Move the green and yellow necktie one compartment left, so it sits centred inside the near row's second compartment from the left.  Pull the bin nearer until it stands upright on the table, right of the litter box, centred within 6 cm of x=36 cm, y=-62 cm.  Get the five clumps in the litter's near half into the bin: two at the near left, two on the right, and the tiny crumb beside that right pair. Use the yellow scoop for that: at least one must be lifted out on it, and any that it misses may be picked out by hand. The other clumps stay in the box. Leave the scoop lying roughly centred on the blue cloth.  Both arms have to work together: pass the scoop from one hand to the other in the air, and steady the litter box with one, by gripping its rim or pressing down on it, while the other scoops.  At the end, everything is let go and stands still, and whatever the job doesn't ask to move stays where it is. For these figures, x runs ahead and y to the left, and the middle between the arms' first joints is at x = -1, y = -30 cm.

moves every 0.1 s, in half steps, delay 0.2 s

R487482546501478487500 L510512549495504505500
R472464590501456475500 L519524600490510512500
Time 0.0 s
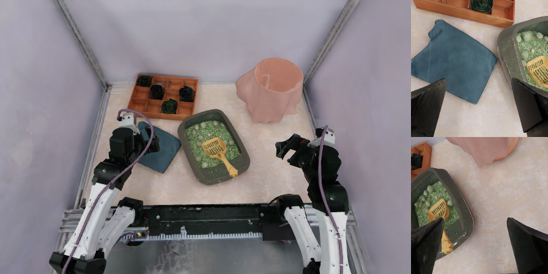C561 R578681344496538592591539488089 L444689355508547588597477503089

R467456625497444468500 L526540638481512516500
R466438640501440467500 L527534652481514518500
R467422637510440467500 L523512652489514515500
R470414633514440469500 L519498651495514513500
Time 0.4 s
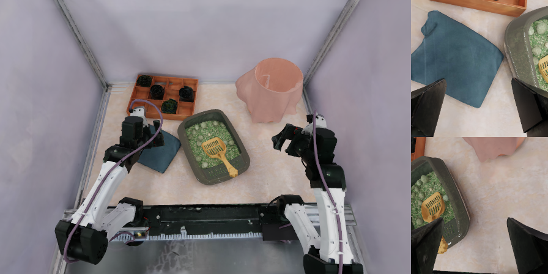C561 R575684358484552584595530500089 L448705369507566575599486503089

R472418632514442470500 L518498656495514513500
R472426632513442473500 L519512653491512514500
R469454627507444474489 L519524649488512513495
R468474621501446473489 L517534643486512513495
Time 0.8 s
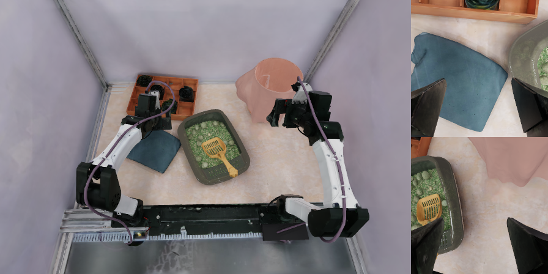C561 R572676382470557577595518524089 L452710392506574567600493498089

R465492616497448476481 L515542632488510511488
R462502612496452478488 L513550622489508508491
R465500599500458482485 L507536593493506507491
R469496588503464485492 L504520571497506505500
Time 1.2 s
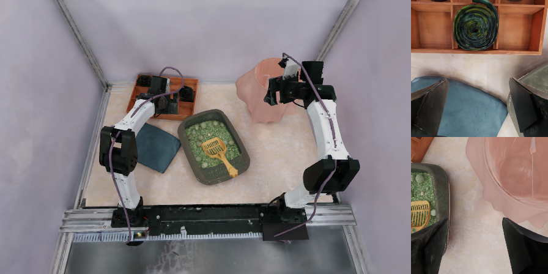C561 R568677404460563567589509544069 L456721414505579561600498494076

R473484559506474491492 L498496539
R477476537507480494500 L494480522
R481476508505486497500 L494476511
R483474495506488499500 L492478510
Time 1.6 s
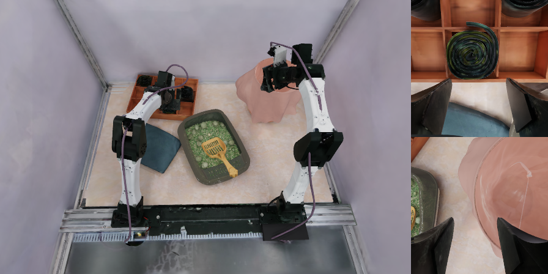C561 R566679419457566562584504554059 L458726422504581558600500493073

R484478491504490501500 L494478509
R484478491504492501500 L494476509
R484478493506492501500 L494476511
R485476495506492501500 L494476511
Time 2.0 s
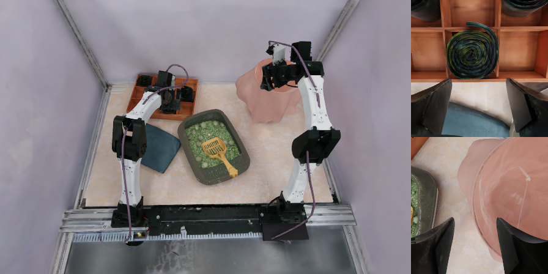C561 R566679419456566560583504556059 L458726422504582558600500492073

R485476495506492501500 L494476511
R485476495506494501500 L494476511
R485476495506494501500 L494476511
R485476495506494501500 L494476511
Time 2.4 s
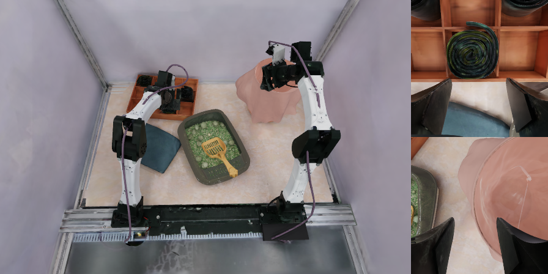C561 R566679419456566560583504556059 L458726422504582558600500492073

R485476495506494501500 L494476511
R485476495506494501500 L494476511
R485476495506494501500 L494478511
R487476497506494501500 L493486507
R491478498506496501500 L495494503
R497484496 L496498499
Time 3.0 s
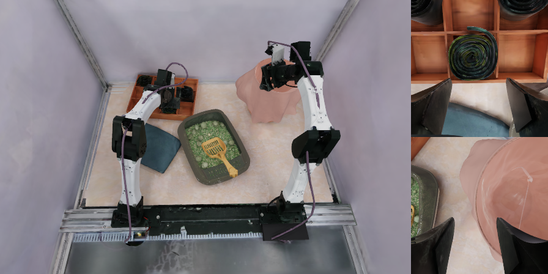C561 R565678419455566560582503558059 L457724423505580559600500492073

R499492496
R499492496
R499492496
R499492496
R499492496
R499492496
R499492496
R499492496
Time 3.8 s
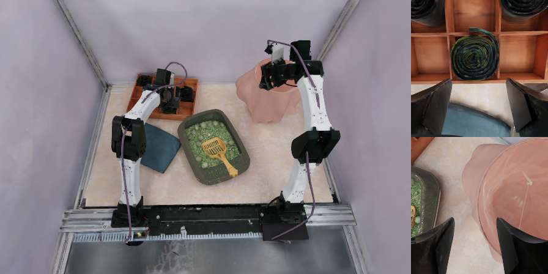C561 R564677419454565561581503558059 L457724423505581559600500491073

R499492496
R499492496
R493506516506500501500 L500512512502500500500
R489522535511500502500 L501524524504500499500
R485544544510500500500 L499540533
R483558544506500501500 L498556539
R483558538504502501500 L497562537
R487558535502502502500 L499556537502500500500
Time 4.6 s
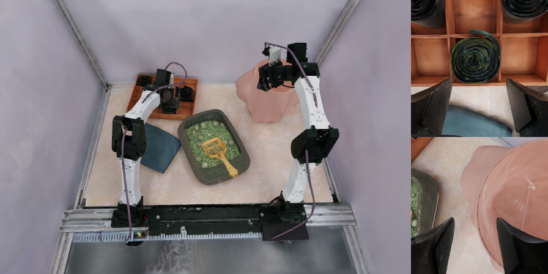C561 R562683422453565560580503559059 L456727425505581559600500492073

R492556530 L501538533
R495548526498504500500 L502526528
R498536521 L503514524
R499532516 L504508522
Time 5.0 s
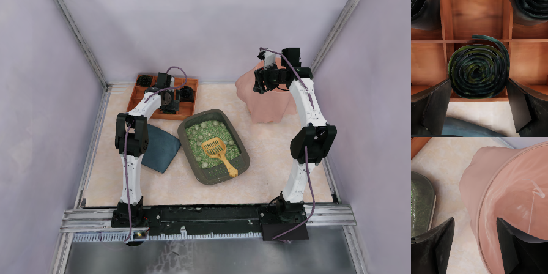C561 R560688424453564561580502560059 L456735427504582557600501492073

R501528514 L504508520
R502528512496504501500 L504508518
R502528512496506501500 L504508518
R502528512496504501500 L503508516
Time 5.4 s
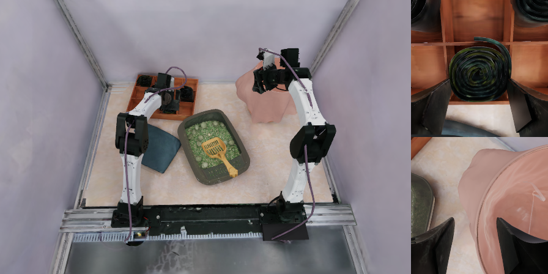C561 R560688425452563561580501561059 L455735428504581558600500492073

R502528510496504501500 L503508516
R502530510494504501500 L503508516
R502530510494504501500 L503508516
R502530510494504501500 L503508516
R502528510496504501500 L503508516
R502528510496504501500 L503508514
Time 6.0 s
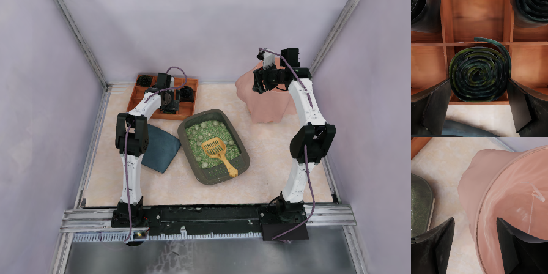C561 R560689425452563561580501561059 L456735428505581558600500492073

R504526507496504501500 L502506510
R504522507496504501500 L503506504
R504520507496504501500 L502506500
R504520507496504501500 L501506496
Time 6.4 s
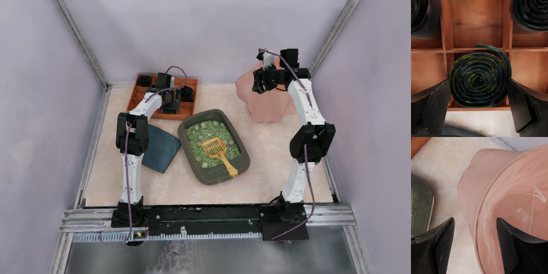C561 R560689425453563561580501560059 L456735430505580560600500492073

R503520505496504501500 L499506496
R503518505 L499506496
R503518505 L499506496
R503518505 L501506496
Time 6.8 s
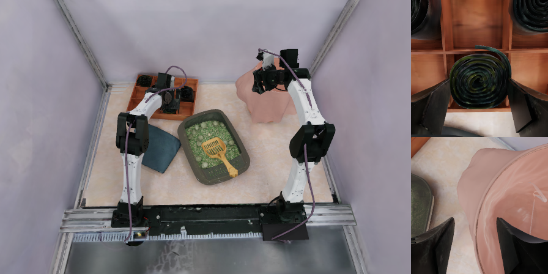C561 R560690425453564561580502560059 L456735430505580560600500492073

R503518505 L499506496
R503518505 L499506496
R503518505 L499506496
R503516505 L501506496
R503514505 L501506496
R503508504 L499506496
R504502501 L499506496
R504500501 L499506496
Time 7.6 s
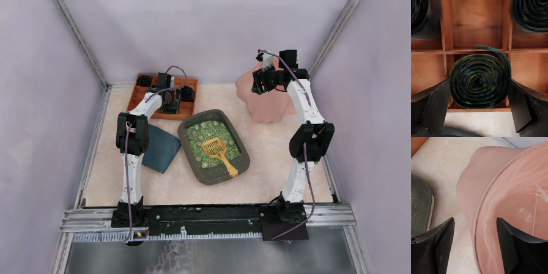C561 R559692426453564560580503560059 L456735430505580560600500492073

R504502501 L501506496
R504502501 L499506496
R504500501 L499506496
R504500501 L499506496
R504500501 L501506496
R504500501 L499506496
R504500501 L499506496
R504500501 L499506496
R504500501500502498460 L501506496496500501460
R504500501500502498460 L499506496496498501460
R504500501500502498460 L499506496496498501460
R502500502500502498479 L499506494496498501460
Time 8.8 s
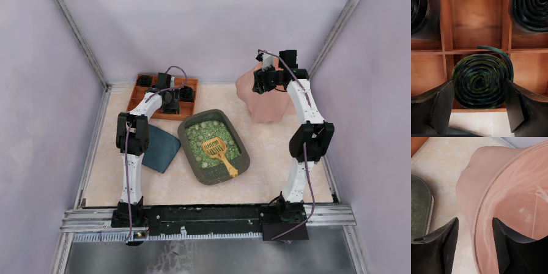C561 R560692426453564560580503559021 L456735430505580560600500491060

R502500500500502498485 L499506494496498501460
L498504492496500501460
R499500496 L499504494
R499500494 L500504492
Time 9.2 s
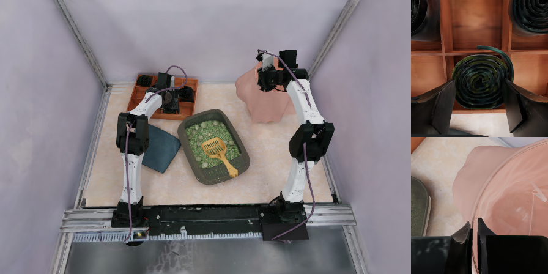C561 R560692427454564562581501559005 L456735431505580560600500491060

R499500494 L498504492
R499500494 L498504492
R499500494 L498504492
R499500494 L498504492
R499500494 L498504492
R499500494 L498504492
R499500494 L498504492
R499500494 L498504492
R499500494 L499504494
R499500496 L499504494
R499500496 L499504494
R499500496 L499504494
R499500496 L501504494
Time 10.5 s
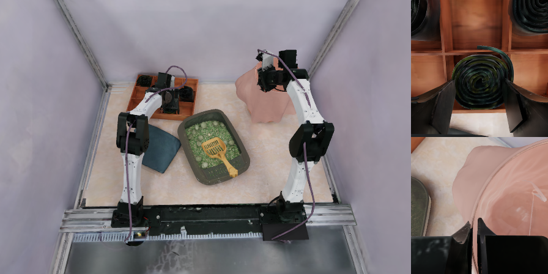C561 R560692427454564562581501559004 L456735430505580560600500491060

R501492494500500502497 L499484484492500502490
R502482491504500499497 L496464472486500503490
R504482471 L495444466484500503490
R506482452 L495428468486500503490
R510484429 L501398487496502501490
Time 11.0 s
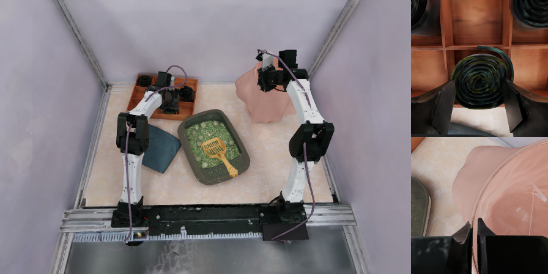C561 R560692427454564562581501559004 L456733428505583556600500491060

R513484414500500502497 L505378497502504500490
R515484413 L486380511510506498490
R517484415 L466400521516506497490
R515486415500502502497 L435458511508504498490
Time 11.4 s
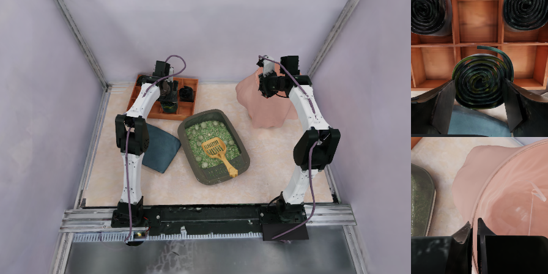C561 R561692415454565561580501560004 L456715430505581559600501491060

R515488415 L411496502
R518490417 L403510496500500500490
R517490415 L409514492500500500490
R519490416 L434488499508500498490
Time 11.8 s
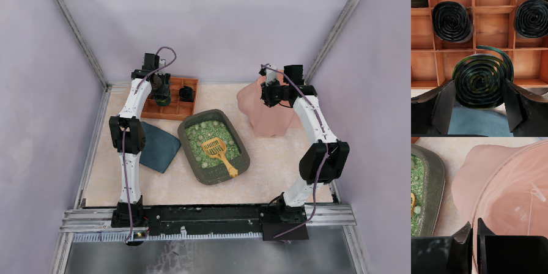C561 R561691403454565560579501561004 L443715431504582557600500492060

R518492417500502502497 L460470506512502498490
R518490419 L488460511516504497490
R518490419 L504454511516506497490
R516492431504502501497 L509454512516506499490
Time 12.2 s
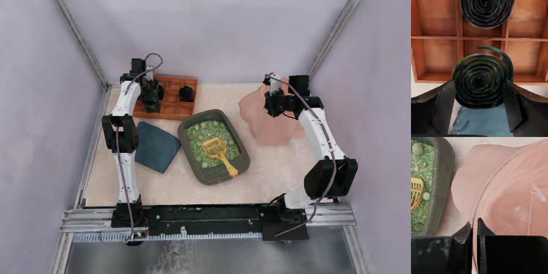C561 R563691391454565560580502560004 L432720429503585553600500494060

R515492444506502501497 L508456511516504499490
R513498463 L506456511516504499490
R509502476 L506456511516502499490
R509504484 L506454509516502499490
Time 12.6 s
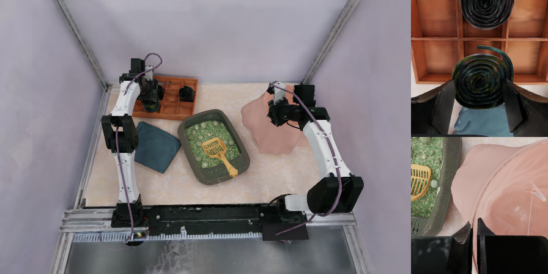C561 R565691381454565560580502560004 L432720429504584554600500493060

R508504488504502499497 L506454509516502497490
R509504494 L508454509514502497490
R507502496 L508452509516502497490
R507502496 L506450509516502499490
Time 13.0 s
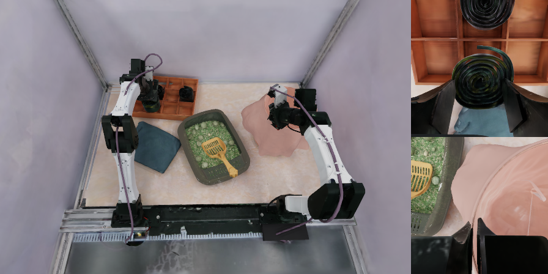C561 R565691379453565560580501560004 L433721429504584553600500493060

R507504496 L506450509516502499490
R507502496 L506452509516502499490
R507502496 L506450509516502499490
R507502496 L506450509516502499490
R507502496 L506450509514502499490
R507502496 L506450509514502499490
R507502496 L506450509516502499490
R508502498 L506450509516502499490
R506502501 L506450509516502499490
R505502503 L506450509514502499490
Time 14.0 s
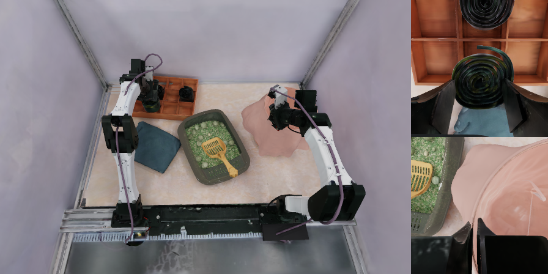C561 R565691379453564561580501560004 L433721429504584554600500493060

R503504504 L506450509516502499490
R503504504 L506452509514502499490
R502504502 L506452507514502499490
R503504504 L506454507514502497490
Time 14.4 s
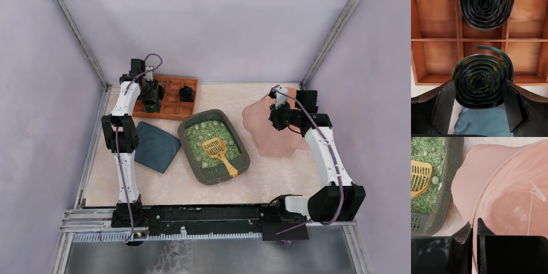C561 R565691378453564561580501560004 L433720429504584554600500493060

R503504504 L506454507514502497490
R503504504 L506454507514502499490
R503504504 L506456507512502500490
R503504504 L505456505512502500490
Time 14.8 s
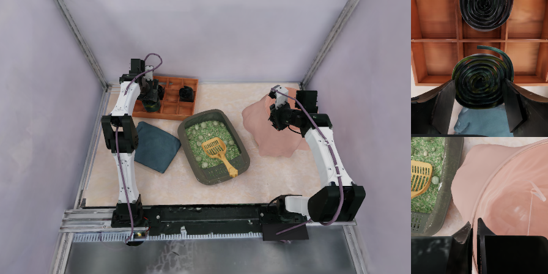C561 R565691378453564561580501560004 L433720430504584554600500493060

R503504504 L505456505512502500490
R503504504 L505458505512502500490
R503504504 L505458505512502500490
R503504504 L505458505512502500490
R503502504 L505458505512500500490
R503502504 L505456505512500500490
R502502502 L503460505512500498490
L503468505510500498490
L505476505508500498490
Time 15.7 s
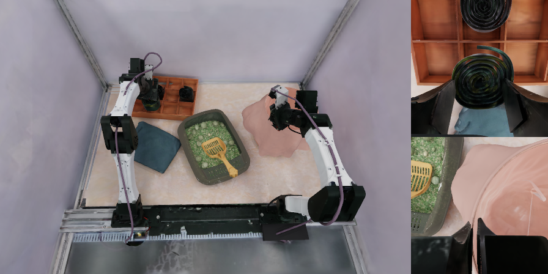C561 R565691378453564561580501560004 L433718430504583556600500492060

L505478503506500499490
L505478503506500499490
L505478503506500499490
L505478503506500499490
L505478503506500499490
L503478504506500499490
L503480504
L503486504
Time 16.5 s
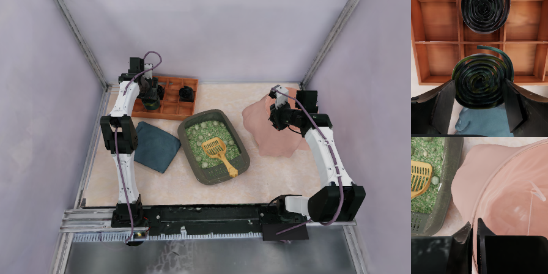C561 R566691379454564562580501560004 L433716430504582557600500492061

L503492504
L503496504
L503496504
R500502502498500500540 L503510516508500498490
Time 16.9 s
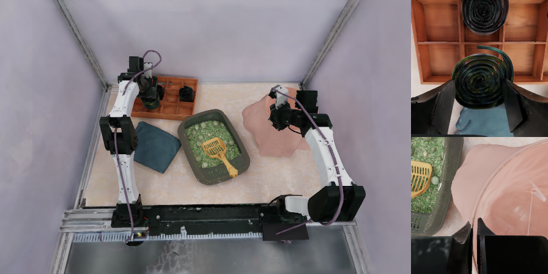C561 R566691379454564562580501560004 L433715430504581558600500492061

R500502500498500500540 L501526526512500500490
R499472486490500500540 L499546523510500500490
R495436466486498501510 L498558519506500499490
R501382485494506501506 L499560515
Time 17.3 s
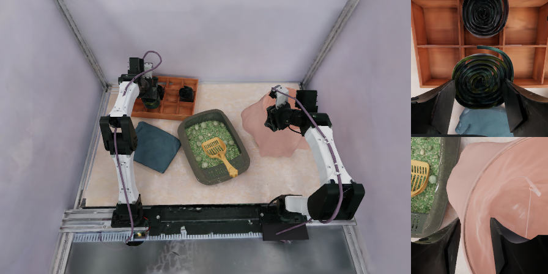C561 R567693379455566560582503558044 L433718431505580560600500492061

R508342511508516500500 L499562513
R481368490512522500500 L497570507500500500490
R450410455510524500500 L498576498
R415462413502520500500 L498564498496500501490
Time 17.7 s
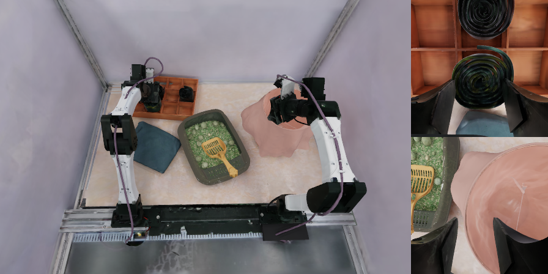C561 R569675381460566564586502551050 L433727431505579561600500492061

R400474394504518501500 L497558496
R408480401509522504500 L498540500
R418482417512526508500 L498536500
R412494432515522511500 L498532498
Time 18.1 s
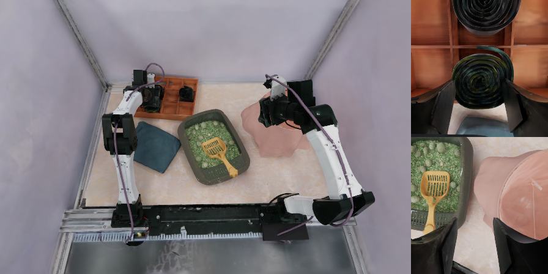C561 R552672367463567565587502549050 L433732431505579561600500492061

R404504440517516515500 L498530498
R410538451518510517500 L497530496494500499517
R422560461518508519500 L497532496494500499517
R444584477516510519500 L498502478484500501516
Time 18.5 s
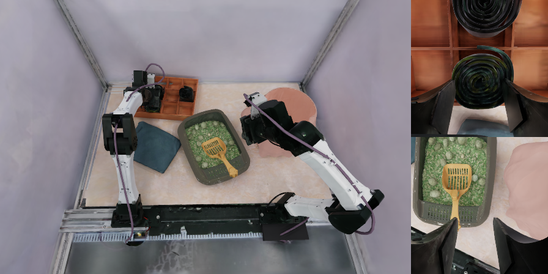C561 R536679353463567565588501548050 L433732431505579561600500492061

R452590485518508519500 L498474462476500501500
R461594488515506515500 L495436464478494501500
R464596483513502512500 L493406477485490499500
R469566488512498510500 L510410459485482499500
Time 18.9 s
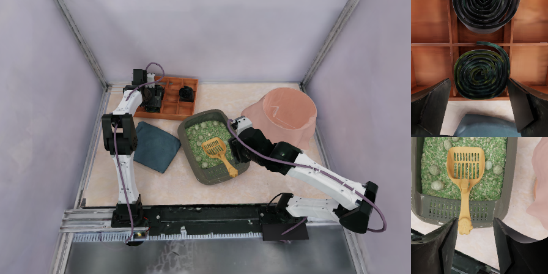C561 R532703346467569565589500546050 L433727430505581558600499492076

R472538494513498512500 L528424437481476498500
R473496506513498514500 L556456396469470498494
R473476510513500514500 L580474373465470497494
R475468509513498512500 L594484360463468497492
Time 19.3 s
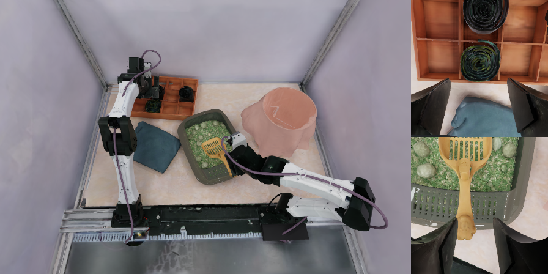C561 R531717342468570564588498547050 L435712426502582557600497500075

R479470508510498510500 L588496351459466498500
R481472506510498510500 L578502355459462500494
R483474506510498508500 L573508358458460503500
R483474506510498508500 L573514367462460502494
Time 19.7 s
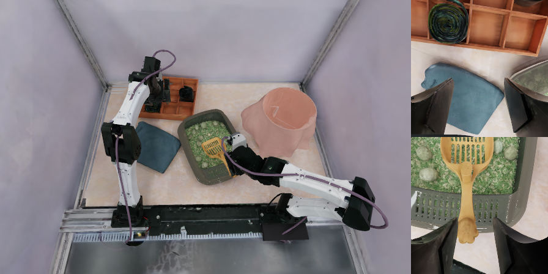C561 R530717343467569565589499546050 L454704409501588548599494509067

R485474505510498508500 L574514374465460501500
R484474503510498508500 L577532378467464501500
R484474503510498508500 L578548382469466500500
R484476503509496506500 L564572383466472505500
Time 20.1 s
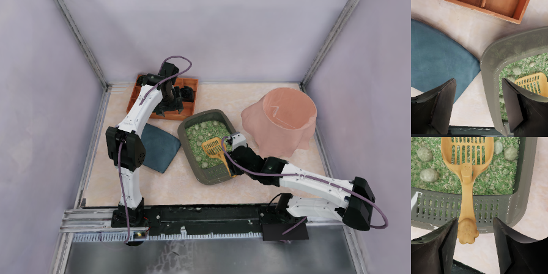C561 R530717343467568565589500546050 L469703392499593537597492523061

R484476503509496506500 L550584388465476509500
R484476503509496506500 L527574413472482512500
R484476503509496506500 L513560432478486513500
R484476503509496506500 L498534462486490511500
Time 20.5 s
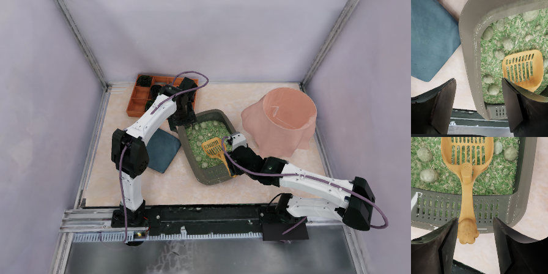C561 R530717343467568565589500546050 L481712376497597523595495531061

R484476503509496506500 L492520479492492510500
R487476505507498507500 L489514486494494509500
R491480506507498507500 L487512486494496509500
R495482505505500505500 L485512487494496509500
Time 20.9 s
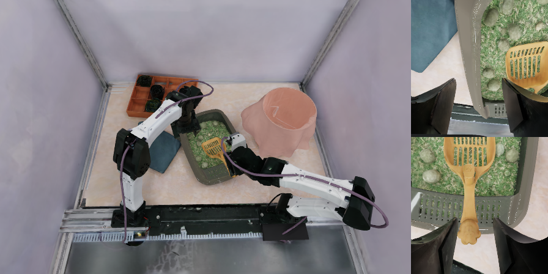C561 R529716343465567566589500547050 L482715373496598520594497534061

R495484503505500503500 L485514487494498509500
R496488503 L485514487494498511500
R496488503 L485516487492498512500
R496488503 L485516487492498512500
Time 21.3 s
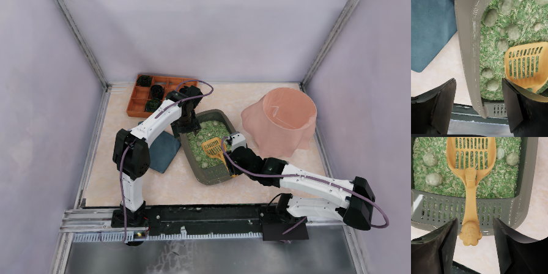C561 R529715343465566567589500546050 L482715373496598521594496534061

R496488503 L485516487492498512500
R496488503 L485516487492498512500
R496488503 L485516487492498512500
R496488503 L485516487492498512500
R496488503 L485516487492498512500
R496490503 L483516487492498512500
R496488503 L485516489492498510500
R496490503 L490516490493498507500
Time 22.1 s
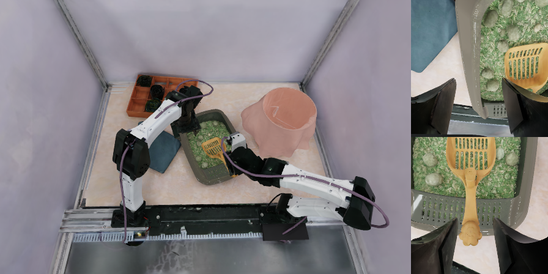C561 R529715343465566567589500546050 L482715373495598521594497535061

R496490503 L492516491493500506500
R496490503 L493516493495500505500
R496490503 L494514493495500505500
R498490502 L494514493493500506500
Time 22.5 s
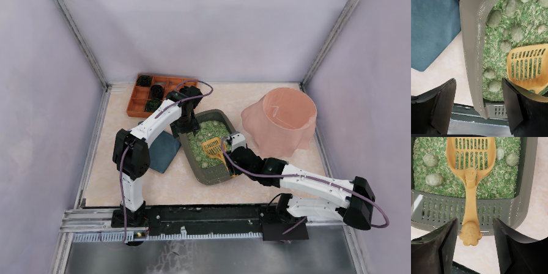C561 R529715343465565567589500546050 L481715373494598521593498536061

R498490502 L494514493495500505500
R496490503 L495514495495500505500
R496490503 L495514495495500505500
R496490503 L495514495495500505500
R496490503 L495514495495500505500
R496490503 L495514495495500505500
R498492500 L495514495495500505500
R500496500 L497512495495500503500
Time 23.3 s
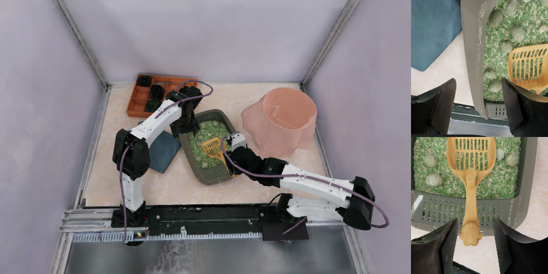C561 R528714343465565567589500546050 L481715372493598520593499536061

L497512495495500503500
L499512496
L499512496
L500512498
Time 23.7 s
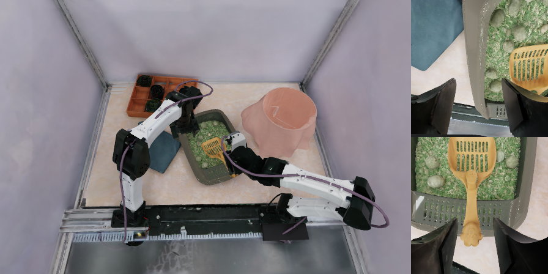C561 R528714343465565567589500546050 L480715372492598520593500536061

L500512498
L500510498
L500512498
L500510498
L500510498
L500510498
L500510498
R482512514503498505500 L502532510500500500500
R467522527506498511500 L506552519504500497500
R462542534504498509500 L499564516502500498500
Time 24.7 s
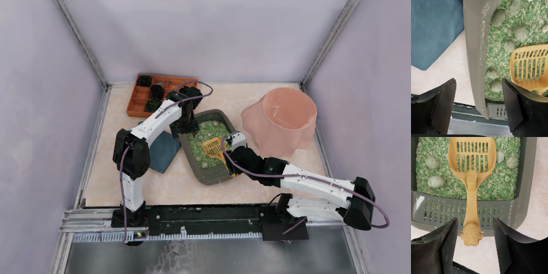C561 R528713344464564568589501547050 L480716372492598519593501536061

R470568533 L499564516502500498500
R482582524496500499500 L501546516
R487582517493500497500 L499532516504500497500
R492566510493498497500 L500516518
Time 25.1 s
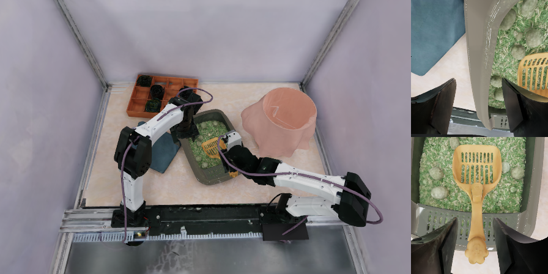C561 R523719348463562569588501547050 L480726370490598515593504536061

R497554507493498497500 L499508516
R500538502 L499504515
R502530500 L497504513
R505528495 L496504511
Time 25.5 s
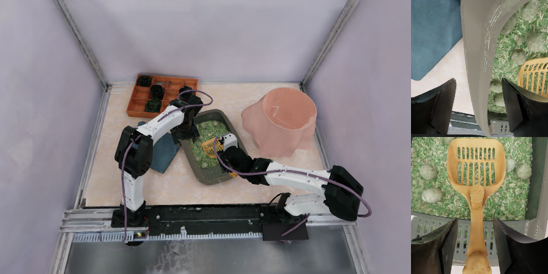C561 R522725350464563569589500546050 L480727371490598516593503536061

R507530494494498499500 L496504511
R509530494493498497500 L496504511502500498460
R509532494493498497500 L496504511502500498460
R509530492493498497500 L496504511502500498460
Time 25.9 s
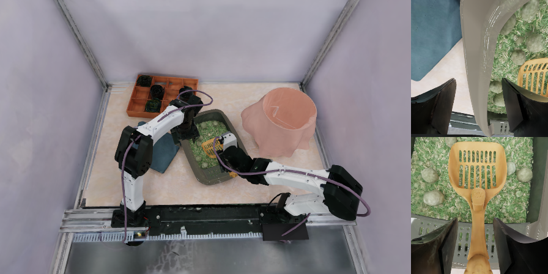C561 R521724350463562569589500547050 L480727371491598516593503536049

R511530492493500497500 L496504511502500500477
R511532492493500497500 L494504509502500500478
R511532494493500497500 L494504509502500500479
R511532494493500497500 L494504509502500500479
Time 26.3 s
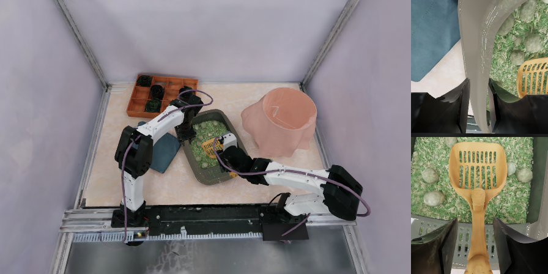C561 R521724350463562569588500547050 L480727371491598517594502535022

R511530494493500497500 L494504509
R511530494493500497500 L494504509
R511530494493500497500 L496504509
R511530494493500497500 L494504509
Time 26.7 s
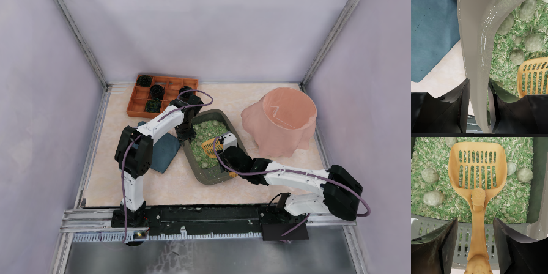C561 R521724350463562569588500547050 L480727371491598517594502535022

R511530494493500497500 L494504509
R511530494493500497500 L496504509
R509528494493500497500 L496504509
R505518495 L494504509
R501510496 L494504509
R503510495 L496504509
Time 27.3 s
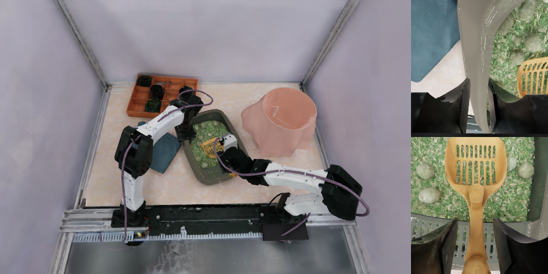C561 R522727350464563569589501547050 L480727371491598517594502535022

R503510495 L496504509
R503510495 L496504509
R503510495 L494504509
R503510495 L496504509
R505510495 L495504507
R505510495 L496504509
R505508495 L496504509
R505510495 L496504509
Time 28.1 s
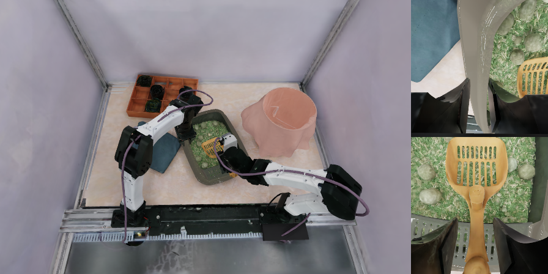C561 R522727350463563569588501547050 L480727371491598517594502535022

R505510495497500496460 L496504509
R505510495497500496460 L496504509
R507508494497500496462 L495504507
R507508494497500495479 L495504507
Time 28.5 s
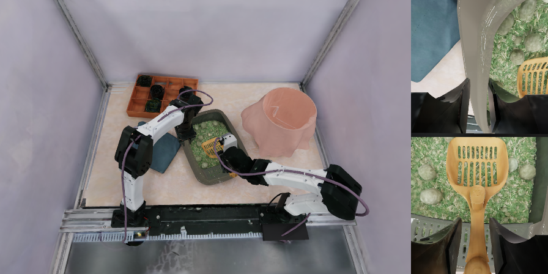C561 R521727350463563568588502547022 L480727371491598517594502535022

R507508494497500495479 L495504507
R507508494497500496479 L495502507
R512486489496500491490 L499502504
R517464482495500487490 L502500500500500500490
R503436473495482487490
R487408468498468490490
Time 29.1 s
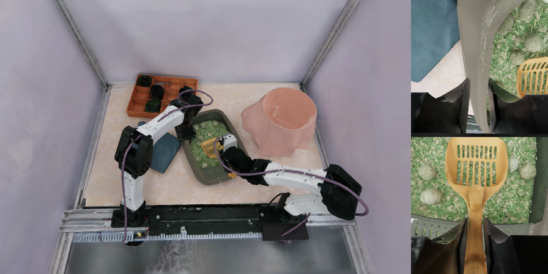C561 R522727350464564568588501547022 L480727371491598517594502535022

R491398477503452495490
R506398489503442495490
R530426498502436491490
R542446506499434486490
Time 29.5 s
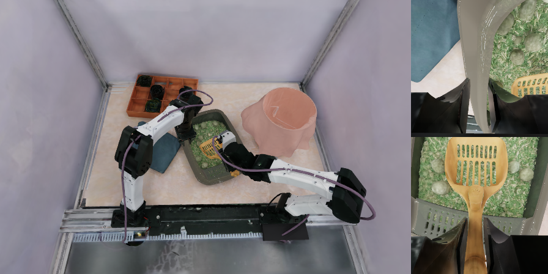C561 R521716347455567560579499561022 L480727371491598517594502534022

R539460502499428484490
R535464499497424484490
R530462506497422484490
R527462513497420484490
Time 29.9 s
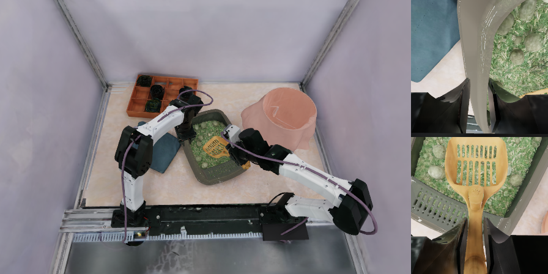C561 R530712350448572546563496578022 L480727371491598517594502534022

R522464516495420485490
R521464514495420485490
R513462514493420485490
R509462514493422487490
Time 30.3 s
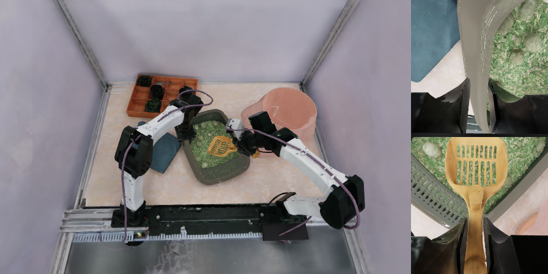C561 R536709357444579526536495593022 L480727371491598517594502534022

R504464511491424488490
R504466507489426486490
R498466502487426486490
R494466501487428486490
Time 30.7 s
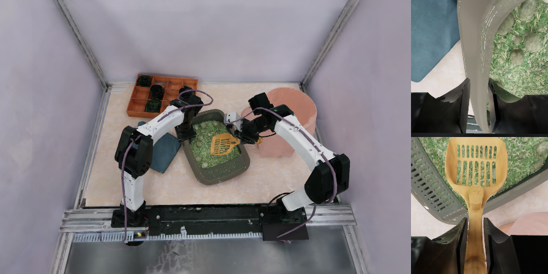C561 R537706364446584505504497600022 L480727371491598517594502534022

R482470514492432489490
R473472526496436493490
R468490525501446494490
R468510513501454496490
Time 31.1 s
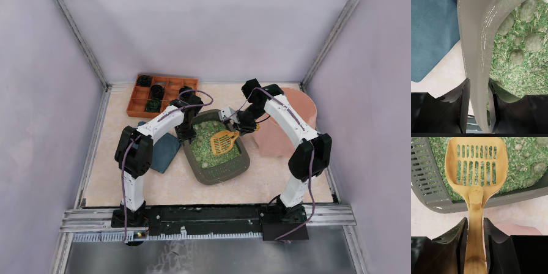C561 R534704373452587489474499597022 L480727371491598517594502534022

R484530483494468493490
R498536472491478494490
R508528468491488494490
R509526465489492494490
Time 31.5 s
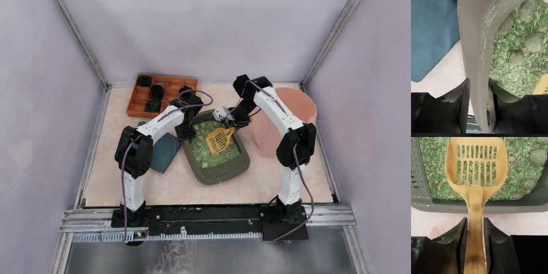C561 R530709377456588482459499591022 L480727371491598517594502534022

R505510474493494497490
R503496483
R501490485
R501490484
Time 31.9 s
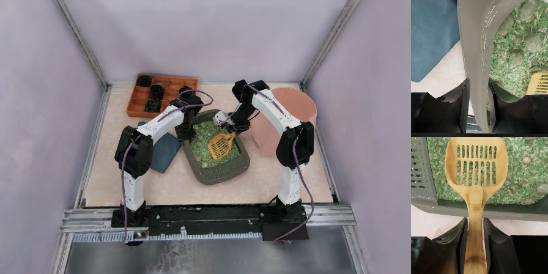C561 R531713374459588477457503590022 L480727371491598517594502534022

R501490484
R503490483
R503488483
R502488481
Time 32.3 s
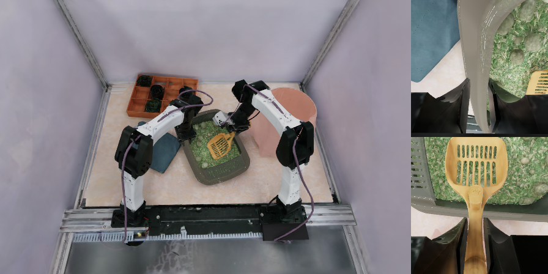C561 R531714374459588478457502590022 L480727371491598517594502534022

R502488481
R502488481
R503488483
R503488483
R501488484
R495498485500496500490
R489508486502496500490
R485518479
R482516473502498500490
R475504470
R469494468502500500490
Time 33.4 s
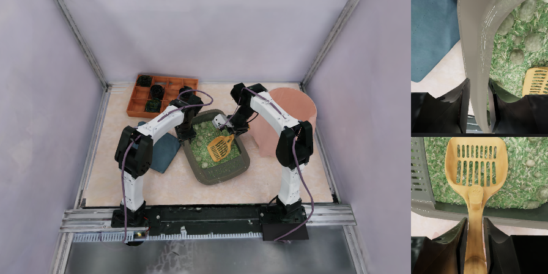C561 R530719373460588476455504589022 L480727371491598517594502534022

R460488465
R458486464
R460484465
R463482467
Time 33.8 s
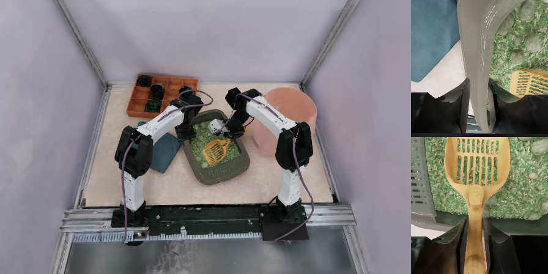C561 R525720369460589476454503589022 L480727371491598517594502534022

R461482469
R459480470
R459480470
R457480472
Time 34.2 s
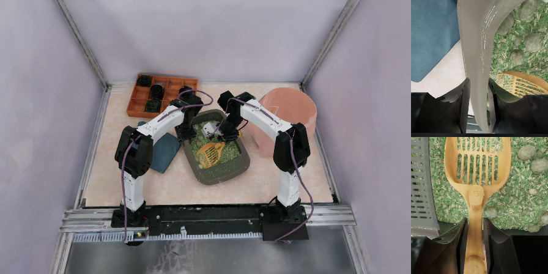C561 R519721365461589475454504589022 L480727371491598517594502534022

R457480472
R456480472498502502490
R463480479
R470480486500500502490
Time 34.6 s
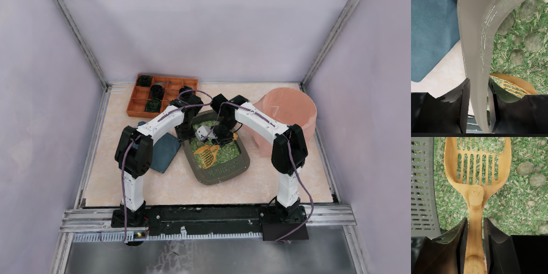C561 R514721362462589476454505589022 L480727371491598517594503534022

R478482494
R481482498
R482482500496498519490
R482484502490494533490
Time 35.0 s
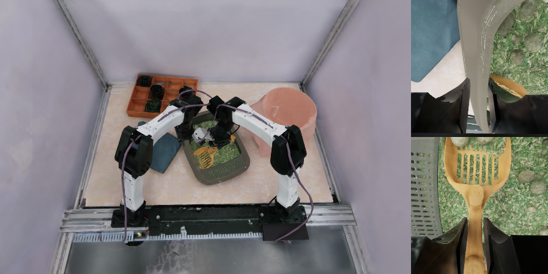C561 R512720360463590475454505588022 L480727371491598517594503534022

R489488504486494542490
R492490500481494547490
R502490498482494542490
R509490494483494538490
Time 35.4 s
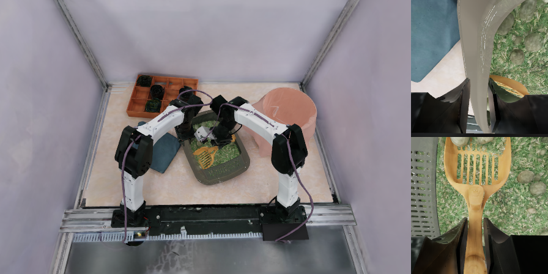C561 R514722362455584471453505588022 L480727371491598517594503534022

R516488499486494531490
R519484504487496527490
R518480509490496522490
R518482509490498519490
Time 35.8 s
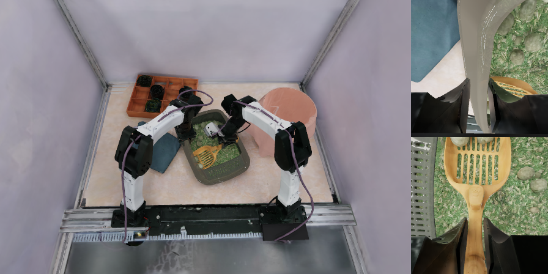C561 R517723365444576468453503588022 L480727371491598517594503534022

R511484502488498513490
R504482499490498512490
R495476495492498510490
R490474492494498509490
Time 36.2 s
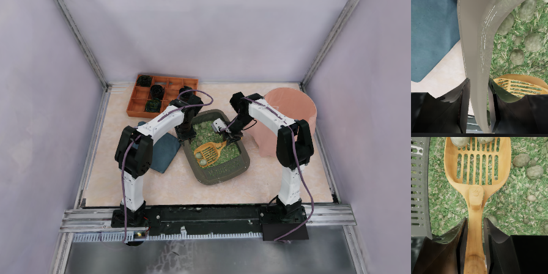C561 R522724368441574467454503589022 L480727371491598517594503534022

R488474490494500509490
R488476490494500509490
R490476490494500509490
R490476492493500507490
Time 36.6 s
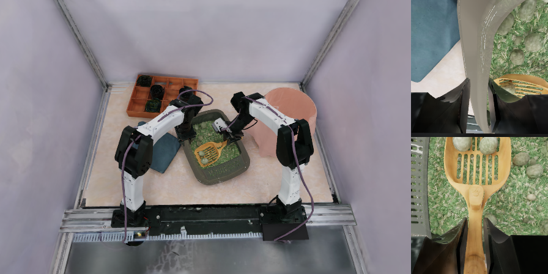C561 R522724368441573467454502589022 L480727371491598517594503534022

R490476492493500507490
R490476492493500507490
R490476492493500507490
R490476492493500507490
R490478492493500507490
R494486491495500505490
R496494493
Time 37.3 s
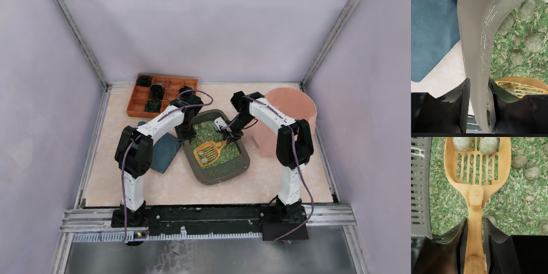C561 R521722368439572466454502589022 L480727371491598517594503534022

R499498496
hold
hold
hold
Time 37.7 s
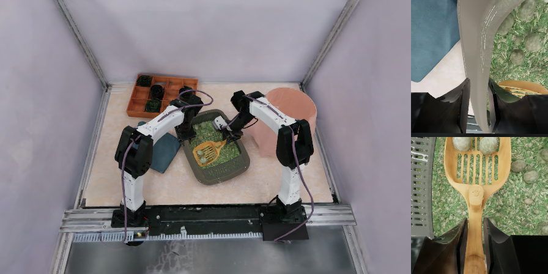C561 R521721367438570465454503589022 L480727371491598517594503534022

hold
R507466493493510495490
R514434489488522490490
R517404494490532490490
R520390500494538491490
R532378495499548494490
R543374493501556496490
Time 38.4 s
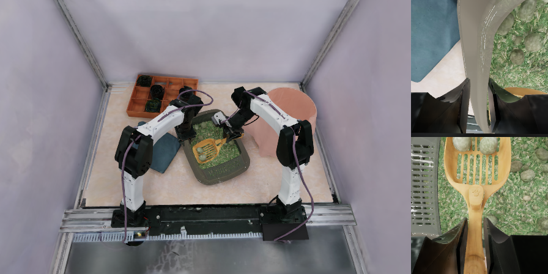C561 R521713368437571468462508592022 L480727371491598517594503534022

R562378485499568496490
R570382482499576496490
R571390477499580496490
R568402474497582495490
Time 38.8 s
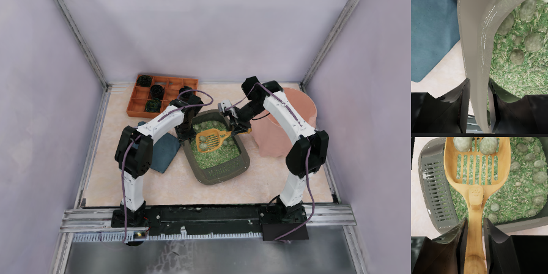C561 R528693366430570486488508599022 L480727371491598517594503534022

R561412479497584495490
R557418488499584494490
R558418494503582495490
R562412502511580494490
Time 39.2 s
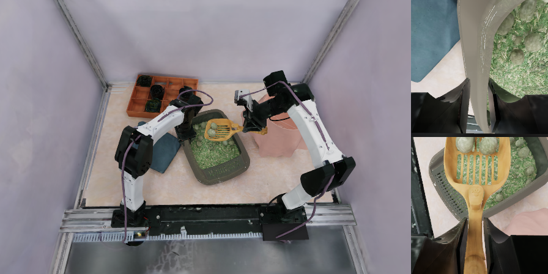C561 R537677360430571510524510597022 L480727371491598517594503534022

R573410505519572494490 L500500500500500500531
R582412503523566491490 L500500500500500500531
R601434506522562487490 L500500500500500500529
R614452509521558483490 L498494492
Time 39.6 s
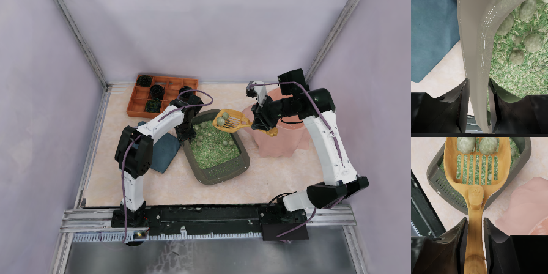C561 R545664358438571533551505586022 L481728372491598518594502535050

R623470513519554482490 L490458471493500504500
R628474514520552479490 L484424452487500507500
R626474517522550479490 L493396458491500504500
R622470518524546477490 L503382467498502500500
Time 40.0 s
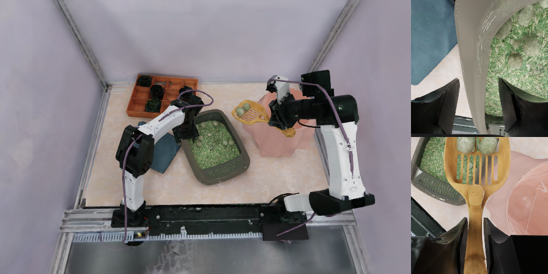C561 R561660358453572550572498570022 L480727372490598516593504535052

R618472517524544477490 L506398470502502498500
R612474518522542477490 L506420470
R591478516520534479490 L499444467
R571480516517526482490 L498458470
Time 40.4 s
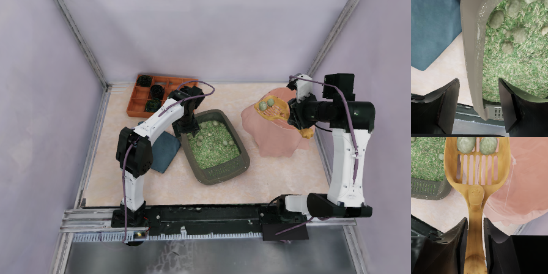C561 R578658359470572562585490552022 L482714372491598518593502536052

R546482517515516485490 L496470472
R532482518516510487490 L497476474
R524482518516508489490 L497476476
R522482518514508489490 L499474478
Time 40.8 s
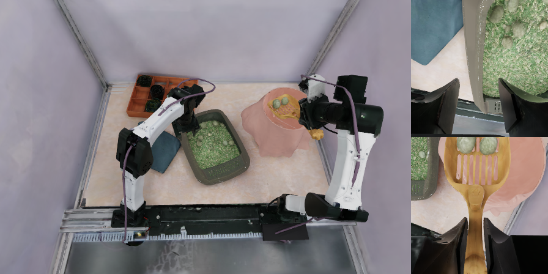C561 R584658358477572565588487546022 L482712372490598517593503537052

R522482518514508489490 L499474478
R522482518514508489490 L499474478
R522484518514508489490 L500474480
R522484518514508489490 L500476480
R522484518514508489490 L500476482
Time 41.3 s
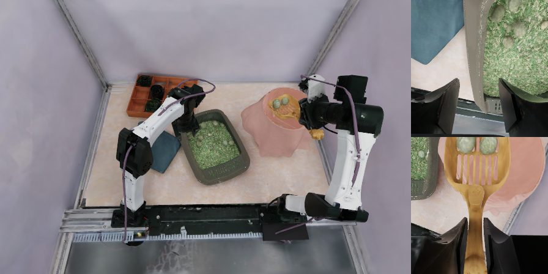C561 R584658358477572565588487546022 L481712371490598516593503537052

R522484518514508489490 L499476486
R522484518514508489490 L499476486
R518484519514508491490 L499476486
R514486518511506494490 L500476488
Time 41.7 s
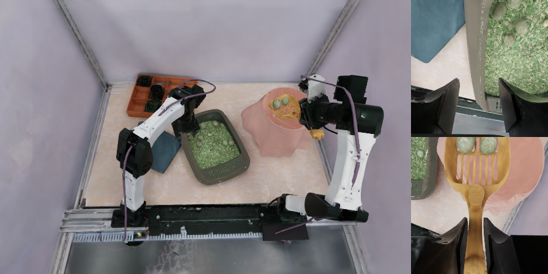C561 R585657358479572566588485545022 L481712371490598516593504536052

R509492514507504496490 L500476488
R507498513 L500478488
R505498513 L502480489
R504498511 L502480491
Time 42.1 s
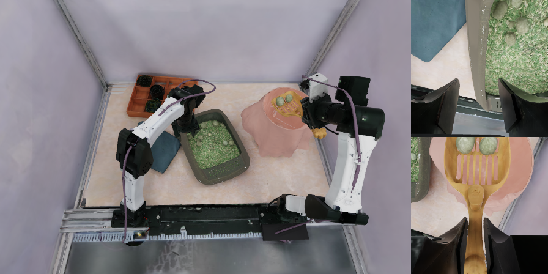C561 R586656359482570569588481543022 L481712370489598516593504536052

R504498511 L502480491
R504500511 L500482492
R502498512 L500482492
R502498512 L500482492
R502498512 L500482492
R502498512 L500482492
R502498512 L500482492
R502498512 L500482492
R502498512 L501484494
R502500510 L503490493
R502502508 L504496497
R501502506
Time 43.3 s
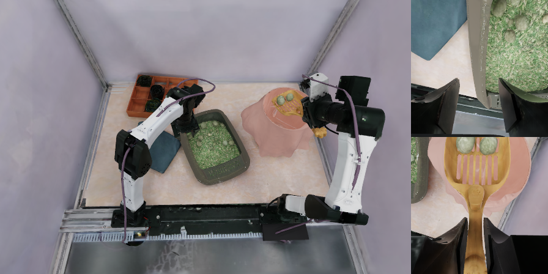C561 R586655360483569570589480542022 L481709369490598517593503536052

hold
hold
hold
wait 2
L502504500
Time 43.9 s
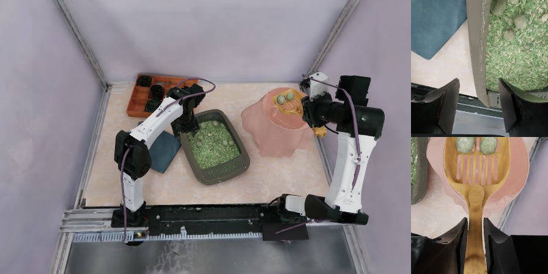C561 R587655360483569570589480542022 L481709369491598517593503536052

L502504500
L502504500
L502504500
L502504500
L500504498
L500504500
R522504506495488466490 L500504500
R546508513490476433490 L500504500
R548506523486468413490 L500504500
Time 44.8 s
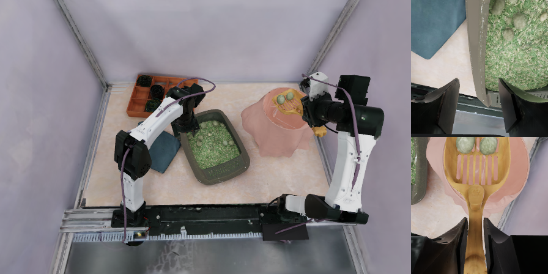C561 R587656361483569570588479542022 L482708369491598517593502536052

R540500524485462409490 L500504500
R531496522486462411490 L500504500
R528492519486462411490 L500504500
R522494520486464413490 L500504500
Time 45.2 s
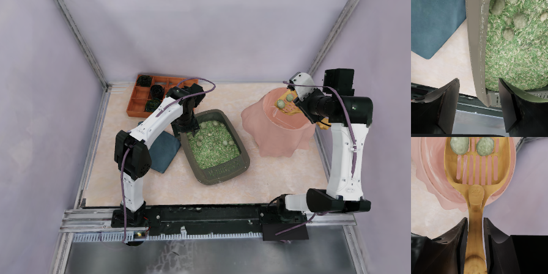C561 R590658367499577564565452558022 L482708369491598517593502536052

R517498523486464413490 L500504500
R511508524484464413490 L500504500
R508514527484464413490 L500504500
R501522524485466419490
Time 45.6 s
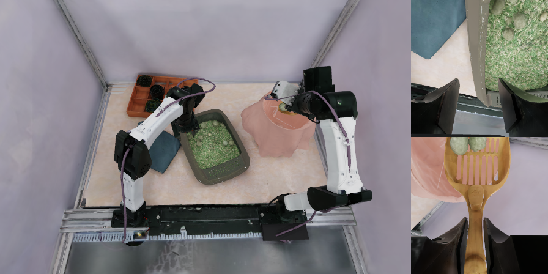C561 R590659371516577561530437572022 L482708369491598517593502536052

R494526520485468426490 L500504500
R495520507488474443490
R500508498493480457490
R509494494498490472490
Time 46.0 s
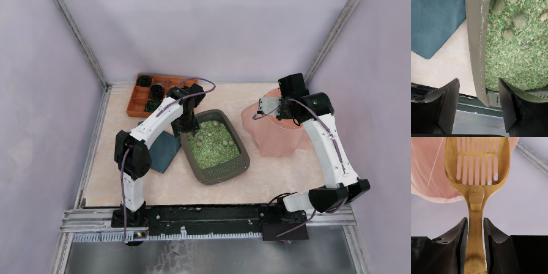C561 R587667375530576558495441581022 L482709369491598517593502536052

R512486489502496481490
R510484488501498487490
R509488486502498489490
R507490486500498490490
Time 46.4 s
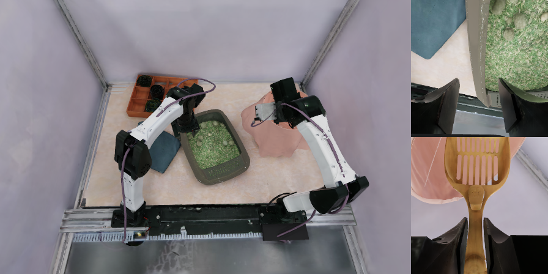C561 R587667376534574559487442580022 L482709369491598517593503536052

R507492486500498492490
R507492486498500492490
R507492486498500492490
R507492484498500492490
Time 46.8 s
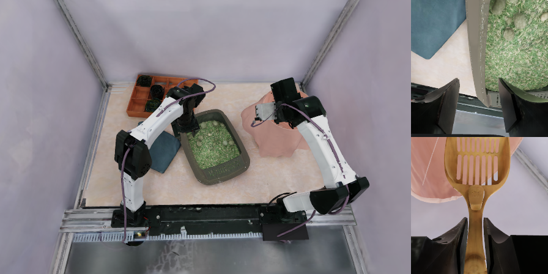C561 R587667376534573559486442580022 L482709369491598517593503536052

R507492484498498492490
R507494484498498492490
R507492484498498492490
R507494484498500492490
R507494484498500492490
R507494484498500492490
R507494484498498492490
R507494484498498492490
R507494486498500492490
R510490469497518523490 L507490507513536493500
R512484451494534552490 L515478515526570487500
R514460450503546573490 L517466511533590483500
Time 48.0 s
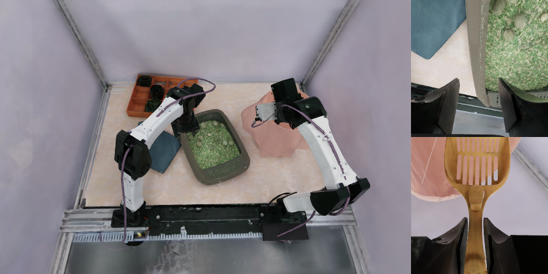C561 R587666375534573560487441580022 L481709369491598517594503534052

R517450456511552582490 L519440512542596477500
R508456460513548583490 L519426512544594475500
R498464462515544585490 L519430510544594475500
R483466465515534585490 L518440509540592477500
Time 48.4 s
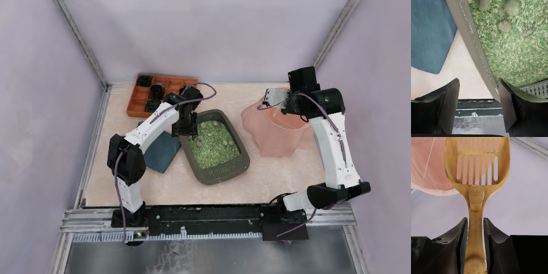C561 R591655372522576562526435571022 L482707367507596526600495494052

R471464469520526586490 L515448505541592479500
R444476467513508585490 L511446506540590477495
R423490463507492582490 L509442506542590475495
R398502462498476580490 L511438506542592475495
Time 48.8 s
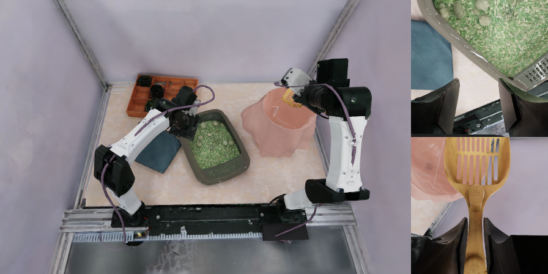C561 R592648369506572569561443555022 L483703364527591530588489453051

R384504463494466579490 L513440501542592475500
R379518468482462573490 L512442498542592475500
R380536472473462569490 L511446494541592473500
R380548492471460557490 L511444492541590473500
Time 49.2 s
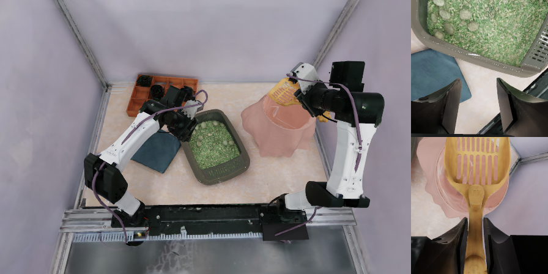C561 R580647366475568569571464561022 L482698363547584526561490422046

R378556511471456547490 L510444488539590473500
R373566520479452535490 L508446480536588474500
R368578525487446527490 L508442480536586474500
R367592519491446518490 L510436490536580474500
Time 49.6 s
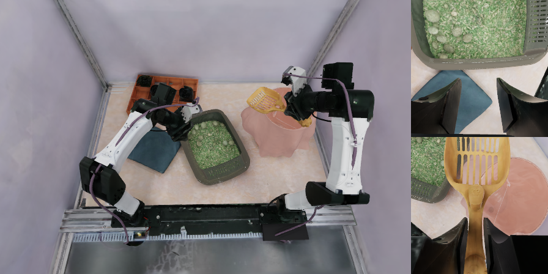C561 R565656366450569553564488576022 L481695361563576515526497403046

R371590516499444515490 L511442496536574474500
R371584516502446512490 L517456511532562477500
R373588516500450510490 L522464520528550478500
R380580521498460509490 L531484512519536482500
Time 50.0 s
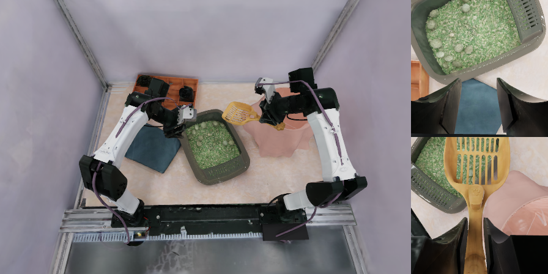C561 R547674367437570532543498590022 L481689362572570502493510401046

R388570521495470507490 L534502497511524483500
R397546517498478509490 L530506486505516487500
R402530510498484509490 L527506482502512489500
R423520502497490507490 L524490489504510489500
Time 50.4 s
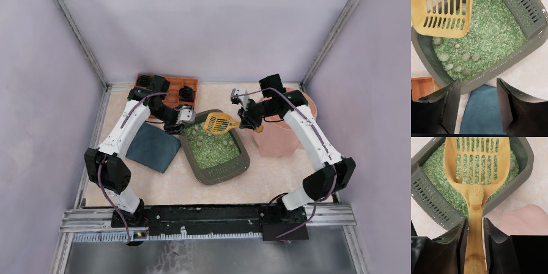C561 R530687370432571519526500596022 L483692363573568496481515403046

R442516498495494505490 L519482494506506489500
R469510498495498503490 L514482497506506489500
R485506497495500503490 L511482496506504489500
R491504496494500501490 L511480496504504489500
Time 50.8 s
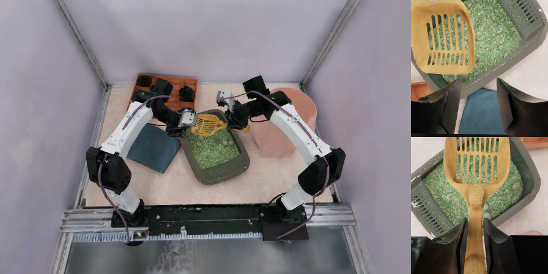C561 R521689371430570516522500598022 L484693363573568494479515403046

R493504493494498501490 L511480496504504489500
R492504491494498501490 L511478496506504489500
R492504491494498501490 L511478496504504489500
R492504491495498503490 L511478496504504489500
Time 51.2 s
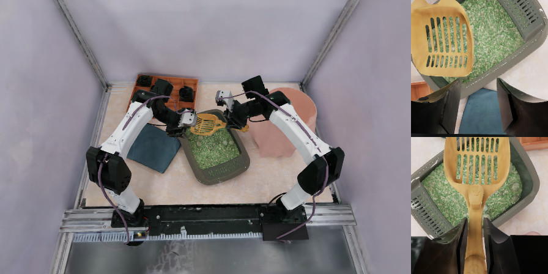C561 R521689372430570517523499597022 L484693363573568494479515403046

R492504491495498503490 L511478494504504489500
R492504491495498503490 L511478494504504489500
R492504489492496502490 L511478494504504489500
R492504489492496502490 L511478494504504489500
R492504489492496502490 L511478494504504489500
R494502489494496501490 L511480496504504489500
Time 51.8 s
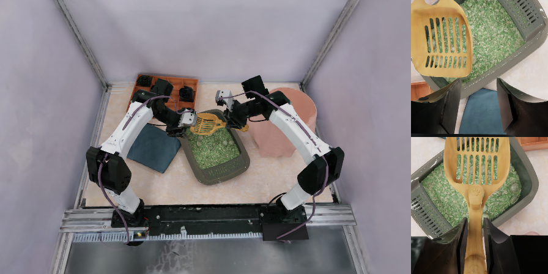C561 R520689372430570517523499597022 L484693363574567494479515403046

R493500487495496503490 L507482496504504491500
R493498487495496503490 L505486497505502493500
R493498487495498503490 L504490497503502495500
R493498487495496503490 L502490498
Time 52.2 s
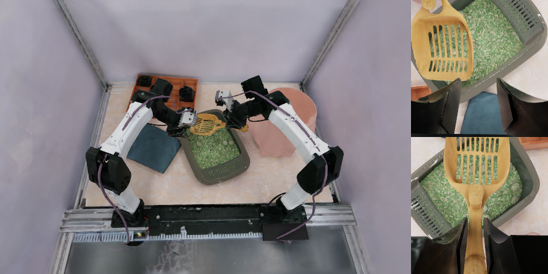C561 R520690372430570517523500597022 L486692362576565493478516404046

R493498487495496503490 L502492498
R493498487495496503490 L502492498
R493498487495496503490 L502492498
R493498487495496503490 L500492498
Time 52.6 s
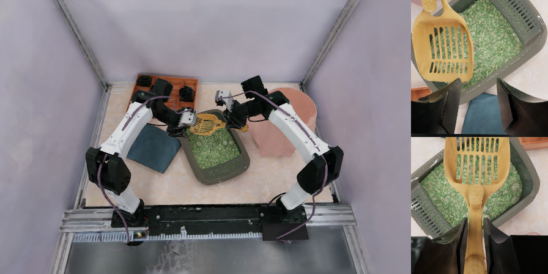C561 R520690372430570516523500597022 L486692362576564493478516404046

R493498487495496503490 L500492498
R493498487495496503490 L500492498
R493498487495496503490 L502492498
R494500489494498501490 L502492498
R496500491 L502492498
R499500494 L500492498
L500492498
L500494498
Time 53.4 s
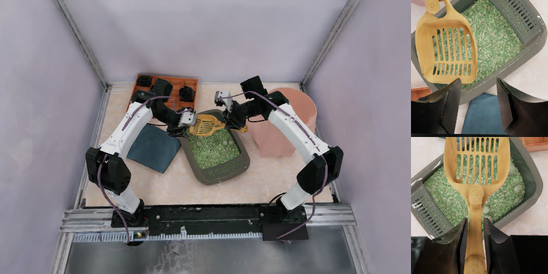C561 R519690371429569515522501598022 L486692362576564493478516404046

L502494498
L520500508508498498500
L541508518512494498500
L553520518512494498500
R500494500 L556526515510494500500
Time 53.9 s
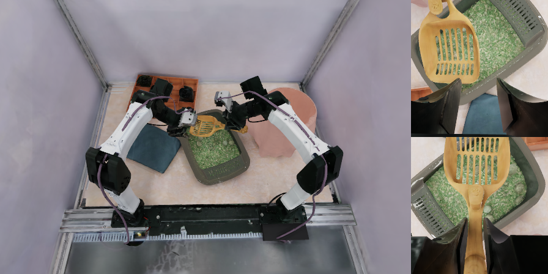C561 R519690371430570514522503598022 L488692362577563494478518404046

R500494502 L548530513509492502500
R500494502 L541530510507492505500
R500496502 L528524508505492505500
R500496502 L519516510505492505500
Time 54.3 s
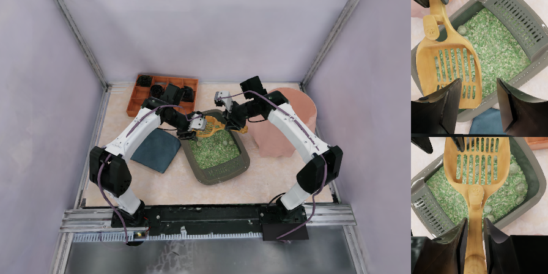C561 R519690370430570513522503598022 L497697361578562493476520405046

R500496502 L507510515503492505500
R500496502 L499508515503492505500
R500496502 L495508515503492505500
R500496502 L495508513503492505500
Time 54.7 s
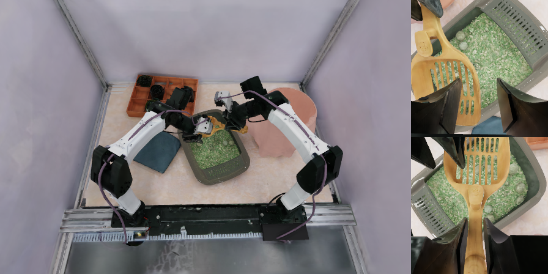C561 R519690370430570513522503598022 L500698360578563494476521405046

R500496502 L495508513503494505500
L494508511501494506500
L494508511501494506500
L494508511501494506500
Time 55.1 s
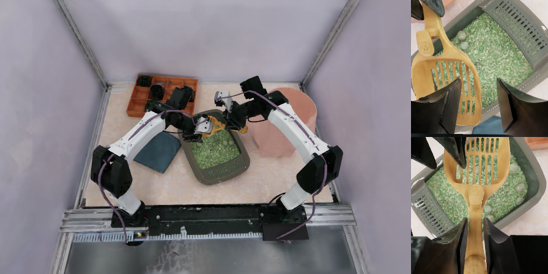C561 R519690371430570514522503598022 L500698360578563494476521405046

L494508511501494506500
L494508511501494506500
L494508511501494506500
L494508511501494506500
L494506511501494504500
L498506509
L499504506
L501504504
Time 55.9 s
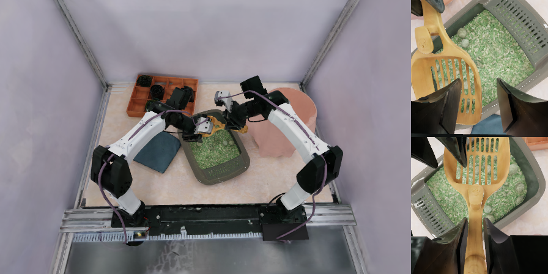C561 R519690371430570514522503598022 L500699361577564496477521405046

L501504504
L501504504
L498504502
L500504502
L500504502
L500504502
L500504502
L500504502
L500504502
L500504502
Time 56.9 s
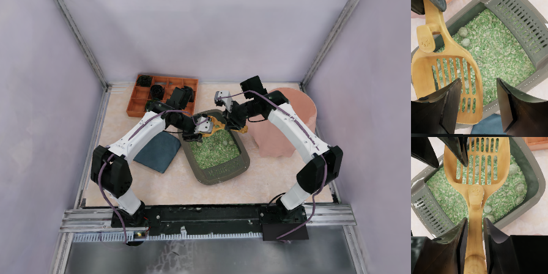C561 R519690371430570514522503598022 L500699361577564497478521405046

L500504500
hold
L500504500500500500460
L498504500500500500460
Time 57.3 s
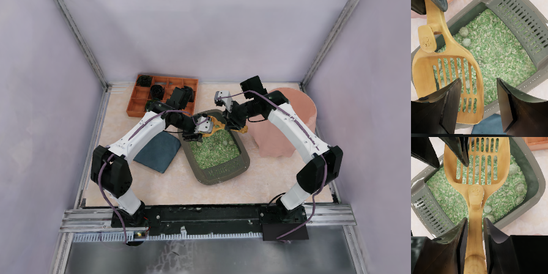C561 R519690371430570514522503598022 L500699362577564497478522405046

L498502500500500500467
L500500502500500500495
hold
hold
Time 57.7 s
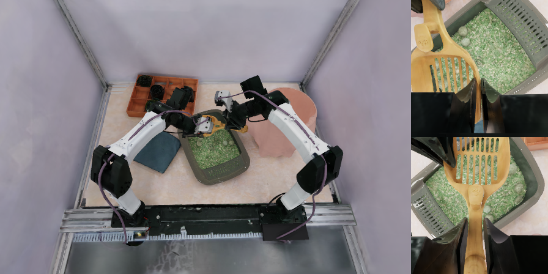C561 R520690371430570514522502598022 L500699361577564497479520404004

hold
R500500498500500500530
R500500498500500500530
R500500498500500500527
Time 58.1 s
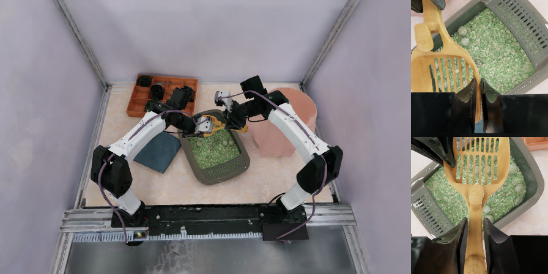C561 R519690371430570514522502598023 L500699361577564497479520404004

hold
hold
hold
hold
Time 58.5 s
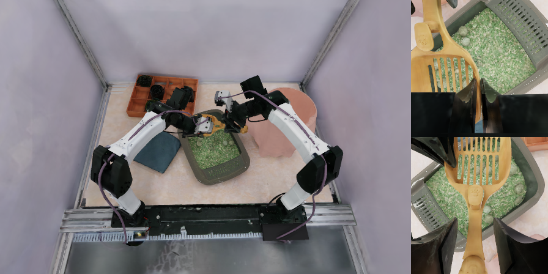C561 R519690371430570514521502598050 L500699362577564497479521405003

R527486482497498495500
R557472468492496489500
R571464479498494478500 L456498505496476501497
R577462496506494468500 L412498510492452502497
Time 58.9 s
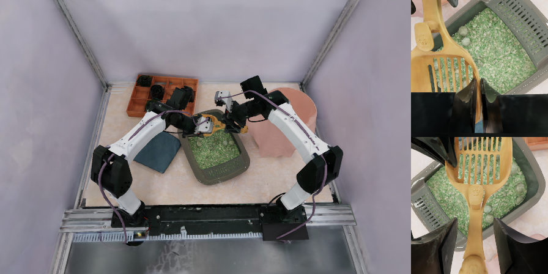C561 R521689369430571512521504598050 L500700362577564497478521405003

R550510506506484452500 L383500506489432506497
R527566513499478435500 L376486503492420510497
R507620515490472420500 L396480493494416511497
R501638516487470415500 L408490482493412514497
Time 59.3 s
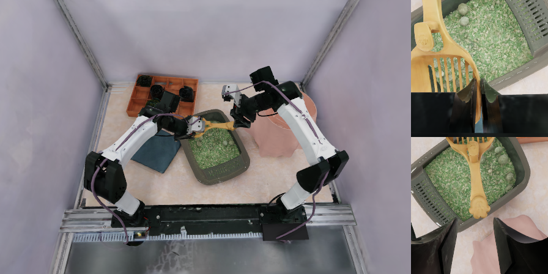C561 R527680371438577516518494598050 L486701362573568511501515401003

R508626517492470414505 L412500479489406517497
R512608520499470416505 L414502481489404517497
R499602527505470423505 L421500484491404516497
R486606533506470429500 L425504483491404516497
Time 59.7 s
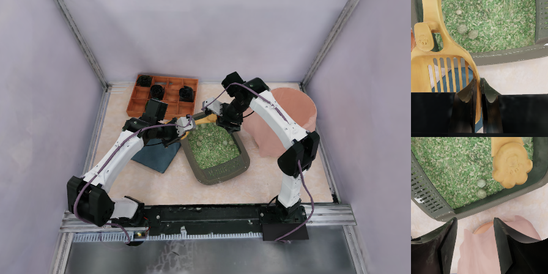C561 R522700373468595503500497600054 L474700358557574535538514409003

R483614534504474442500 L426506487491404516497
R486616531505480454500 L427506491491404516497
R511608514501486463500 L431512500493408514497
R527598505498490472500 L436514507496410511497
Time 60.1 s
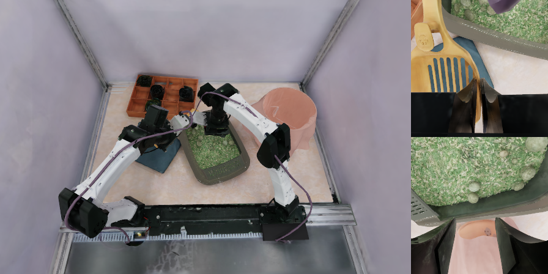C561 R516716377493600501486499599055 L467700356534580550569515429003

R535586493495494476500 L445522520499416506497
R533570491494494479500 L453532528501422504497
R524544497499494484500 L457552529501428504497
R521528502500494488500 L457572529501434504497
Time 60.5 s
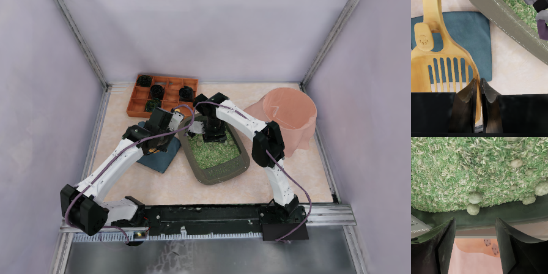C561 R518727376501600498484502599055 L460704357511583554589516457003

R522526499499496486500 L456592523497440505497
R522522498497496486500 L453596520495446507497
R524520497497496486500 L459572519499456506497
R524520495497496486500 L467550517501466506497
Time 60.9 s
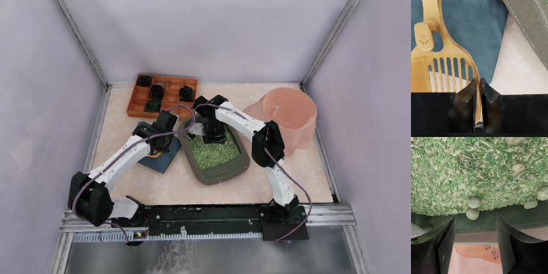C561 R518728377500600500484500599055 L456718359495588548596517479003

R524520495497496486500 L477522517507476505497
R524520495497496484500 L480508514509482504497
R525520495497496484500 L482502510509486504497
R525520495497496484500 L481502508507488505497
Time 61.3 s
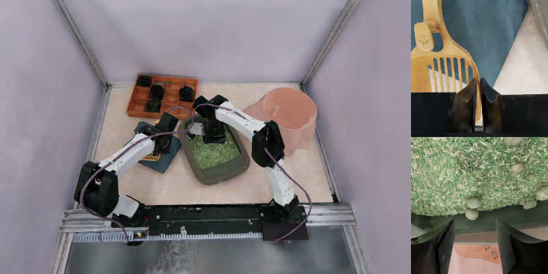C561 R518728377500600500484500599055 L454724360489589545598518488003

R525520495497496484500 L481502506507490505497
R524520495497496484500 L481500506507490505497
R524520495497496484500 L481500506507490505497
R523520493495496487500 L481500506507490505497
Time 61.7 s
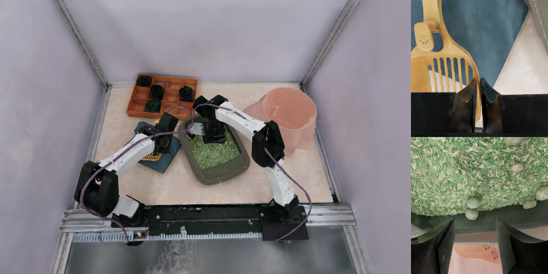C561 R518728377500600500484500599055 L454724360489588546598518489003

R521520492495496487500 L481500506507490505497
R519520492496496489500 L481500506505490505497
R519520492496496489500 L481500506505490505497
R519518492496496489500 L481498506505490505497
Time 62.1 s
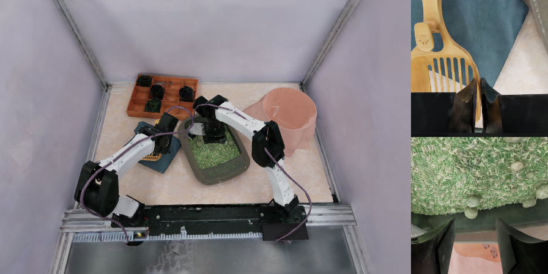C561 R518729377501600501484500599055 L454724360489588546598518489003

R517516494496496489500 L481498506505490505497
R517516494496496489500 L481498506505490505497
R517516494496496491500 L483498506505490505497
R515516495496498491500 L483498506505490505497
R515516495496498491500 L484498503505492505497
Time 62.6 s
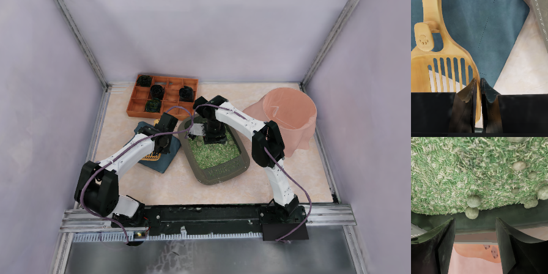C561 R519729377502600500483500599055 L454724360489588546598518489003

R517516494496498491500 L486500503505492505497
R517516494496498491500 L486500503505492505497
R517516494496498491500 L486500503505494505497
R517516494496498491500 L486500503505494505497
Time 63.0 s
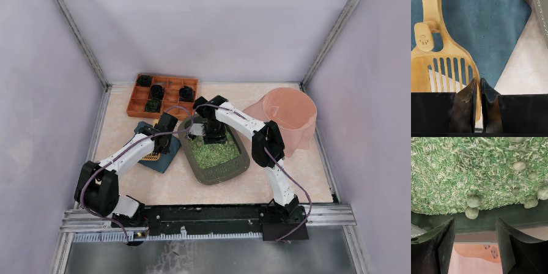C561 R519729377502600500483500599055 L453724360488588546598518490003

R517516494496498491500 L488500502505494503497
R515514495496498491500 L488500502505494503497
R512510498496498493500 L488500502505494503497
R508508500499498494500 L488500502505494503497
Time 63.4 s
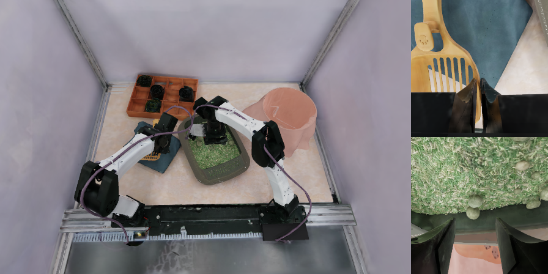C561 R520730376504600499483501599055 L453724360488588546598518491003

R506508499 L488500502505494503497
R506508499 L488498502505494503497
R505508497 L493496504505496503497
R504508497 L496494503
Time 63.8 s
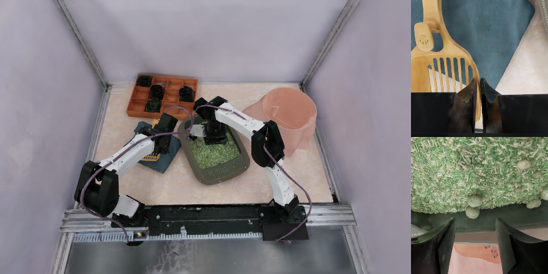C561 R520730376504600500482501598055 L452725360486588546598520492003

R504506497 L498494502
R504506499 L498494502
R504506499 L500496500
R502506500 L500496500
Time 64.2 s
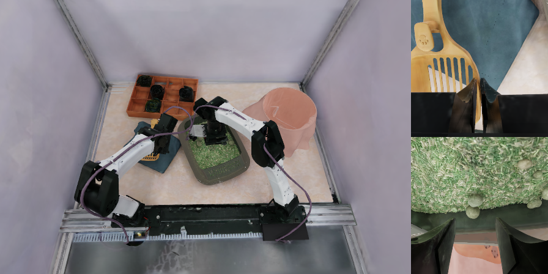C561 R520730376505600500482501598055 L452725361485587547598521493003

R502506500 L500496500
R502506500 L500496500
R504506499 L500494500
R504506499 L500494500
R502506500 L500494500
R502504498 L500494500
R502504498 L502496500
R502504498
R502504498
R502504498
R502504498
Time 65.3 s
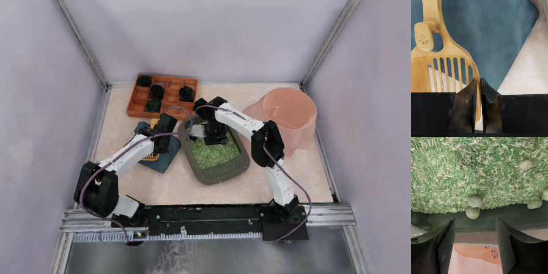C561 R520731376505600500482501598055 L451724361485587548598521494003

R502504498
R502504498
R502502498
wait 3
R499512504500498502500 L502512508505500495497
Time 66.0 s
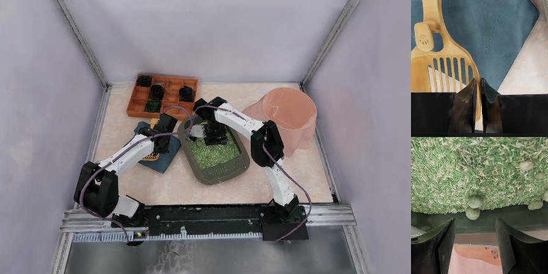C561 R520731376506600499482502598055 L451724361485587548598521494003

R498524509503496504500 L503526516510500490497
R500536508503496504500 L501542514510500490497
R502540510503496504500 L499548513508500488497
R501536514505498505500 L495546507506500491497
R501536514506498507500 L492546502502500491497
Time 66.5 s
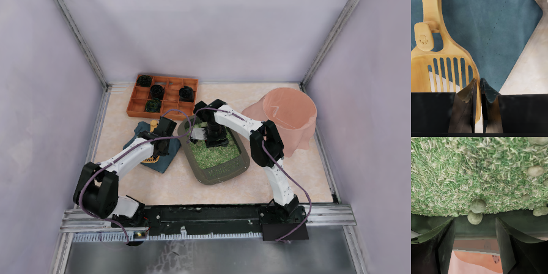C561 R522736375508600498480504598055 L450730360486586550598519495003

R504534511505498505500 L496536501501500494497
R506530509 L498526500501502494497
R504518511503500505500 L498518498497502495497
R502510512505500505500 L499514496495502495497
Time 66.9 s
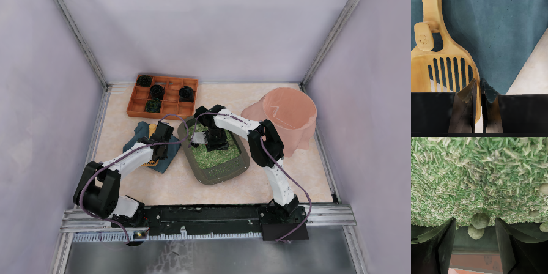C561 R523742374508600497478505597055 L449735360486585551598517497003

R500504510 L499512494493502497497
R500504510 L498512492493504497497
R500504508 L498512492493504497497
R500504508 L498512492493504497497
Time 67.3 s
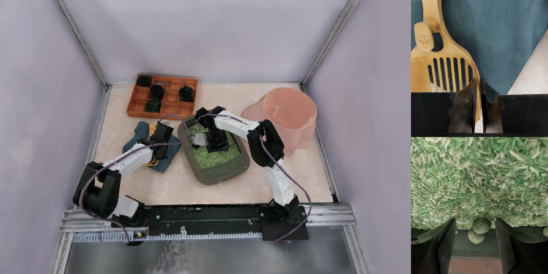C561 R523743374509600498477504597055 L449736361487584552599517498003

R500504508 L498512492493504497497
R500504508 L498512492493504497497
R500504508 L500510492493502497497
R500504508 L500510492493502497497
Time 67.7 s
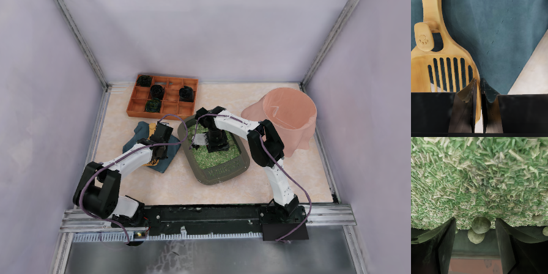C561 R523743374509600498477504597055 L449736361487584552599516498003

R500504508 L500510492493502497497
R500504508 L500510490493502497497
R499502506 L500510490494502499497
L500510490492502500497
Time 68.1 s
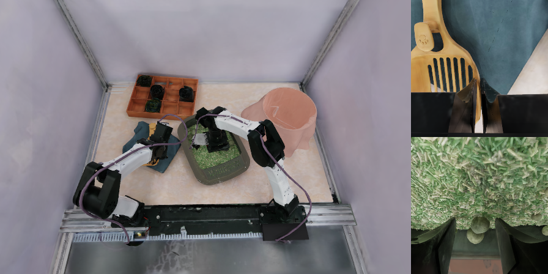C561 R523743375508600499477502597055 L449736361488584553599516498003

L500510490492502500497
L500510490494502499497
L500510490492502500497
R498502500498502502460 L500510490492502500531
R498502498498502502460 L500510490492502500531
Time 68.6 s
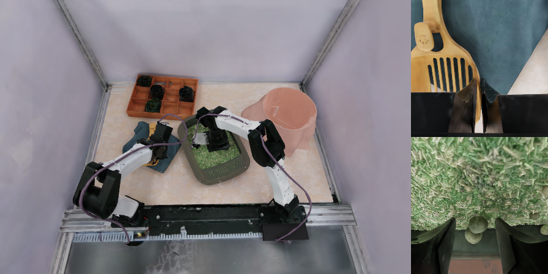C561 R523743376508600500477502597055 L449736361488584553599516498003

R499502494496500501460 L500510490494502499526
R500502488496500499476 L498510492494502499500
R500502488494500499476 L498510492494502499500
R500502488494500499476 L499508494
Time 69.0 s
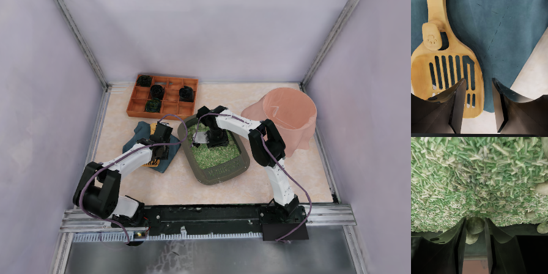C561 R523743377506600501478500598025 L449736360488585552599516497033

R500502488 L499508494
R507456474488500492490 L496492472490500502500
R514412458483500487490 L492476451485498505500
R503372477494502491490 L497456445488502502500
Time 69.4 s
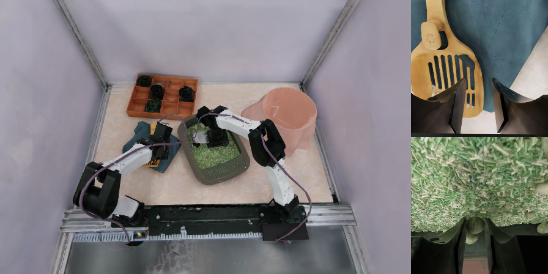C561 R523743377506600501478501598025 L449736360488585551599515497033

R491348504510504498490 L509436453496504499500
R502332510529506500490 L517416472507508493509
R518320507539506502490 L520404486512512489509
R539302500551508502490 L517390492519512484519
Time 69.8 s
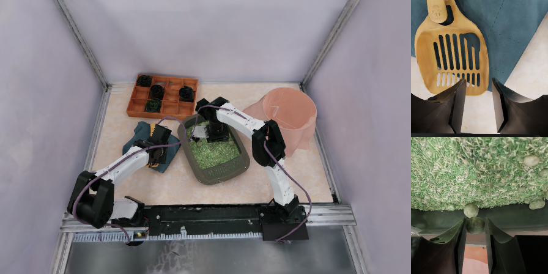C561 R522727379506600502479500598025 L448730353489587549599516495036

R546278507560508506490 L517380494522516479513
R542266516568506513490 L514376499526516478520
R537270521571504516490 L511378502528514478512
R553296522565500517490 L505404505521510485512
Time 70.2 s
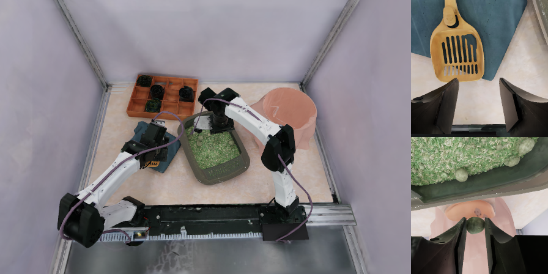C561 R527703380503597523481478596025 L451713352500580560599507491057

R570316524557494517490 L505428505516508489505
R610360528545492511490 L505458505507506494500
R645396538535494509490 L505476503504506497500
R667440539525498503490 L505482505
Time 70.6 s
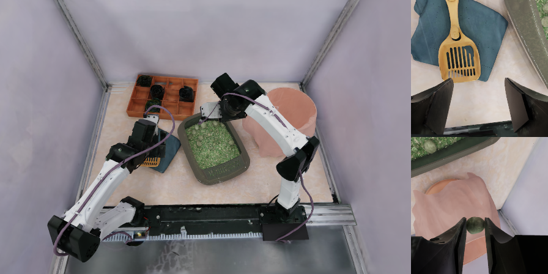C561 R535678383494588546483453587025 L451701352507573568599501490069

R663462540519496504490 L506482507
R637480539517492503490 L506480507
R616486539517488505490 L506480507
R608500529515494503490 L506480507
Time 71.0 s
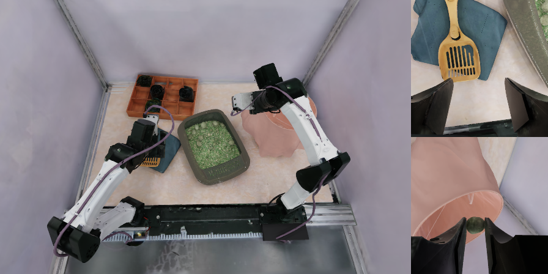C561 R567675388497586550489450586025 L451701352507573567599501489069

R612510518511500502490 L506480509
R580496510511504502514 L504480509
R544478507513504501512 L504482509
R498460498512508500523 L504486507
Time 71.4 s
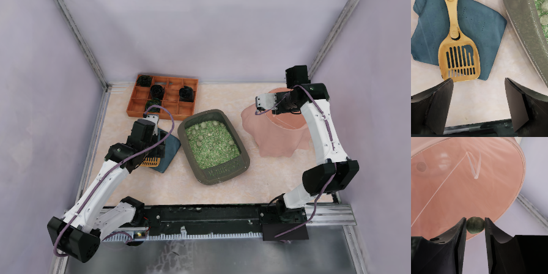C561 R588682389499588548493452588025 L451701352508573568599501488069

R469458486510512500513 L504486507
R418442480512512500509 L504486507
R376426474514512499500 L504486507
R347422470514510499500 L504486507
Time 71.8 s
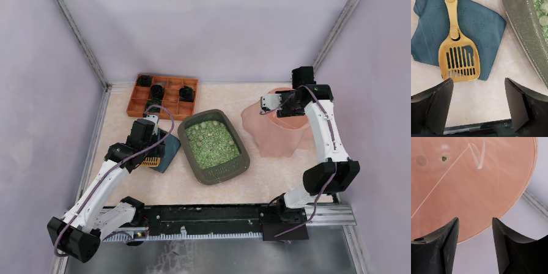C561 R586682389500588548494452588048 L451701352508573568599501488069

R340438468512512500500 L504486507
R347468462504512499500 L503488505
R349486460500510498500 L503492505
R354510465493504493500 L503496504
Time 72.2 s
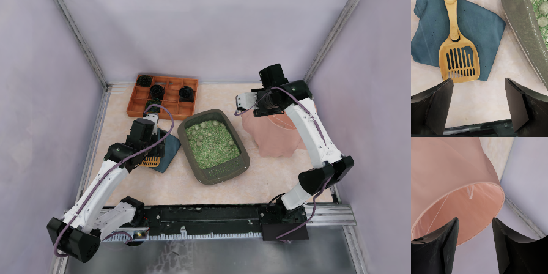C561 R556674385497586551488449585048 L451699352508572568599500488069

R359530468488500490500
R398570472476498482500
R433598473468496476500
R470612472463496471500
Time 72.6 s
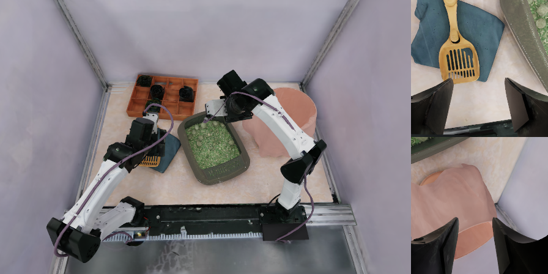C561 R531681381498590543480458588048 L451699353509572569599500487069

R481618469459494472500
R474630473459490472500
R465638479460488474500
R467630488469488480500
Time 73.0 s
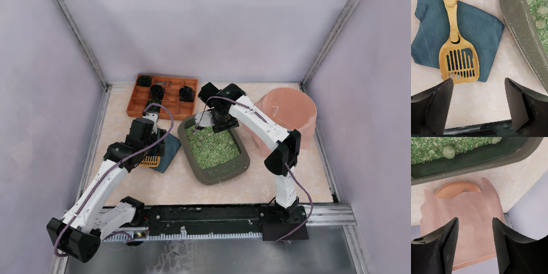C561 R527702379512597523473480594048 L451699353509572569599500487069

R473614495479488488500
R494592493488492492500
R507576494495494495500
R513556495497498496500
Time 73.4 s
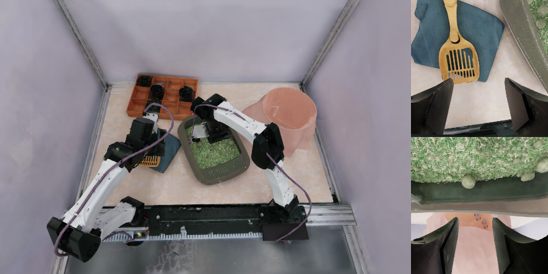C561 R525723377521597508468499595048 L451699353509572569599500487069

R512536500500498498500
R501508506
R498496509
R495488505
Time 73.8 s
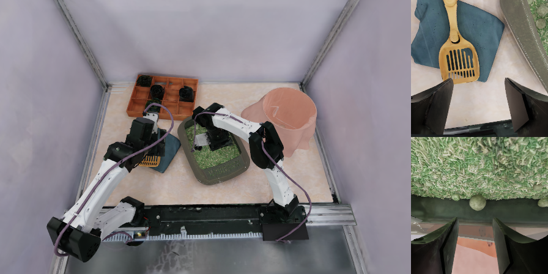C561 R528733375524597504467504594048 L451699353509572569599500487069

R496486503
R498484500
R498484500
R498484500
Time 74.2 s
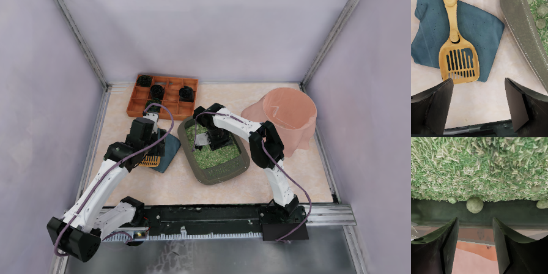C561 R528734376523597505467503594048 L451699353509572569599500487069

R498484500
R498484500
R498484500
R500484500
R500484500
R500484500
R500484500
R500484500
R499498506504500501500
R500510512507498503500
R505522513507498503500
R509532514507500503500
R513536514507500503500
R511534516507500503500
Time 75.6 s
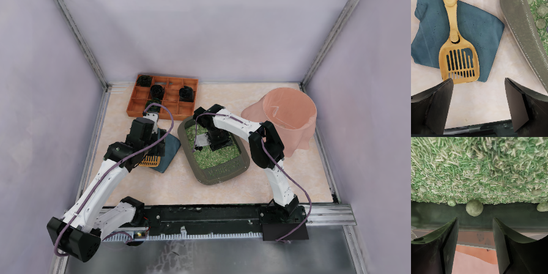C561 R528736375523597505466504594048 L451699353509572569599500487069

R515532515
R515528513504500501500
R513522512
R510516510
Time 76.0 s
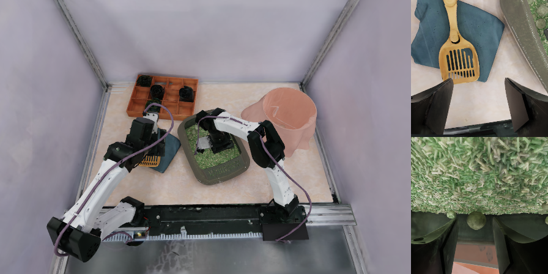C561 R530742375523597504467504594048 L451699353509572569599500487069

R506510509
R506506507
R504504507
R503504505
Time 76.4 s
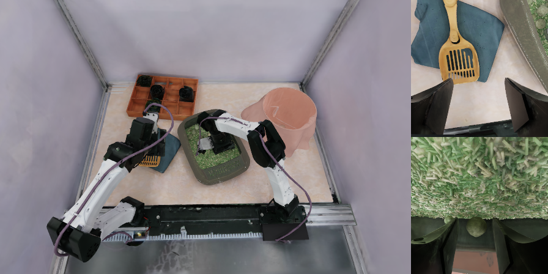C561 R531743376523597505466504594048 L451699353509572569599500487069

R503504505
R503504505
R503504505
R503504505
R503504505
R503504504
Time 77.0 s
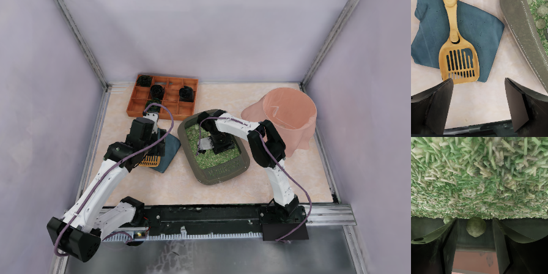C561 R531743376523597506466503594048 L451699353509572569599500487069

R502504502
hold
hold
hold
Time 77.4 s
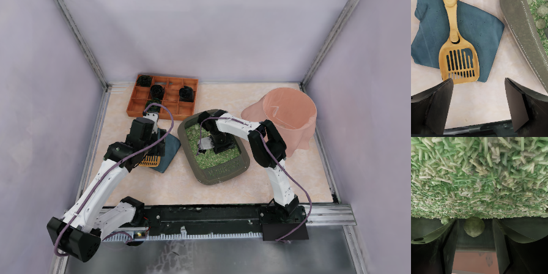C561 R532743377523597507466501594048 L451699353509572569599500487069

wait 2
R500502498498500498460
R500502498498500498460
R502502498498500498465
R500502498498500498474
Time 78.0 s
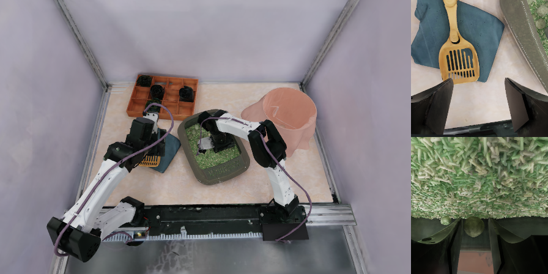C561 R532743377523597507466501594027 L451699353509572569599500487069

R500502498498500498474
R499502496498500498474
R499458478493502493490
R498414462487504488490
R480376473496504493490
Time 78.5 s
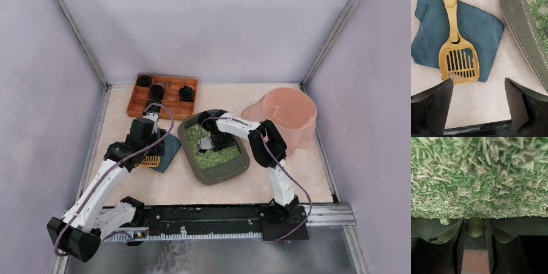C561 R532743377523597507466502594027 L451699353509572569599500487069

R460354492509504502490
R469342496523506512490
R493330497532510516490
R520312500543516520490
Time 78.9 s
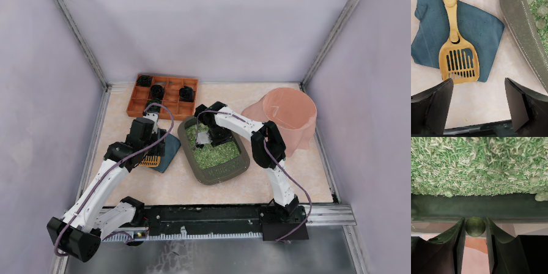C561 R527727378521597509467498594027 L451699353509572569599500487069

R530296508552518526490
R526294517556514531490
R521300524556510535490
R539320533550506535490
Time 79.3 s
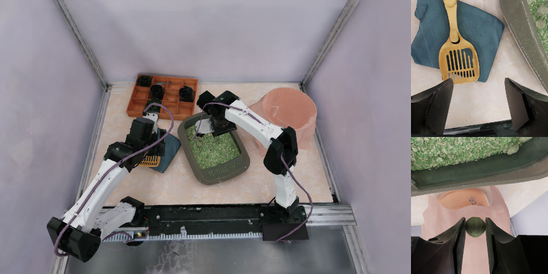C561 R529699379509595530474474593027 L451699353509572569599500487069

R561340536545502531490
R605386542535500521490
R632418544526496517490
R646460543519496510490
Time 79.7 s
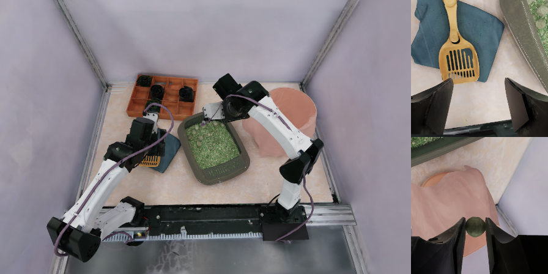C561 R539675383497587549482451585027 L451699353509572569599500487069

R644486546511494506490
R620506549509490504490
R603514552509486504490
R600528541507492505490
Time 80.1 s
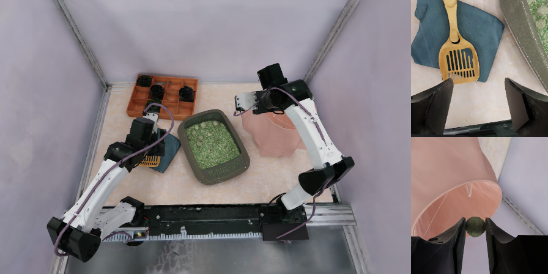C561 R569672386498585553489447584027 L451699353509572569599500487069

R606534529505498503490
R570516520505502505515
R532494516507504505515
R479476508507506503525
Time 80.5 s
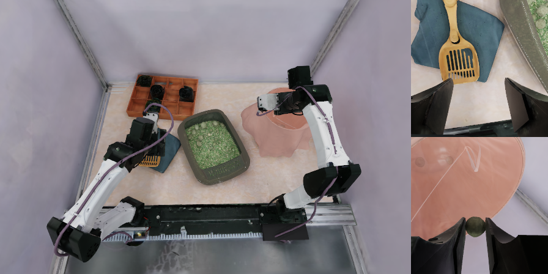C561 R590680388501587550493450587027 L451699353509572569599500487069

R449472498505510503513
R400458492507508505508
R365444489509510504500
R341452484507508505500
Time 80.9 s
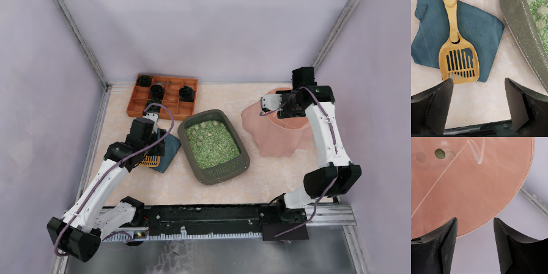C561 R585678387501586551493450586051 L451699353509572569599500487069

R334470479503510504500
R335498473496510501500
R333508471494508499500
R341536470487502497500
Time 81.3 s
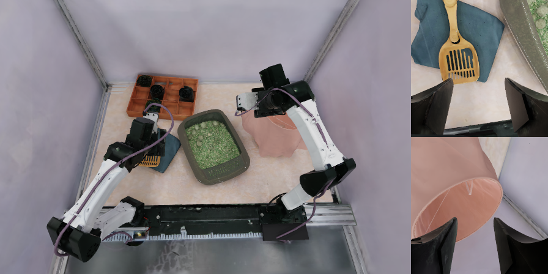C561 R557671384497585553489447584051 L451699353509572569599500487069

R350560468480498494500
R398600462469496486494
R434622458463494479494
R464636454456494476492
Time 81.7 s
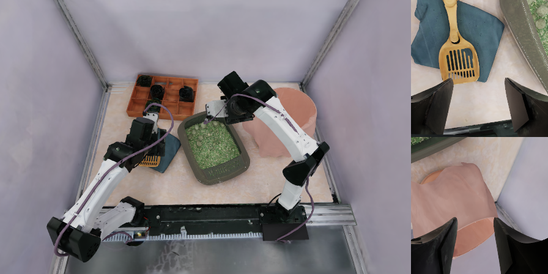C561 R532679378498589545481456588050 L451699353509572569599500487069

R475650448452492475500
R468658452452490475494
R462664457452488477500
R460648474464488485495
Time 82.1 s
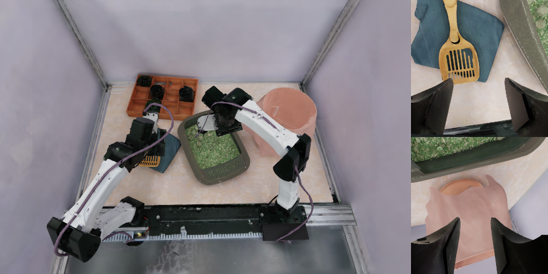C561 R530700372510596524473479594042 L451699353509572569599500487069

R464636485476490491500
R483616489485494495500
R498604488489496496500
R502584489491496496500
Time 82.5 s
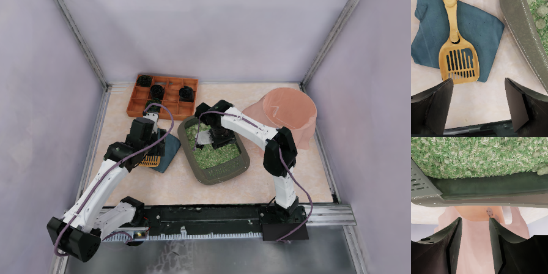C561 R529720368518598509468497595038 L451699353509572569599500487069

R503566493491498498500
R496540501
R492528502
R492522500
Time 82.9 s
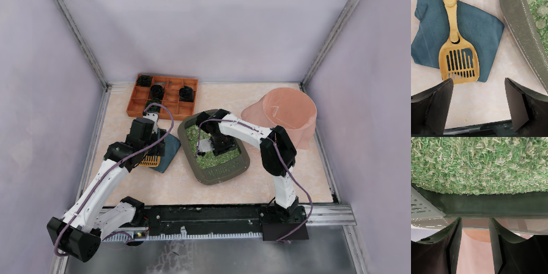C561 R530729366520598507467500594038 L451699353509572569599500487069

R493520497
R495518495495500497500
R497518495495500497500
R497518495493500497500
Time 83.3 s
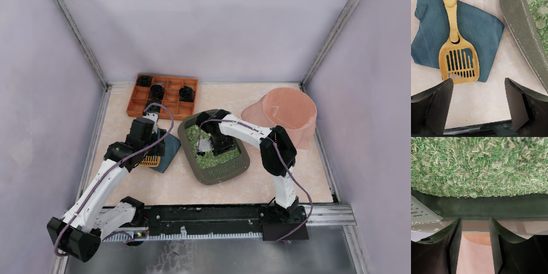C561 R530730367519598508467499594038 L451699353509572569599500487069

R497518495493500497500
R497518495493500497500
R497518495495500497500
R497518495495500497500
R497518495495500497500
R497516495493500497500
R497516496495500497500
R497514495495500497500
R497512496
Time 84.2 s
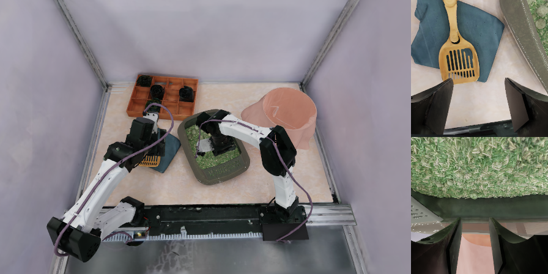C561 R530730367519598507467499594038 L451699353509572569599500487069

R497512496
R499512496
R497512496
R499512496
R499512496
R499512496
R499512496
R499512496
R499510496
R500508498
hold
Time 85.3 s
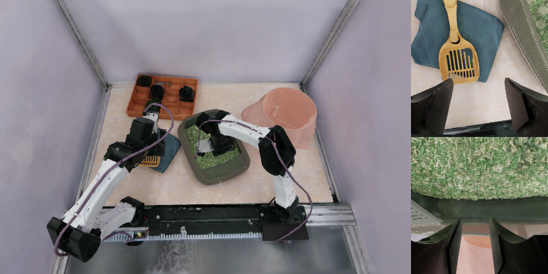C561 R530732366520598506467501594038 L451699353509572569599500487069

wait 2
R497512505
R498524511503500504500
R500534512
R504538511
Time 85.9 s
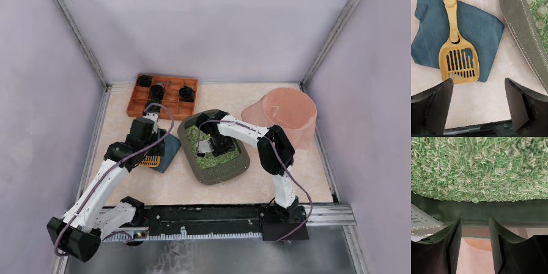C561 R529733367520598506467501594038 L451699353509572569599500487069

R506536511
R506538511
R507536507500498500500
R509534506
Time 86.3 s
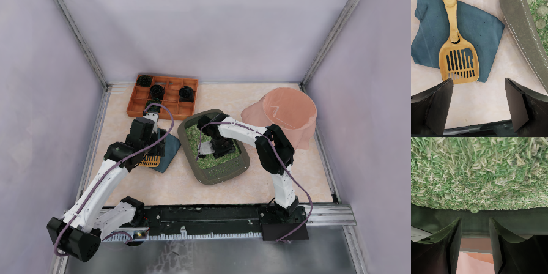C561 R531739367520598506467501594038 L451699353509572569599500487069

R507526505
R507520503500498500500
R503510504
R499504504
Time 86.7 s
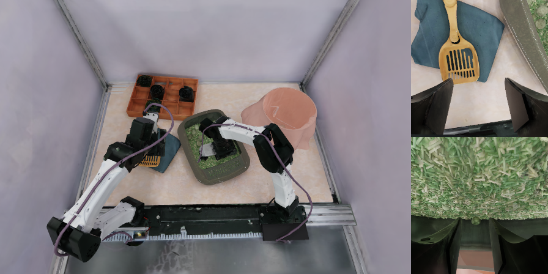C561 R533743367520598505467502594038 L451699353509572569599500487069

R498504502
R500504502
R500504502
R500504502
R500504502
R500504502
R500504502
R500504502
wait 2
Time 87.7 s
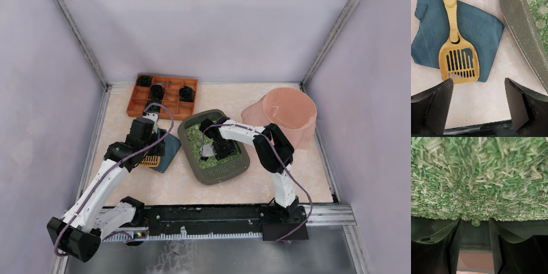C561 R533743367521598505466502594038 L451699353509572569599500487069

hold
hold
hold
hold
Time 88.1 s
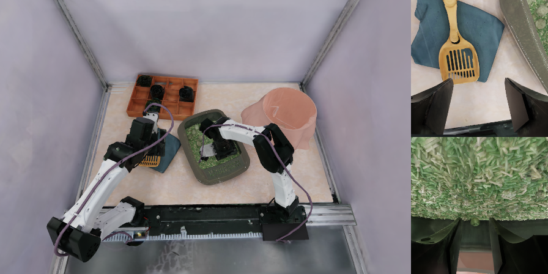C561 R534743368521598506466502594037 L451699353509572569599500487069

R500502498498502500463
R500502498498502500463
R501502494496502499477
R500502490496502499490
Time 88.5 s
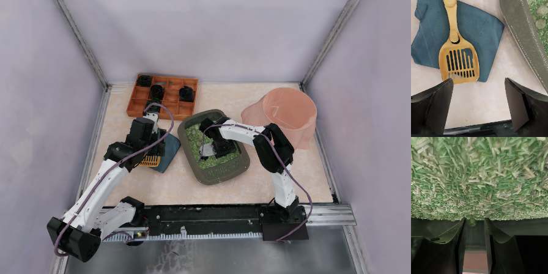C561 R533743369520598508466500594011 L451699353509572569599500487069

R500502490496502499490
R500502490496502499490
R502458471489504494490
R502412453483506487490
R483376459487512499490
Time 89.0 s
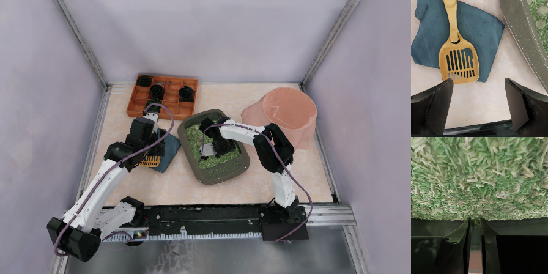C561 R533743369520598507466500594011 L451699353509572569599500487069

R460350474496518511490
R463342489506534527490
R481336498508548541490
R503332505512560549490
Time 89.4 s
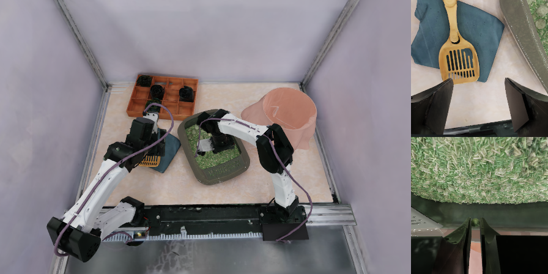C561 R528729367516599502472503596011 L451699353509572569599500487069

R515324513514566556490
R519320521516570560490
R512326518517570562490
R506330519517568564490
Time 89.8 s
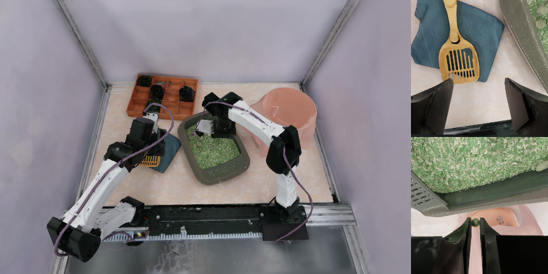C561 R528709373493600507502493600011 L451699353509572569599500487069

R502332520518564566490
R511334524520560567490
R524336526524554568490
R550352524524546565490
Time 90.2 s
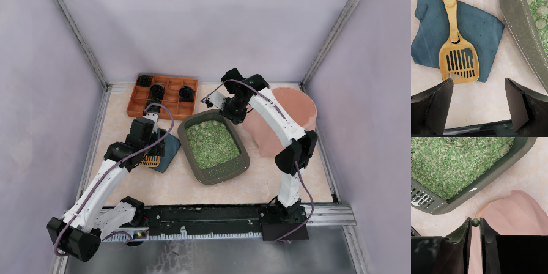C561 R530690380471593521535491593011 L451699353509572569599500487069

R566364525527538562490
R601392524527534554490
R631424520524530546490
R648458516517526535490
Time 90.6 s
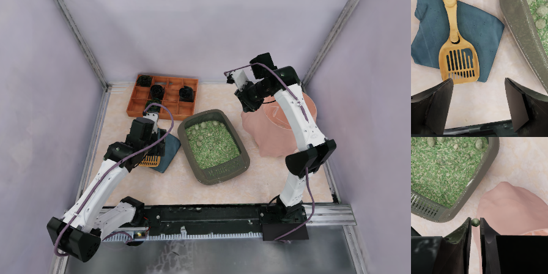C561 R543676385455582536559496581011 L451699353509572569599500487069

R647472521520518527490
R625486523520508518490
R610492520519500512490
R592492520516498507506
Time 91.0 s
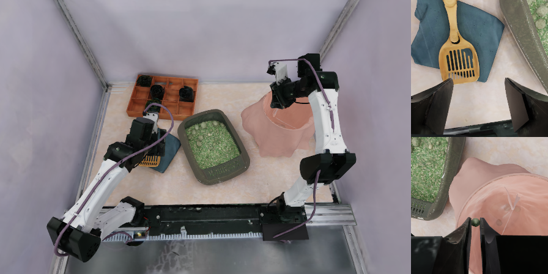C561 R573677388454576547575505566011 L451699353509572569599500487069

R584498523511502506500
R550488522507508505526
R518464517509514504526
R486424493515526503540
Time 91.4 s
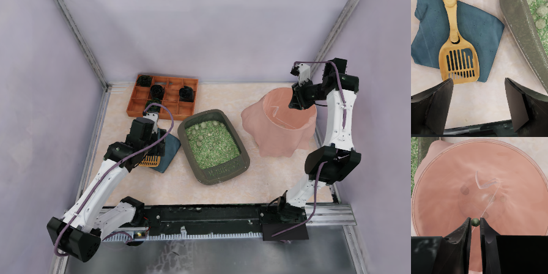C561 R590682391455574550579508561016 L451699353509572569599500487069

R478398472519540504524
R470378453525546501539
R465368440529546500525
R469386451529536500525
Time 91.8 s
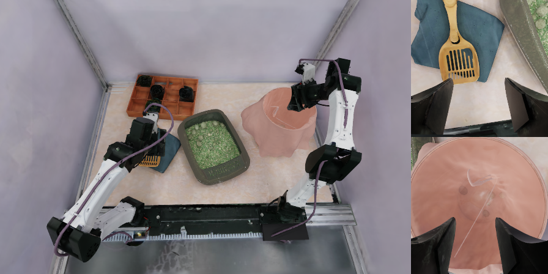C561 R589676389460573556586508550065 L451699353509572569599500487069

R477414468523528501510
R489450488515520501507
R496470501508514500500
R496474503508508500500
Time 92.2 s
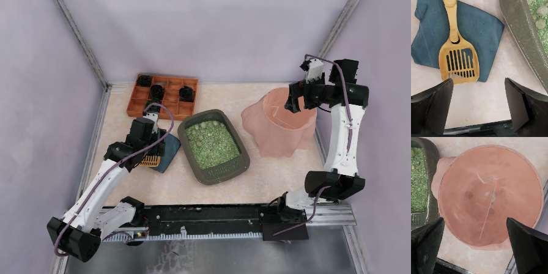C561 R585664382468567567592504539089 L451699353509572569599500487069

R496472503510506500500
R495472503510504500500
R495472503512504500500
R496472503512504498500
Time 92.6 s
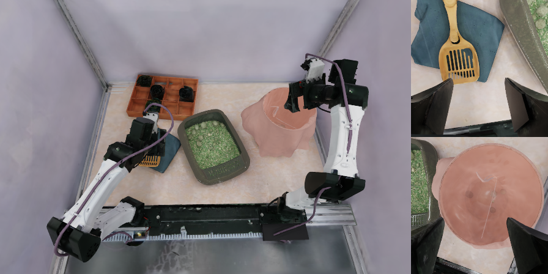C561 R585664382470567567593505537089 L451699353509572569599500487069

R496472503512502498500
R496468503512502498500
R495468503512502498500
R495468503512502498500
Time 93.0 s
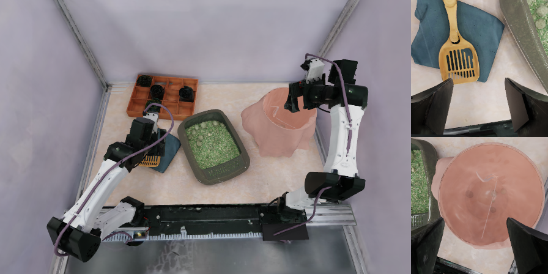C561 R585664382470568567593505537089 L451699353509572569599500487069

R495468503512502498500
R495468503512502498500
R495468503512502498500
R496468503512502498500
R498468502512502500500
R500472500512502500500
R500476498510502500500
R500478498508502498500
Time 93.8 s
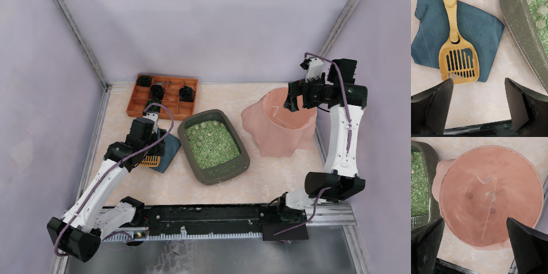C561 R584663383470567568593504536089 L451699353509572569599500487069

R499480496508500498500
R499482496506500499500
R499482496506500499500
R499482496506500499500
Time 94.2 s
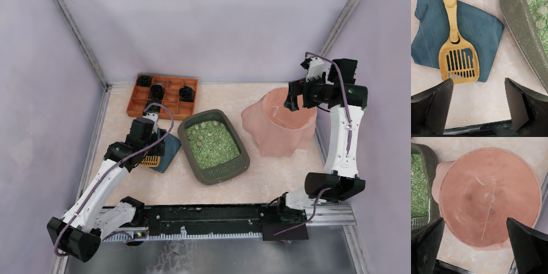C561 R585663383471566569593504536089 L451699353509572569599500487069

R499482496506500499500
R499482496506500499500
R499482496506500499500
R499484496
R499486496
R499492496
R500494498
hold
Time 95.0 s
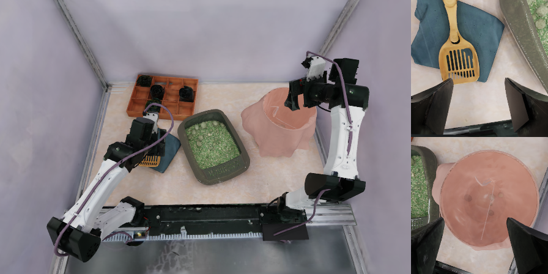C561 R585661383471565571593502536089 L451699353509572569599500487069

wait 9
L496468540528494496507
L494434579554490493507
L489422594566486493511
L478426592566484494506
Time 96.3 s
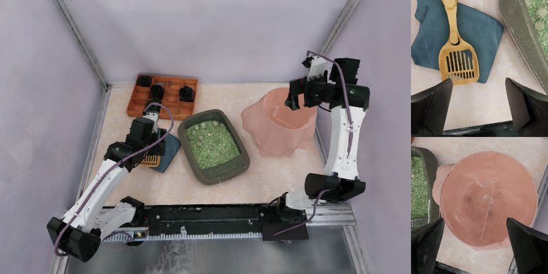C561 R585660383471564571593502536089 L452696356510567574599499488076

L475446575555484499509
L474462561545484501505
L476476544531488502506
L478484531523490501500
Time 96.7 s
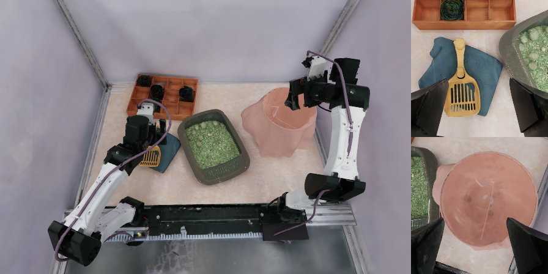C561 R585660383471564571593502536089 L451689367507545589600498493086

L481488518515492501500
L484496511511494502500
L487500505507494503500
L486504503505494503500
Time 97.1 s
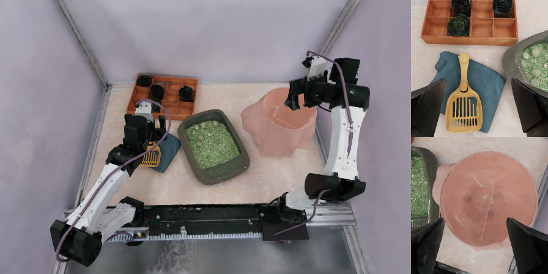C561 R585660383471564571593502536089 L449687371505538592600498495088

L486504501503494504500
L488504500
L488506500
L490504500
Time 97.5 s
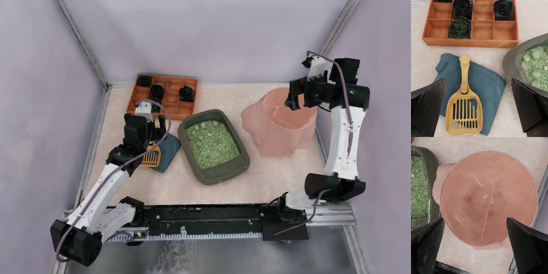C561 R585660383471565571593502536089 L449687371504537593600499496088

L490504500
L490504500
L490504500
L490506500
L490504500
L490504500
L492504500
L492504500
L492504500
L492504500
L492504500
L492502500
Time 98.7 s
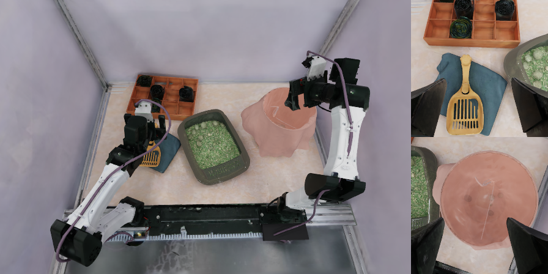C561 R585660383471565571593502536089 L449687371503537593600499497088

L494500501
L496498501
hold
hold
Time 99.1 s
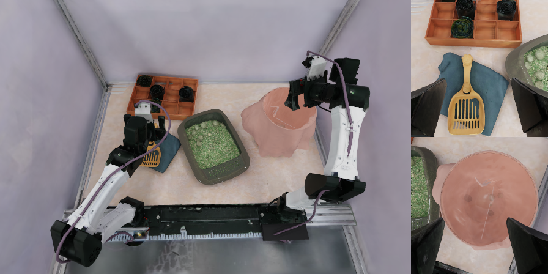C561 R585660383471565571593502536089 L448687371502536593600500497088

hold
hold
hold
hold
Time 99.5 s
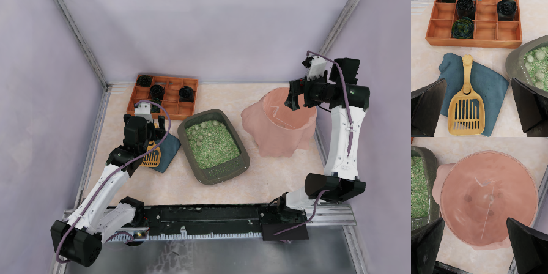C561 R585660383471565571593502536089 L448687371502536593600500498088

hold
hold
hold
hold
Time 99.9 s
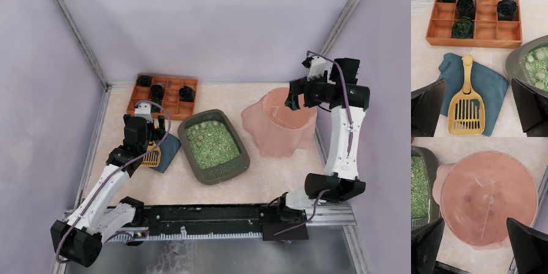C561 R585660383471565571593502536089 L448687371502536593600500498088

hold
hold
hold
hold
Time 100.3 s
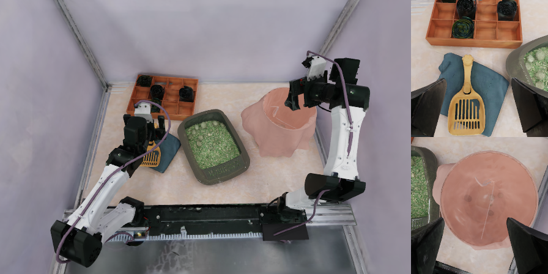C561 R585660383471565571593502536089 L448687371502536593600500498088

done
